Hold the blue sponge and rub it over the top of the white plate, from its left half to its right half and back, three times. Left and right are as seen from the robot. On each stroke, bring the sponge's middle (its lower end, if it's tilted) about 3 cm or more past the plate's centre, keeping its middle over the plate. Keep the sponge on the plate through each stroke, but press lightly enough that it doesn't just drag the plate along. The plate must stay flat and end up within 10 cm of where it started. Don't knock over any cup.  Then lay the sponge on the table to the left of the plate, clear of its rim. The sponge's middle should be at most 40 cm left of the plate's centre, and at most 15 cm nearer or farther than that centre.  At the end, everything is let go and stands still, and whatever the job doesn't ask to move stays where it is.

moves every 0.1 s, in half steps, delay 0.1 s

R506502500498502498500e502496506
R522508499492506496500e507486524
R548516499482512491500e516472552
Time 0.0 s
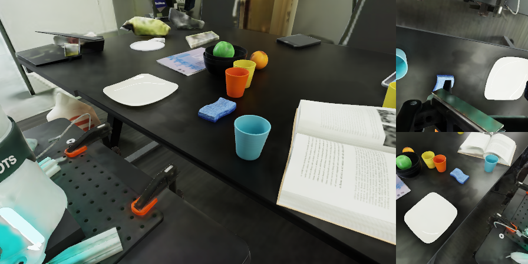C535 R485516360484595526415473545089e411421264

R578528500472520485500e531456587
R604540503461526479500e548444623
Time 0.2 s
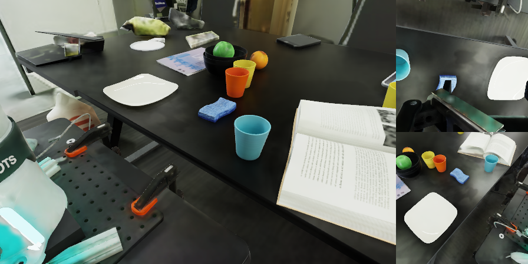C535 R487518360486596524415476547089e412420266

R622554514455528475500e571438654
R629570528453526475500e597442675
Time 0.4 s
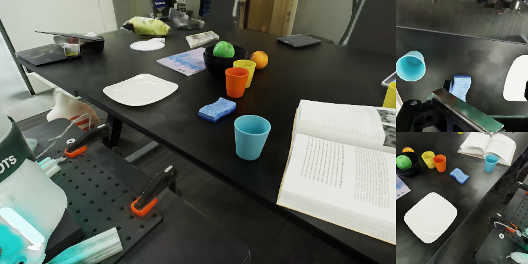C535 R493520359493598517418485554089e414417273

R627590548455524477500e624452688
R618612571461522481500e650470694
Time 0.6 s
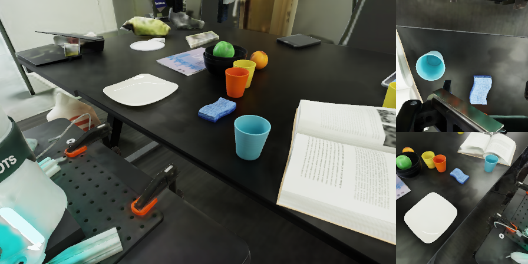C535 R501525361500600506421496561089e419413283

R603632591470518487500e670492687
R581650612480514493500e683516673
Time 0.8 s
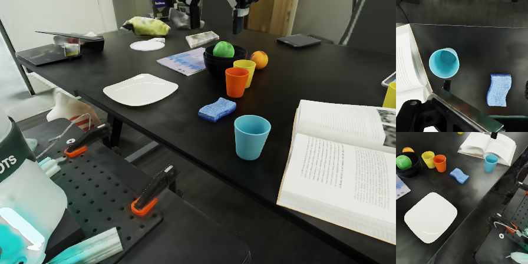C535 R508532365506600497424507565089e427411296

R556660624490512498500e689538652
R534660633500512504500e686558631
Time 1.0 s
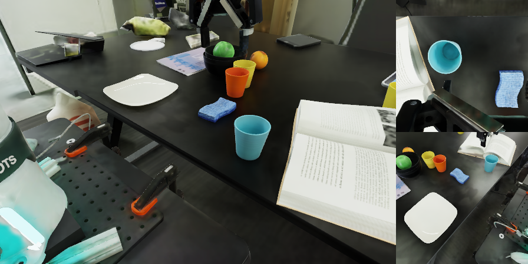C535 R513542372508599492426512566089e439411307

R512652636506512508500e675570605
R498632632512514512500e660576577
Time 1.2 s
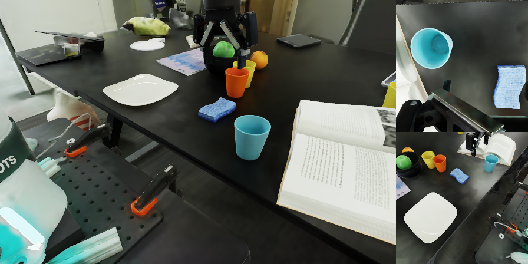C535 R514554380508599491427512568089e451414317

R492608622516514512500e638574556
R491582604516512512500e609564537
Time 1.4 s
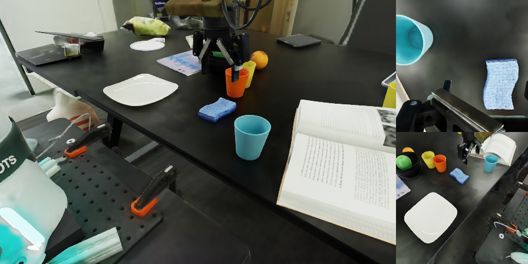C535 R512564389504600493429508570089e461419322

R498554576512510508500e577548522
R505528548508506504500e548530511
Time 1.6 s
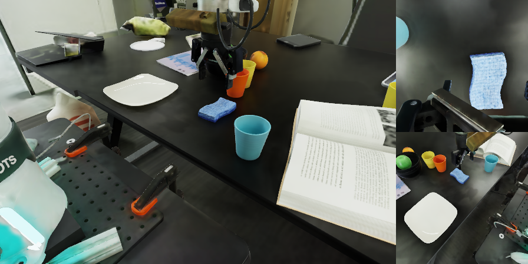C535 R510570396501600497430503572089e468423325

R511510528504504500500
R512500516
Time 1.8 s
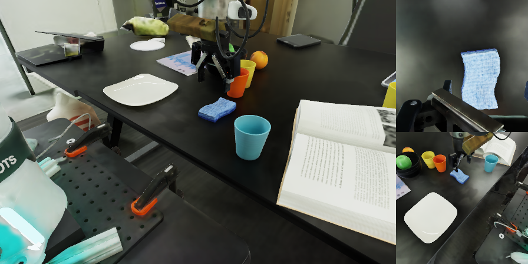C535 R510573399499600499431500573089e472426327

R510496512
R508494510
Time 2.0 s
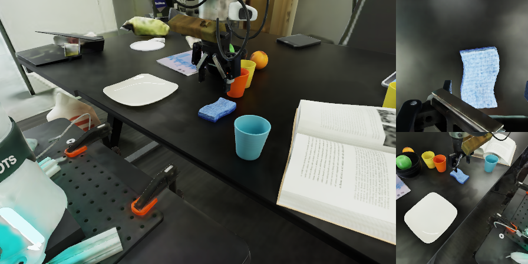C535 R510573400499600499431500573089e473426327

R508496508
R508498506
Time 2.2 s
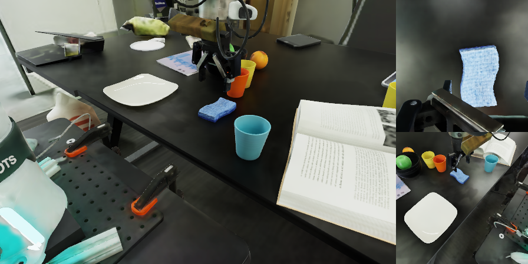C535 R511573400500600500432500573089e473426327

R506500502
hold
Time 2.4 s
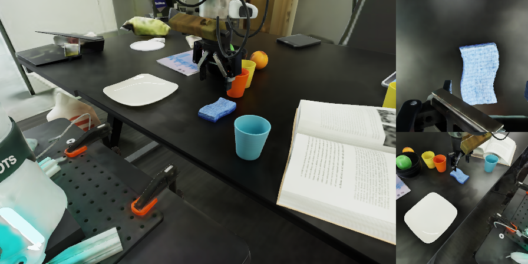C535 R511573401500600500432500573089e473426326

hold
hold
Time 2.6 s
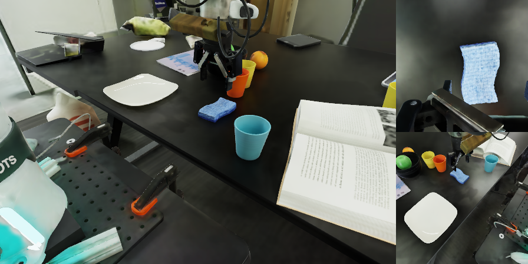C535 R512573401500600500432500573089e473426326

hold
hold
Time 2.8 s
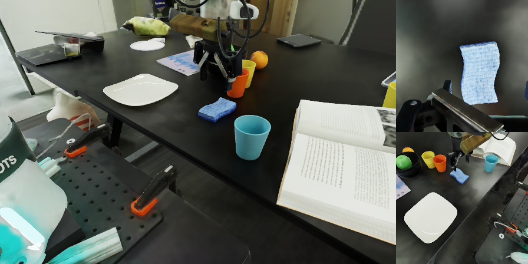C535 R511573401500600500432500573089e474427326

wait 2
R496510498
R494522498500498500500
R494550498500494502500
R494568500500494502500
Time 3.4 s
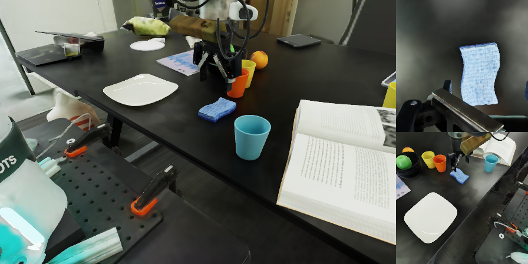C535 R511575400500600499431501573089e475427327

R498574504502494500500
R500570506
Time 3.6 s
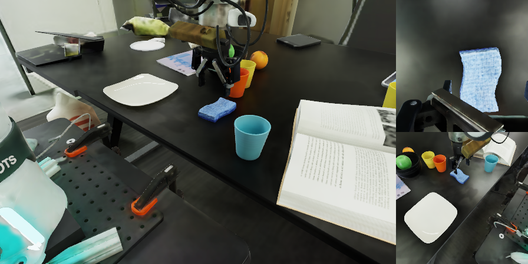C535 R510578400499600499430500572089e477429328

R502560508
R504548510
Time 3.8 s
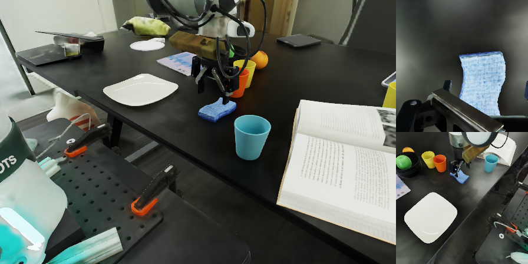C535 R510584400499600499430500571089e480432330

R506538510
R506528510
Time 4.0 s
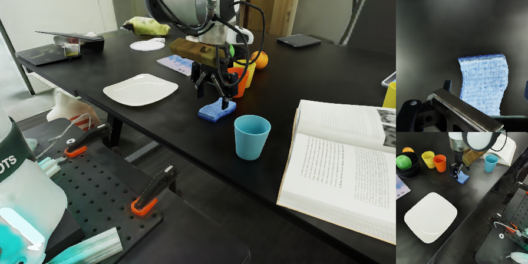C535 R510587400499600499429500571089e481434331

R506524508
R506522506
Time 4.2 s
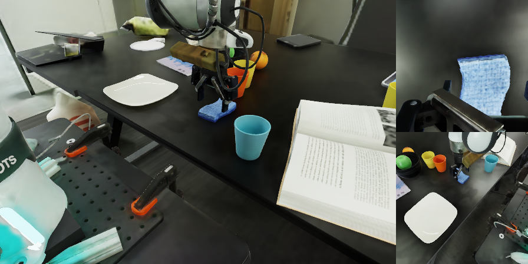C535 R510589400499600499429500571089e482436332

R506522506
R504522504502500498485
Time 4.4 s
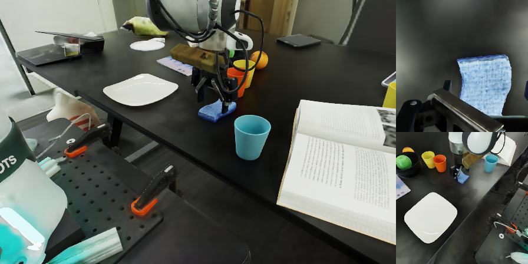C535 R510590400499600499429500571089e482436333

R504520506502500498485
R504514506502500498487
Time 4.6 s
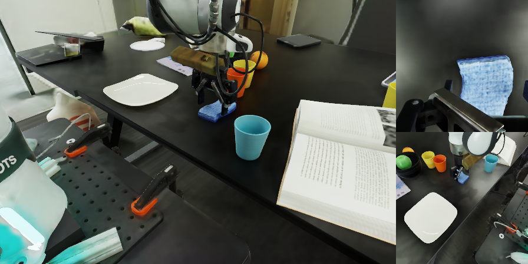C535 R510591400498600499430499571082e483437333

R506510506
R506506504
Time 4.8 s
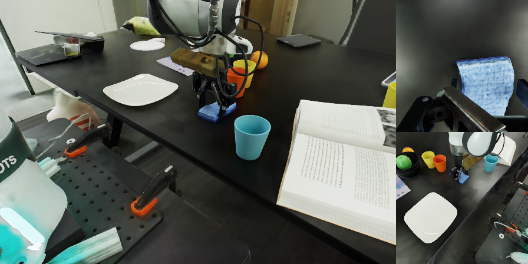C535 R510592400498600499430499571074e484438333

R506504504
R504504504
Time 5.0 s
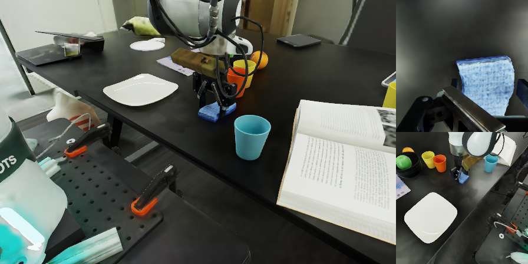C535 R510592400498600499430499571074e484438334

R504504504
R502504502
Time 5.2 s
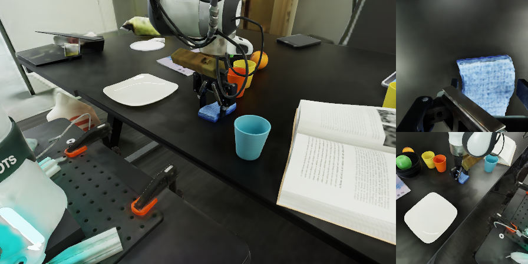C535 R510592401499600500430499571074e483438334

hold
hold
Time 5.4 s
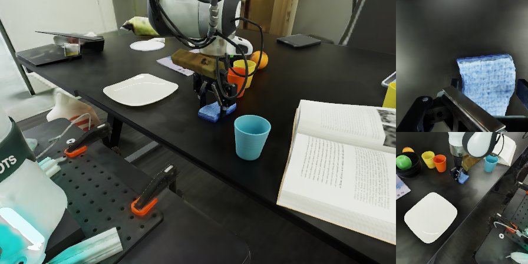C535 R510593401499600500430500571074e483438334

hold
hold
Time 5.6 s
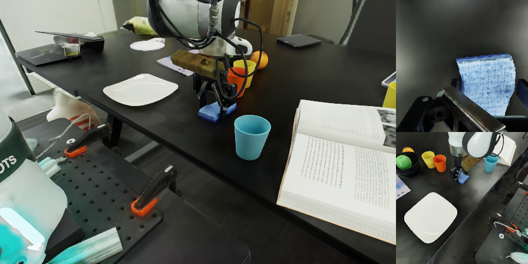C535 R510593401500600500429500571074e483438335

hold
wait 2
R500498498500500500460
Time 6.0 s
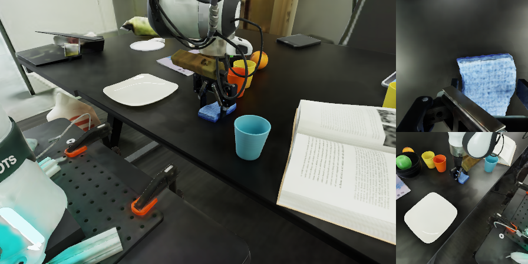C535 R510593401500600500430500571074e483438335

R500498498500500500460
R500498498500500500460
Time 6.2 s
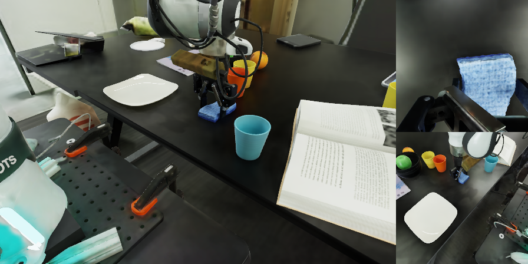C535 R510593401500600500430500571067e483438335

R500498498500500500460
R500498498500500500460
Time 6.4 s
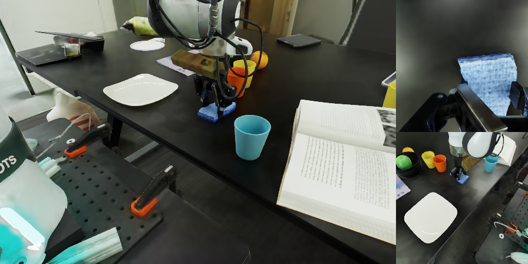C535 R510593401500600500430500571050e483438335

R500498498500500500460
R500498498500500500460
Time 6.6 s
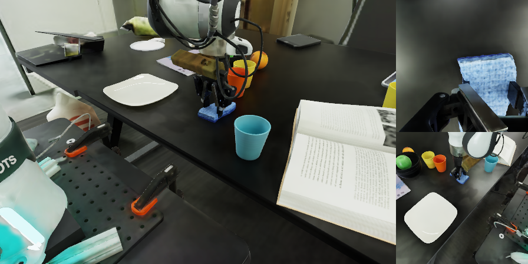C535 R510593401500600500430500571048e483438335

R500498498500500500460
R500498498
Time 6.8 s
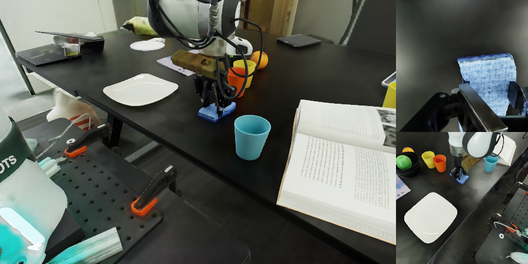C535 R510593401500600500430500571048e483438335

R500498498
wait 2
R492482502
R484464504
R448438518
R417416528
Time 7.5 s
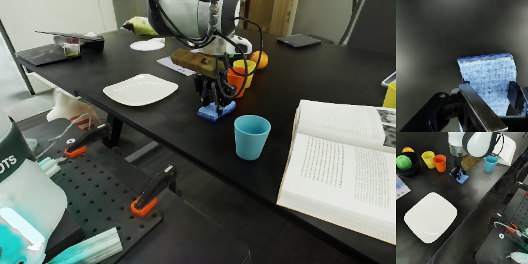C535 R510592402500600501429499571048e482437335

R399416529494500504490
R395422523488502508490
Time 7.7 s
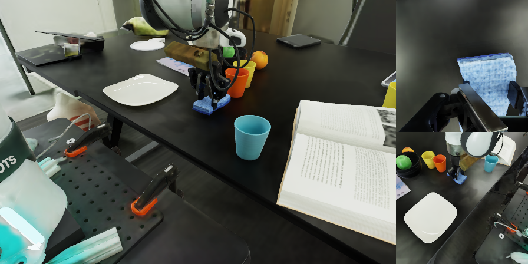C535 R505587405500600502429498570048e479434334

R401434519484502510490
R430454510486502508490
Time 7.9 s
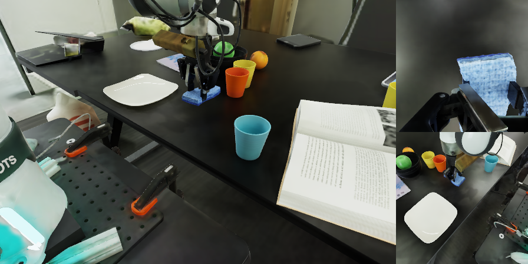C535 R497582408498600500429499570048e476431333

R428464514488502508490
R425468518486502510490
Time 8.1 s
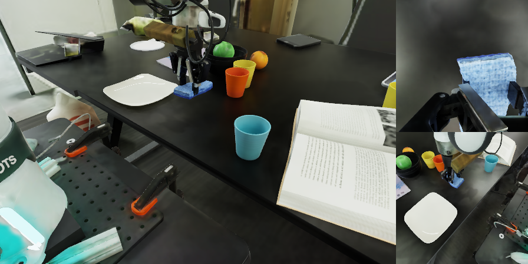C535 R492579409497600497429499570048e473429333

R411466525486502512490
R429470524488502510490
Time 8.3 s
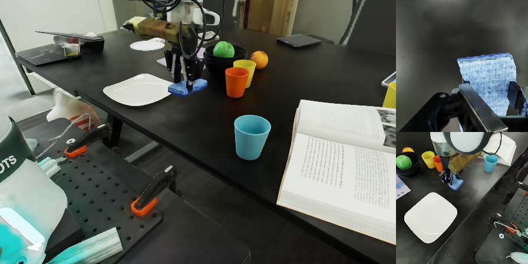C535 R487577410495600495429500570048e472429334

R425472528488502510490
R421474530486502510490
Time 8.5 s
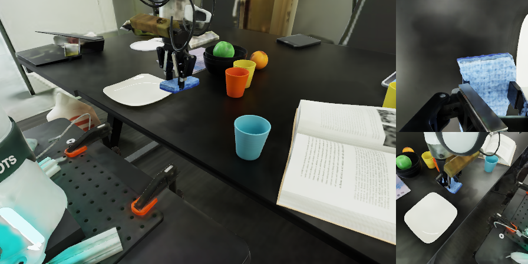C535 R482576412493599493429500570048e470428335

R409476537486502512490
R427480532488502512490
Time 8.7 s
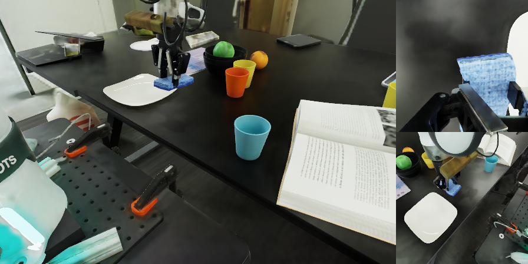C535 R477575413491599490429501570048e469428336

R421490536488502512490
R417500536488504514490
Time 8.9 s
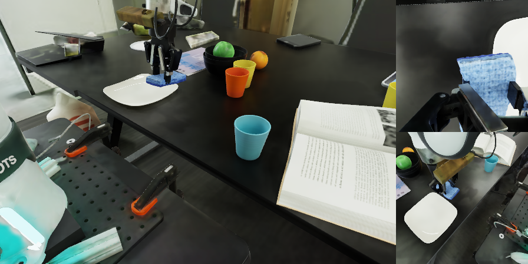C535 R472573415490599488429501570048e468428337

R403506543486504516490
R419508536488504516490
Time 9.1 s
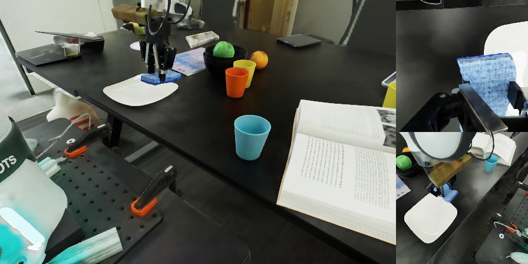C535 R467573417489598486429502570048e467429338

R417516538488502516490
R415524541487502518490
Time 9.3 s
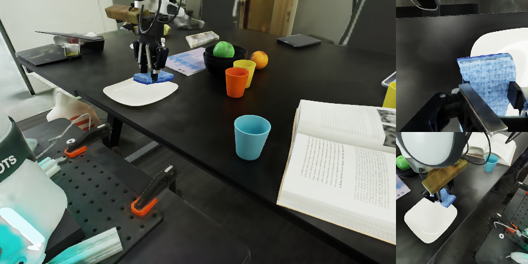C535 R462574419487598484429502570048e467430341

R409530543485502518490
R419526538486504516490
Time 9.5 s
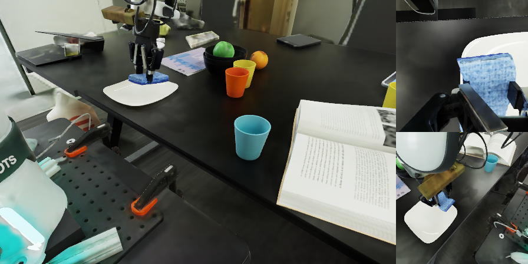C535 R457575420485597482429502570048e467432343

R427530536490504514490
R439530530492504512490
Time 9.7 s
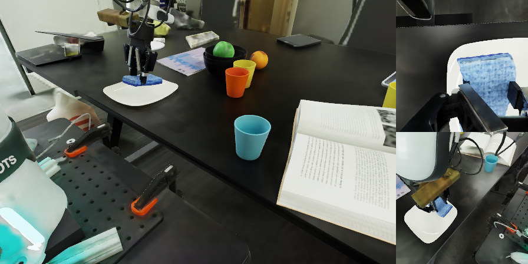C535 R452578423483597480429502570048e468435347

R447528526492502510490
R455526523494502508490
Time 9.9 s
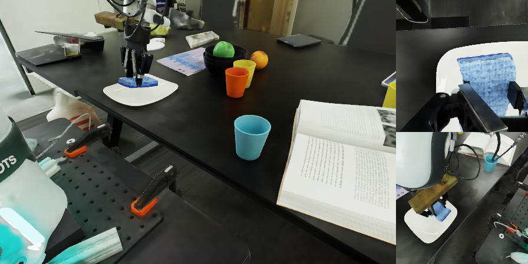C535 R448580424481596480429501570048e468437349

R461524523494502506490
R467520521494502506490
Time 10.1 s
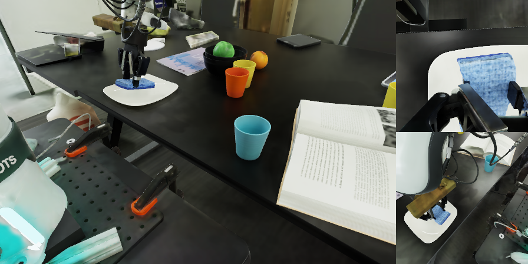C535 R446581425480596479429501571048e469439351

R473520519496502504490
R476520517
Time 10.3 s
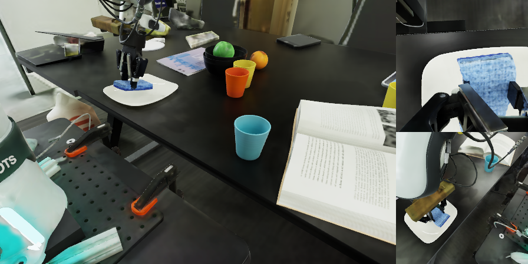C535 R444583426479595479429501571048e469440352

R478520517
R478522517
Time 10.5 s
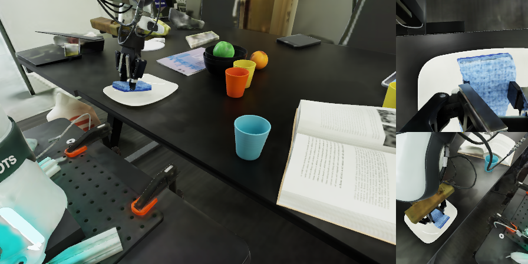C535 R443584426479595478429501571048e469441353

R483518519
R484514516
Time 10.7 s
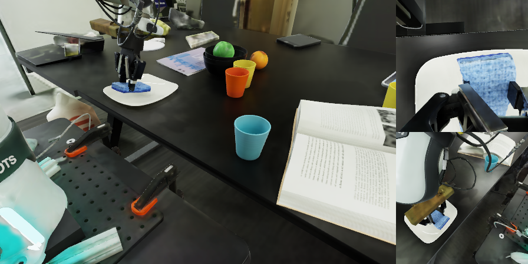C535 R442585426479595478430501571048e469442353

R488510516
R490508516
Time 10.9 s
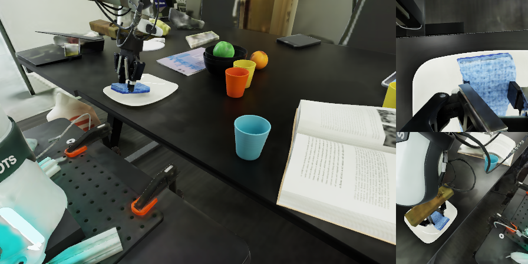C535 R441585426479595478430501571048e469442354

R492508514
R492508514
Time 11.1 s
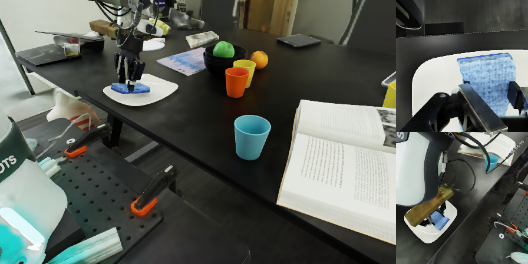C535 R441585426478595478430501571048e468443354

R490508512
R492506508
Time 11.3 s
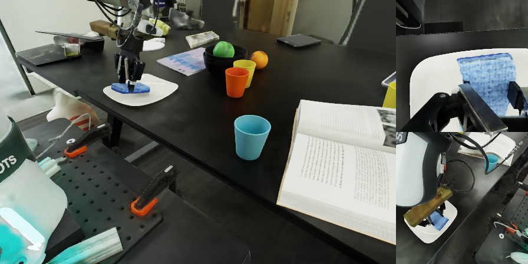C535 R441586427479595478430501571048e468443355

R494502504
hold
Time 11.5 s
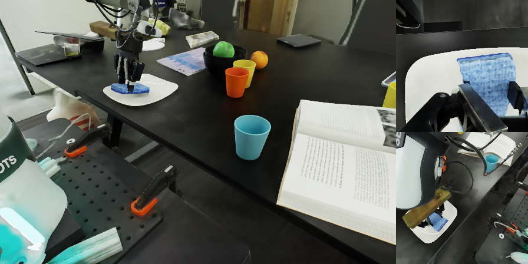C535 R440586428478595478430501571048e468444356

R500496498
R500496496
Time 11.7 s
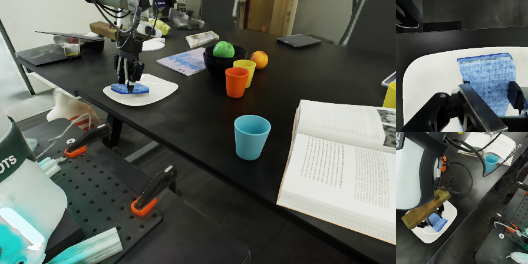C535 R440587428478595478430500571048e468444356

R500496496
R500496494
R500496494
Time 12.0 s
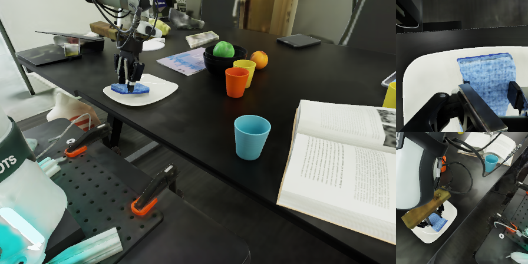C535 R440587428478595478430500571048e468444356

R500496496
R500496496
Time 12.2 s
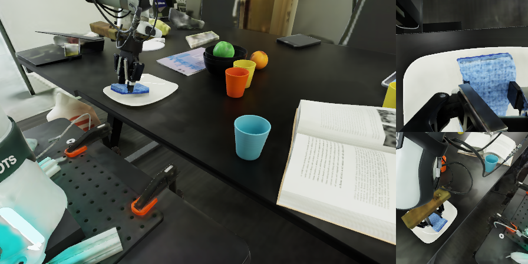C535 R440587428478595478430501571048e468444356

R502496498
R502496498
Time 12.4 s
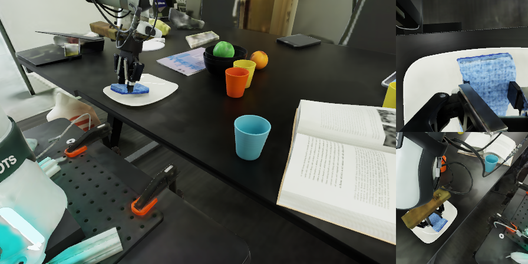C535 R440587428478595477430501571048e468444356

R502496498
R484498498500494500490
R468498501500490500490
R446498502500486500490
R430500502500482500490
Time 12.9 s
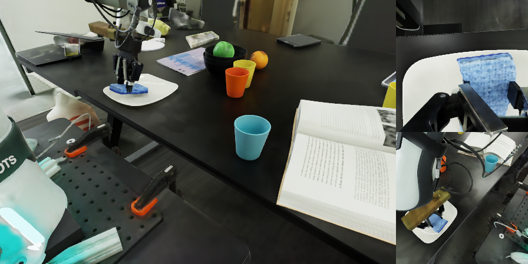C535 R438586428478595477429501571048e467444356

R434500502500484500490
R446502502502486500490
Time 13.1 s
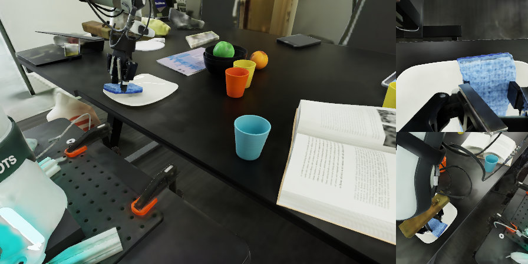C535 R433586428479595476427501568048e466444357

R484502502502494500490
R516502502502502500490
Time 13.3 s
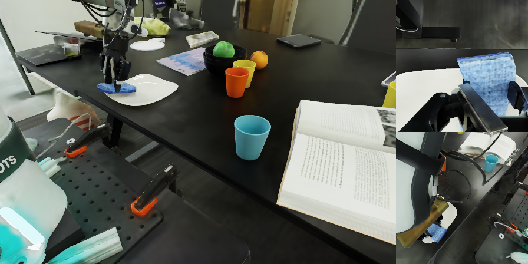C535 R429586428479595475424501565048e464444358

R554502500502510500490
R582502500502516500490
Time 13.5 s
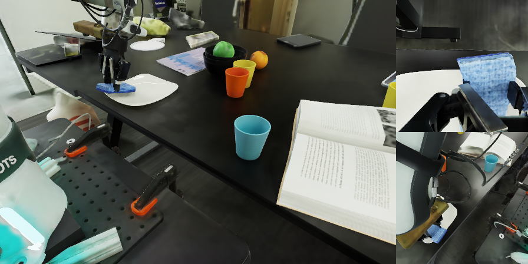C535 R430586428479595475425501566048e464444358

R578502500502516500490
R584500498502516500490
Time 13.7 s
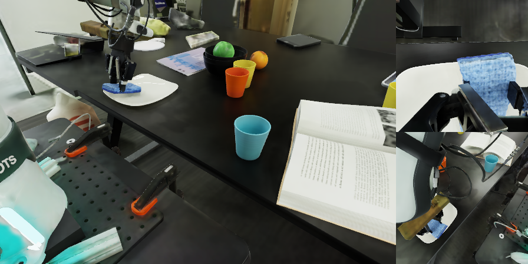C535 R436586428478595476428501569048e466444357

R582498494502516500490
R566498494502512500490
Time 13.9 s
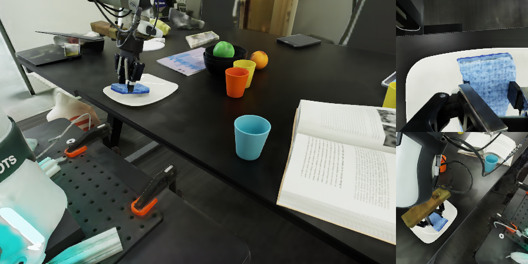C535 R442586428477595477431501573048e469444355

R556498494502510500490
R546498495502508500490
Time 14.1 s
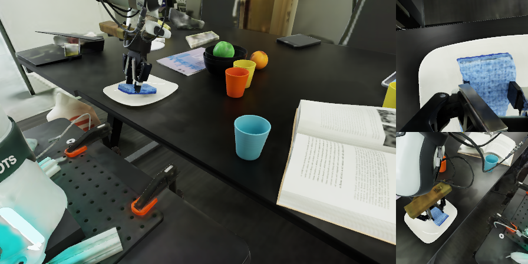C535 R447586427476595478434501575048e471444354

R516498498502502500490
R490500500502496500490
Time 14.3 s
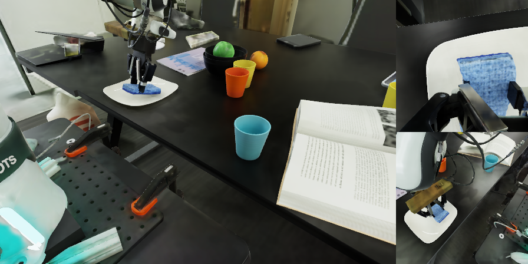C535 R450586427476595478436501577048e472444353

R454500505502488500490
R424502506502480500490
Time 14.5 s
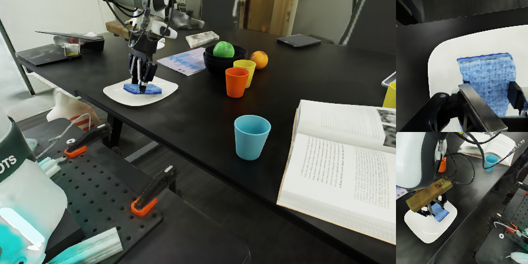C535 R450586427476595478436501577048e471444353

R426502506502482500490
R416504504502480500490
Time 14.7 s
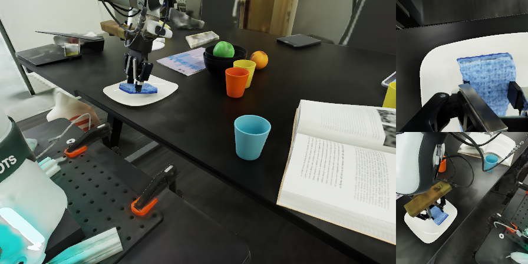C535 R445586428476595478433501574048e470444354

R416506500502478500490
R430506498502482500490
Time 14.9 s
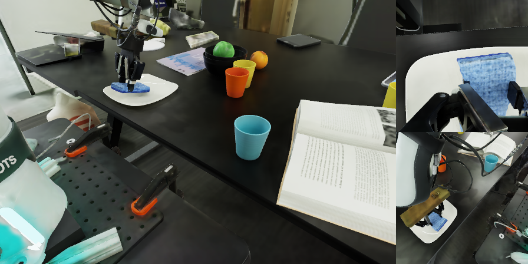C535 R439586428477595477430501571048e467444356

R438508496500484498490
R450510495500486498490
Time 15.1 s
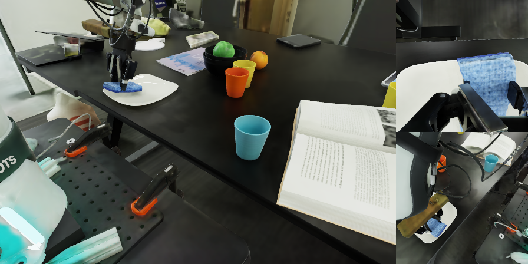C535 R433585429478595476427500568048e465444357

R482510497500492498490
R512508498502500498490
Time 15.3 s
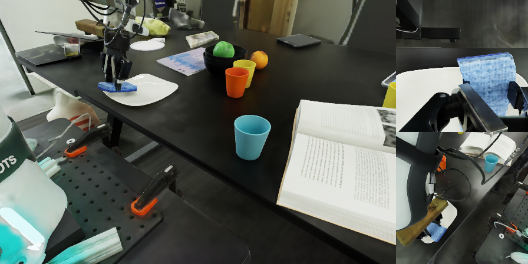C535 R430585428478594475425500566048e464444358

R552508498502508498490
R582508498502514498490
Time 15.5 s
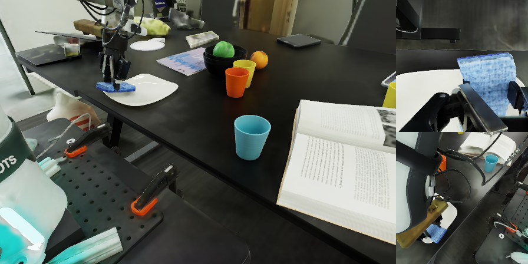C535 R430585428478594475425500566048e464444358

R580508498502514498490
R586506495502516498490
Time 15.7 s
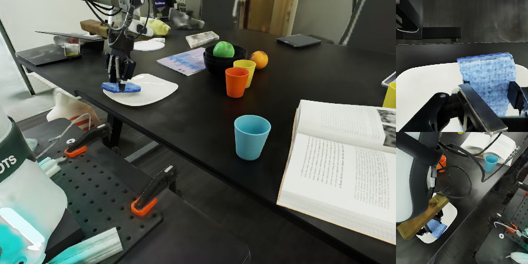C535 R435586428478594476428501569048e466444357

R586502495502516498490
R568502496502512498490
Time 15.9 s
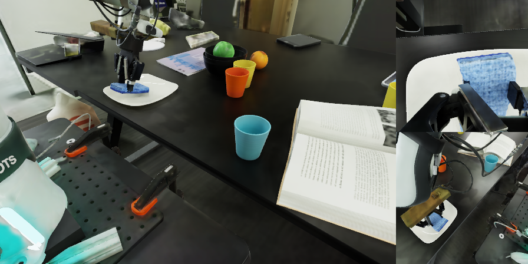C535 R442586427477594476431501573048e468444355

R558500496504510500490
R546500497504508500490
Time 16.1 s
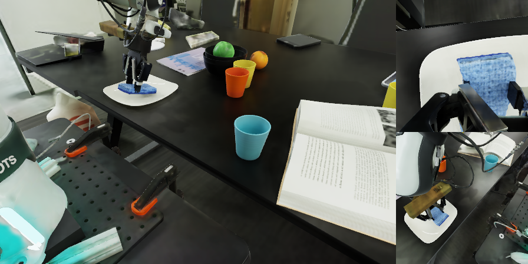C535 R447586427476594477434502575048e470444354

R516500500504502500490
R490500502504496500490
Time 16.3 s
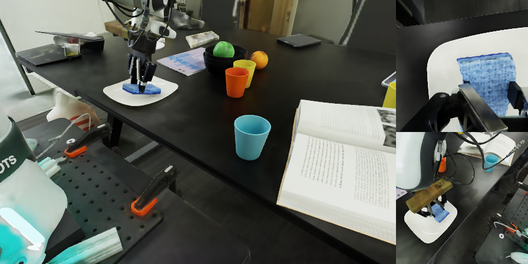C535 R451586427476594478436502577048e472444353

R452502507504488500490
R424502510504482500490
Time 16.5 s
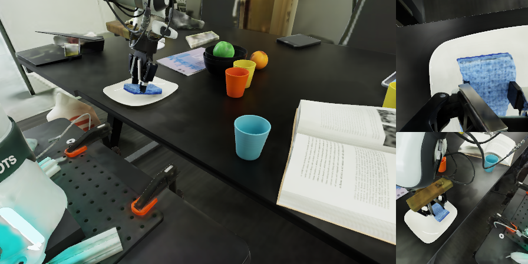C535 R450586427476594478436502577048e472444353

R424502508502482500490
R414504507502480500490
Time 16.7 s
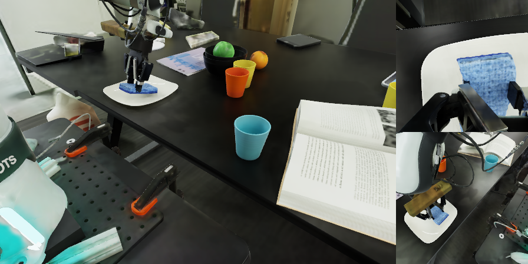C535 R444586428477594477432501573048e469444355

R414506503502478500490
R428508500502482500490
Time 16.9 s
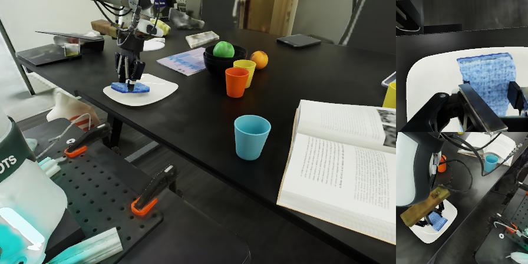C535 R439585428477594476430501571048e467444356

R438508498502484498490
R450510495502486498490
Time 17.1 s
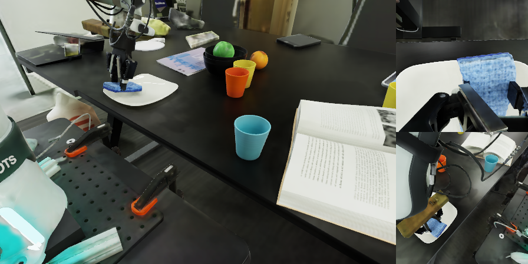C535 R433585429478594476427500568048e465444357

R484510496502494498490
R512510498502500498490
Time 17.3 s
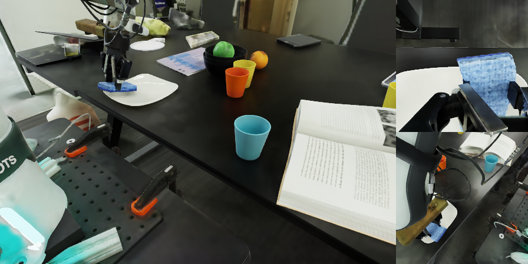C535 R430585428478594475425500566048e464444358

R552510496502508498490
R580508496502516498490
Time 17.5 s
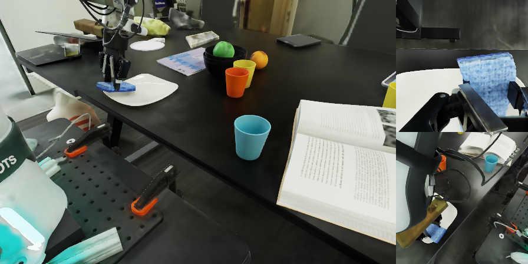C535 R430585428478594475425500566048e464444358

R578508496502514498490
R584506494502516498490
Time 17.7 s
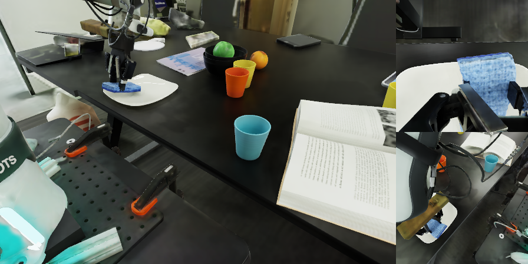C535 R435585428478594476428501569048e466444357

R584504494502516498490
R570502494502514498490
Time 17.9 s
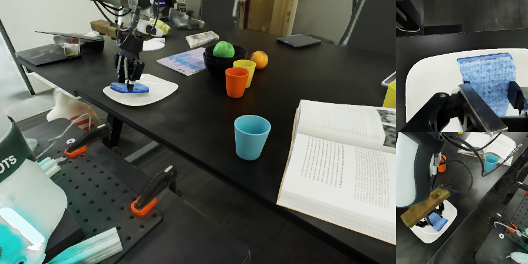C535 R442586428477594477431501572048e468444355

R560500496502512498490
R550500497504510500490
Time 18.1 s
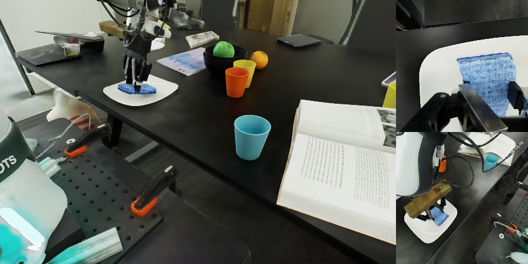C535 R447586427476594477434502575048e470444354

R516500500504502500490
R490500502504496500490
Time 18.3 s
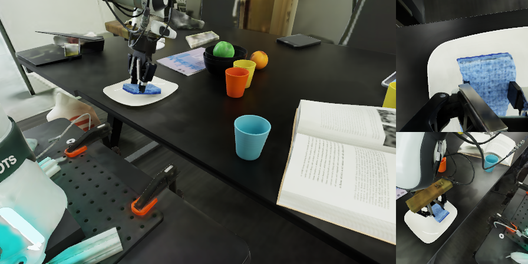C535 R451586427476594478436502577048e472444353

R452502505502488500490
R426502508502482500490
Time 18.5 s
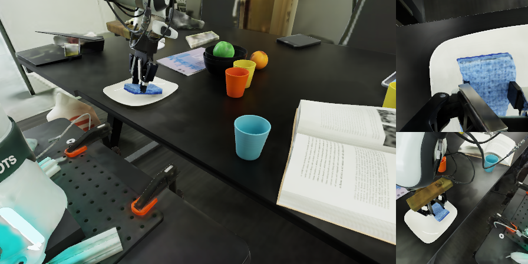C535 R451586427476594478436501577048e471444353

R422502508502482500490
R424504504502482500490
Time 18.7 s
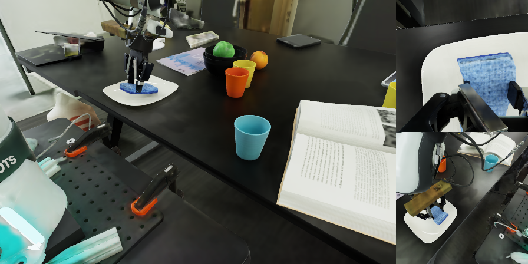C535 R446586428476594477433501574048e470444354

R438506502502484500490
R448508500502486500490
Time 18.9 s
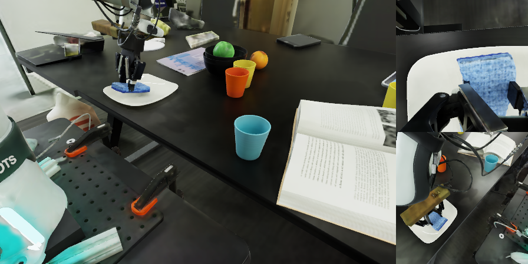C535 R440585428477594477430501571048e467444356

R458508497502488498490
R466510497502490498490
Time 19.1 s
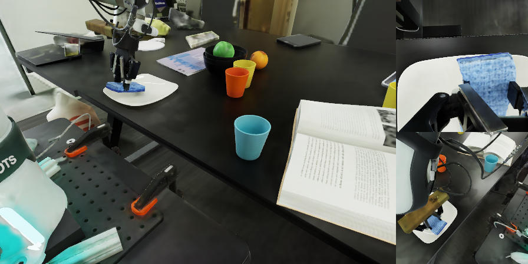C535 R436585428478594476428501569048e466444357

R476510497502492498490
R480510497502492498490
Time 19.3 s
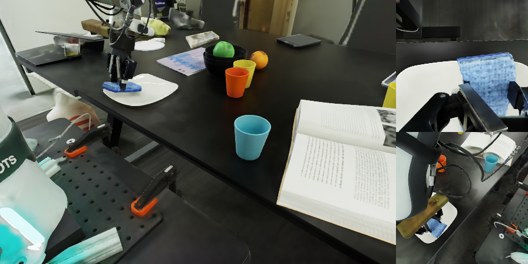C535 R434585428478594476427500568048e465444357

R480510497502494498490
R478510497502492498490
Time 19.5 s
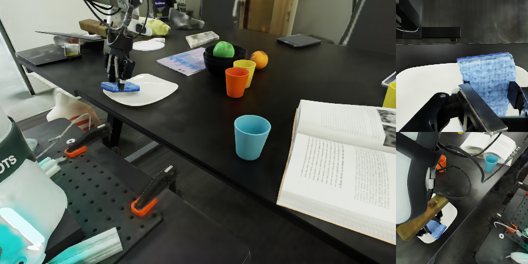C535 R432585428478594475426500567048e465444358

R476510497502492498490
R478510497502492498490
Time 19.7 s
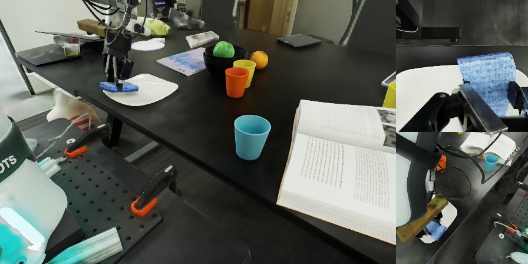C535 R431585428478594475425500567048e464444358

R484510498502494498490
R490510498
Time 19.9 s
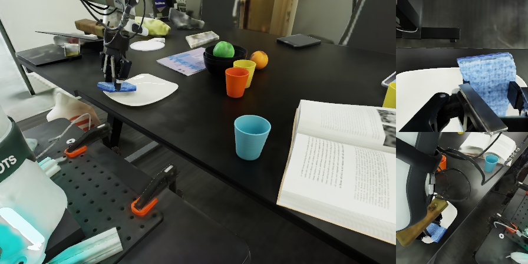C535 R430585428478594475425500566048e464444358

R496510498
R498512498
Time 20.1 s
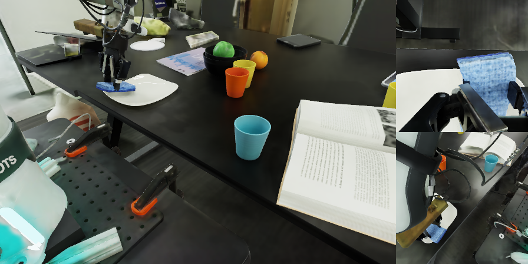C535 R429585428478594475424500565048e463444358

R498512498
R496510498
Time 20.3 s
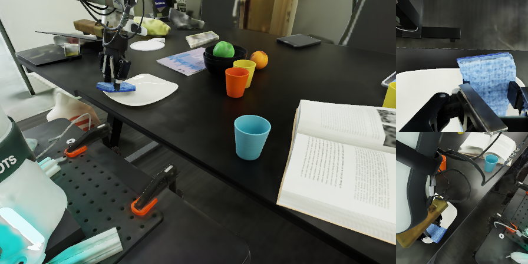C535 R429585428479595475424500565048e463444358

R496506500
R496504502
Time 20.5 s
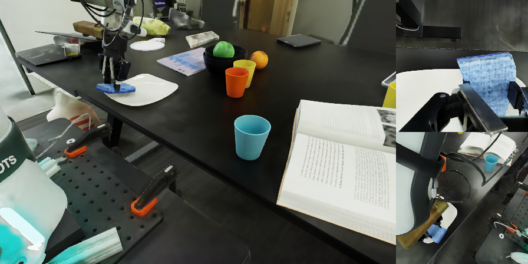C535 R429586428480595474423501564048e464445359

hold
hold
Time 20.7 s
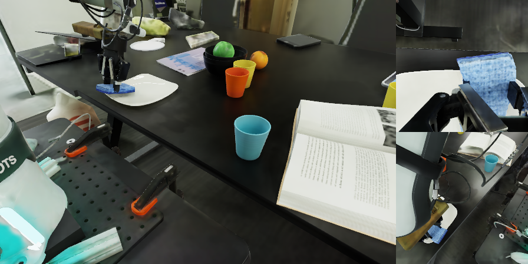C535 R429586428480595474423501564048e464445359

hold
hold
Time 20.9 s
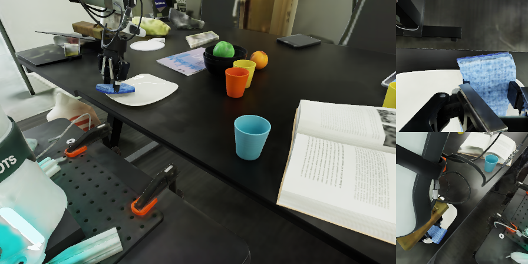C535 R429586428480595475423501564048e464445359

hold
hold
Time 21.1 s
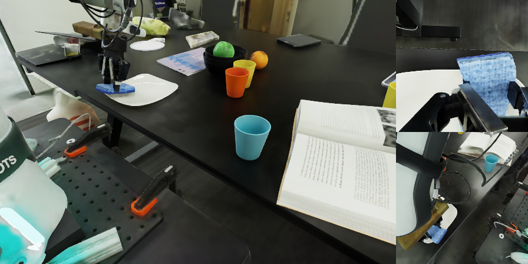C535 R429587428480595475423500564048e464445359

hold
hold
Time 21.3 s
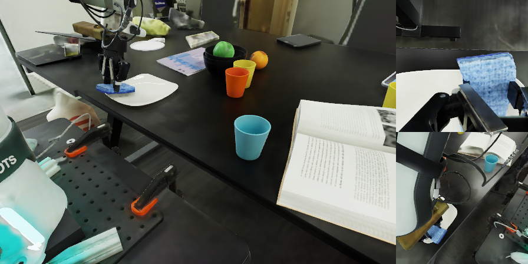C535 R429587428480595475424500564048e464445359

R500486510
R501474522
R503464550502502496490
R506456574506504494490
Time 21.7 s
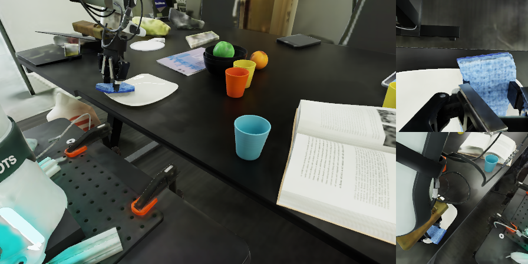C535 R428586430479595476424499565048e464445359

R508456580504504492490
R507464588506506488490
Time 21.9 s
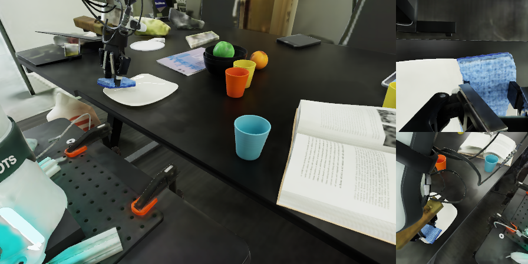C535 R429583435480596479425498566048e464445359

R505472594508506486490
R505482596508508484490
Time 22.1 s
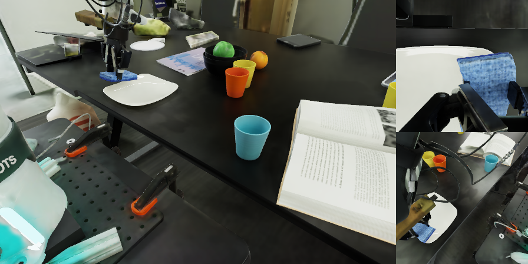C535 R429580441481597483426498567048e463445359

R507496600508508484490
R507504602507508482490
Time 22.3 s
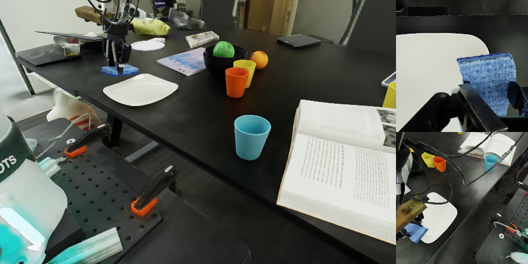C535 R429578448484598487427498569048e461446361

R509508602508508484490
R509516604510510484490
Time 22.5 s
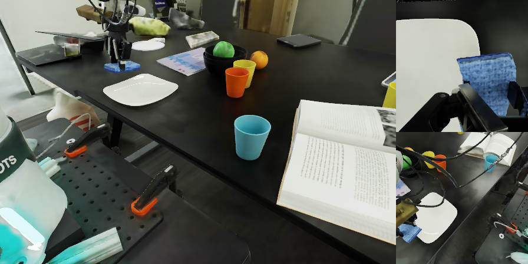C535 R430578454487599490429498570048e459448363

R509522608509510482490
R509524606511510482490
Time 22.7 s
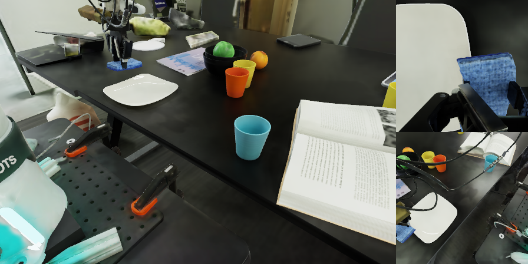C535 R430579461490599493431498572048e457451366

R507534602510508486490
R505538594508506488490
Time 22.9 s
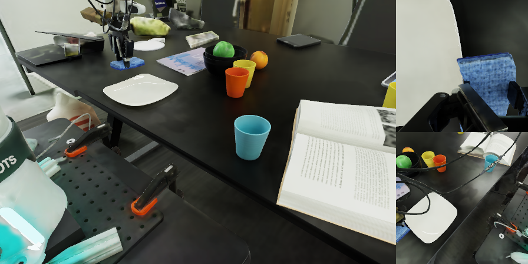C535 R431580467494600496433499574048e455455369

R505540586506504490490
R504534570504502492490
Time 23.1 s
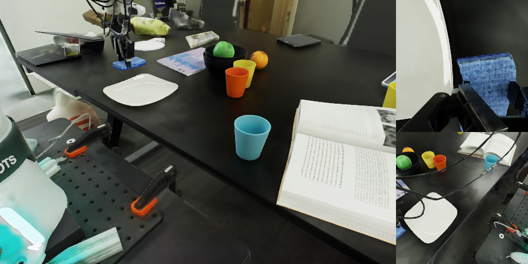C535 R431583473496600499434498575048e453459372

R504532556502500494490
R503528544
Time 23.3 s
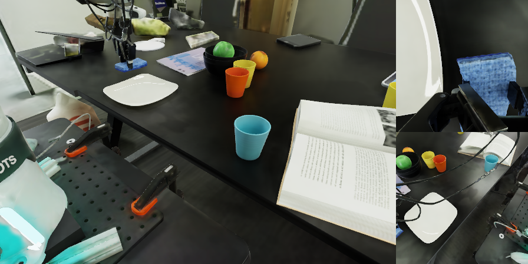C535 R431586477497600500434498575048e452463374

R505526536
R505522530498498494490
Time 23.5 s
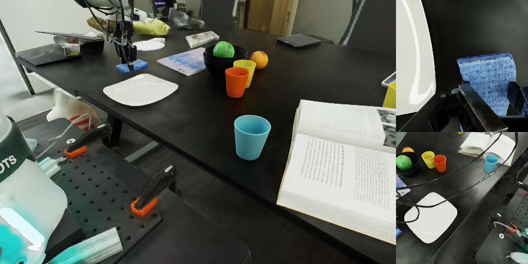C535 R431588479496600501435497576048e451466375

R503518526496498494490
R503512522496498494490
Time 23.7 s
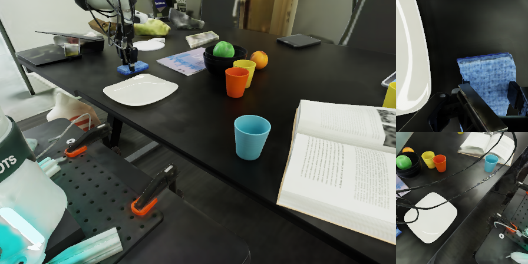C535 R431590481496600501435497576048e451469376

R503512518496496494490
R502512516496496494490
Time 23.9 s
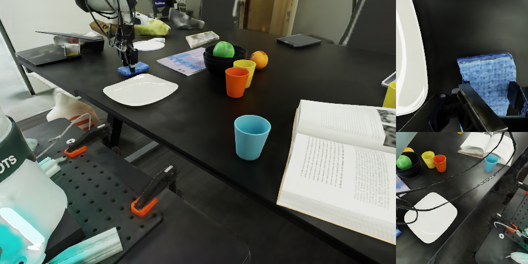C535 R431591482496600501436497576048e450470376

R502514514496496494490
R502510512498496494490
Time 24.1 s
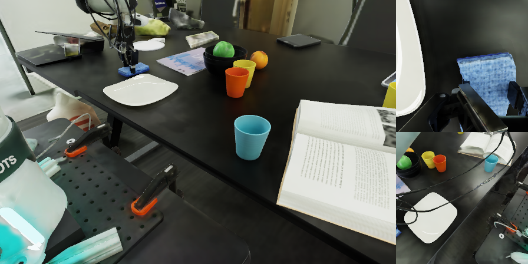C535 R431592482496600501436497577048e450472377

R502504510498494494490
R502500510498494494490
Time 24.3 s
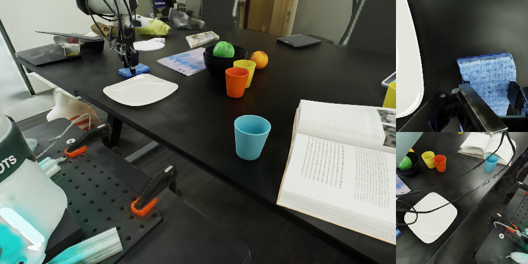C535 R431593482496600501436497577048e450473377

R502498510498494494490
R500498510498494494490
R500500508498494494490
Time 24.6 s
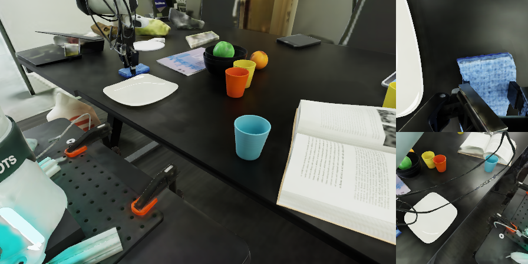C535 R432593483497600501436497577048e450473377

R500500506498494496490
R500500504
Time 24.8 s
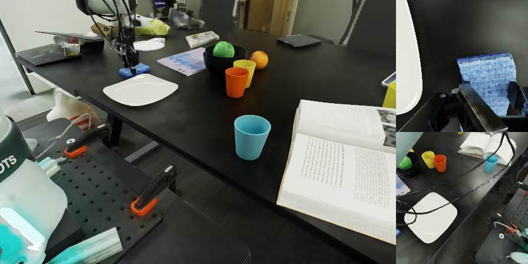C535 R432593483498600501435499576048e449473378

hold
hold
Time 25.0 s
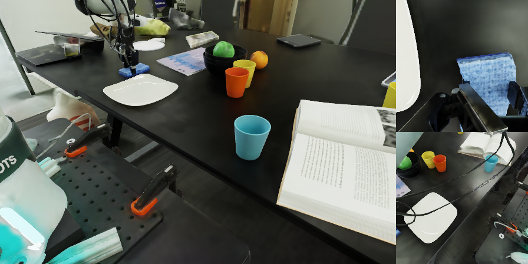C535 R431593484500600500434500575048e448474378

hold
hold
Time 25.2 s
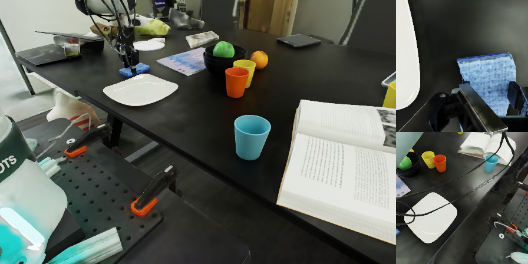C535 R432593484500600500433500575048e447474378

R496500496
R496500496
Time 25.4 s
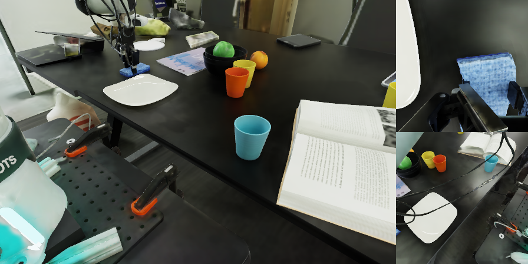C535 R432593484500600500433500575048e447474378

R496500496
R498498498
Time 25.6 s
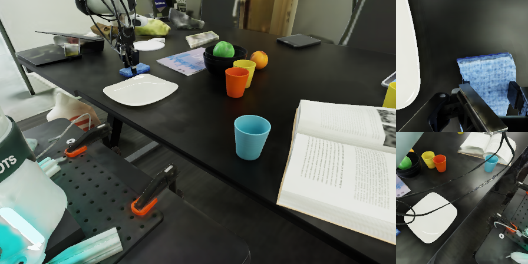C535 R432593484499600500434500575048e447474378

hold
hold
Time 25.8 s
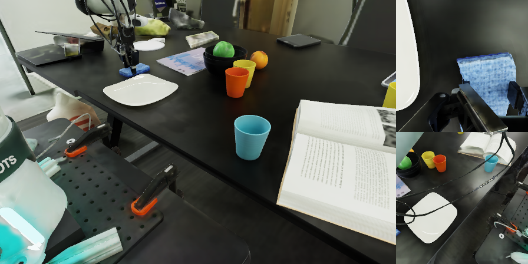C535 R432593484499600500434499575048e447474378

hold
R500498498500500500525
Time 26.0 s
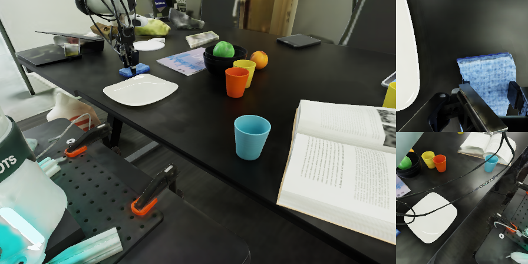C535 R432593484499600500434499575048e447474378

R500498498500500500525
R500498498500500500525
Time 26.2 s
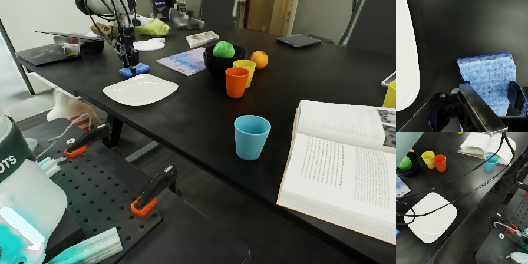C535 R432593484499600500434499575051e447474378

R500498498500500500518
R500498498500500500509
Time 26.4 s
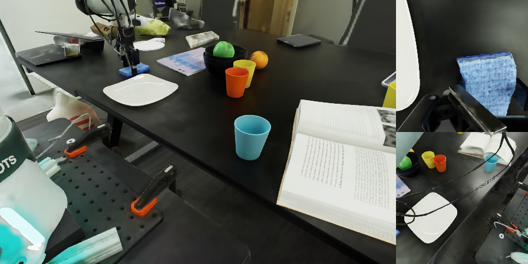C535 R432593484499600500434499575068e447474378

hold
hold
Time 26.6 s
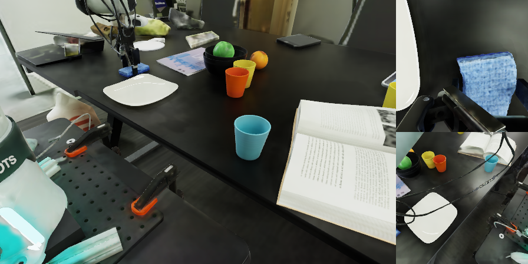C535 R432593484499600500434499575073e447474378

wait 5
R500464498500500500517
R500428498500500500517
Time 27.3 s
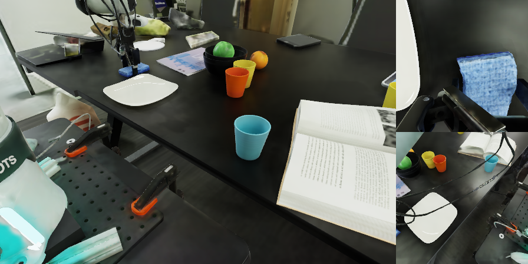C535 R432593484499600500434499575074e447474378

R500396496498500500514
R500376492498500500505
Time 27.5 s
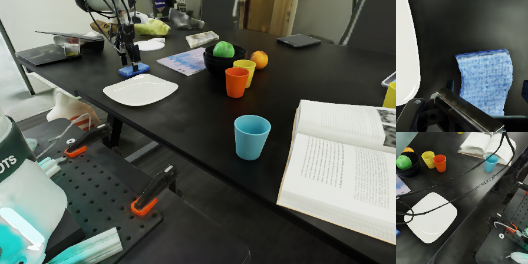C535 R432589485499600501434499575087e448472377

R500406490
R500444486
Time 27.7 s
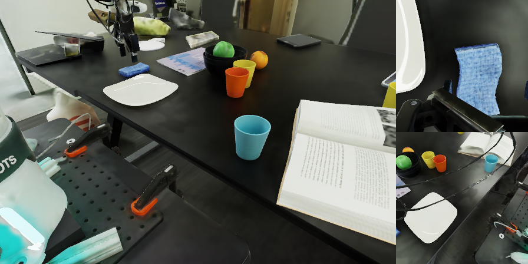C535 R432580485499600501434499575089e448468376

R500482486
R498502486
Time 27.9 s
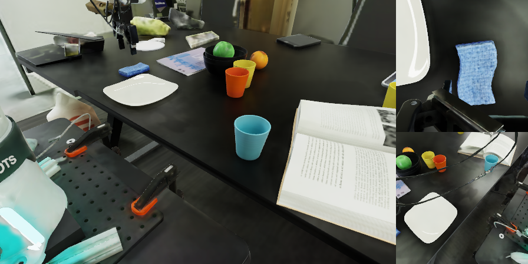C535 R432575485499600501434499575089e448464375

R498506490
R498504494
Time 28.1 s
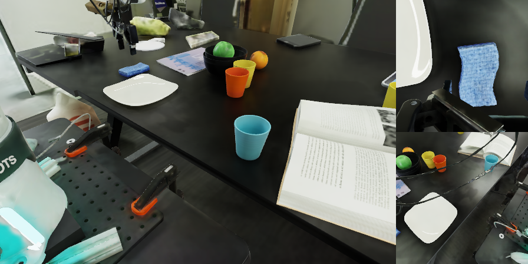C535 R432575484499600500434500575089e448464375

hold
hold
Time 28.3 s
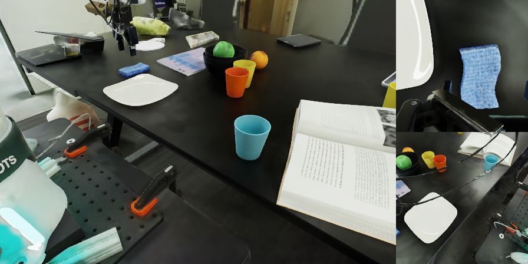C535 R432576483499600499434500575089e448464375

R498496502
R500496502
hold
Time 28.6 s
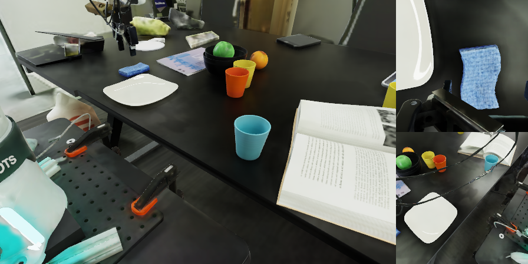C535 R432576483499600499434500575089e448464375

hold
hold
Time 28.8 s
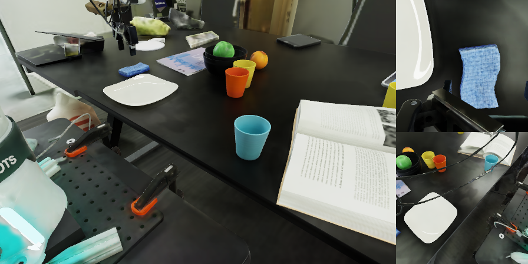C535 R432575483499600499434500575089e448463375

hold
hold
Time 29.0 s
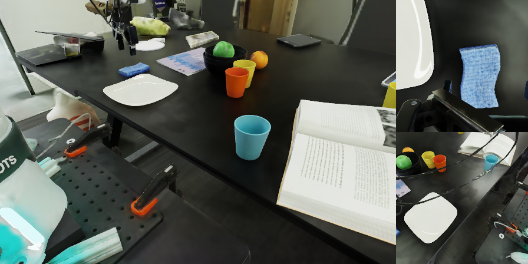C535 R432575483499600499434500575089e448463375

hold
hold
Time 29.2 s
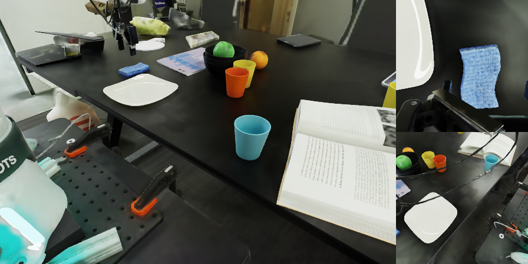C535 R432575483499600499434500575089e448463375

hold
hold
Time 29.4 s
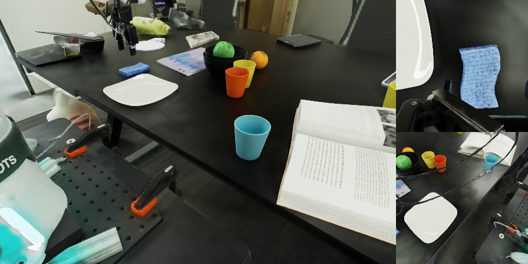C535 R432575483499600499434500575089e448463375

hold
hold
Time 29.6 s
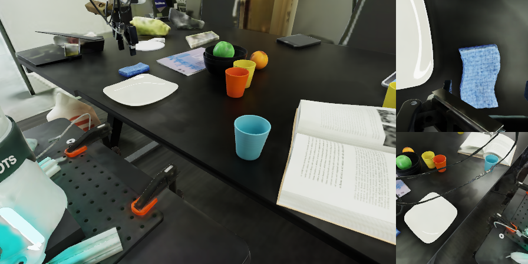C535 R432575483499600500434500575089e448463375

hold
hold
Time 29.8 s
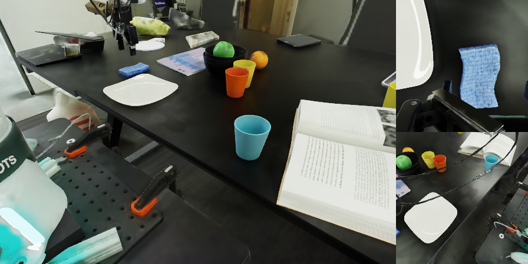C535 R432575483499600500434499575089e448463375

hold
hold
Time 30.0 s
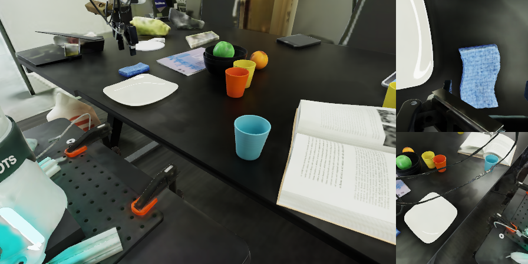C535 R432575483499600500434499575089e448463375

done
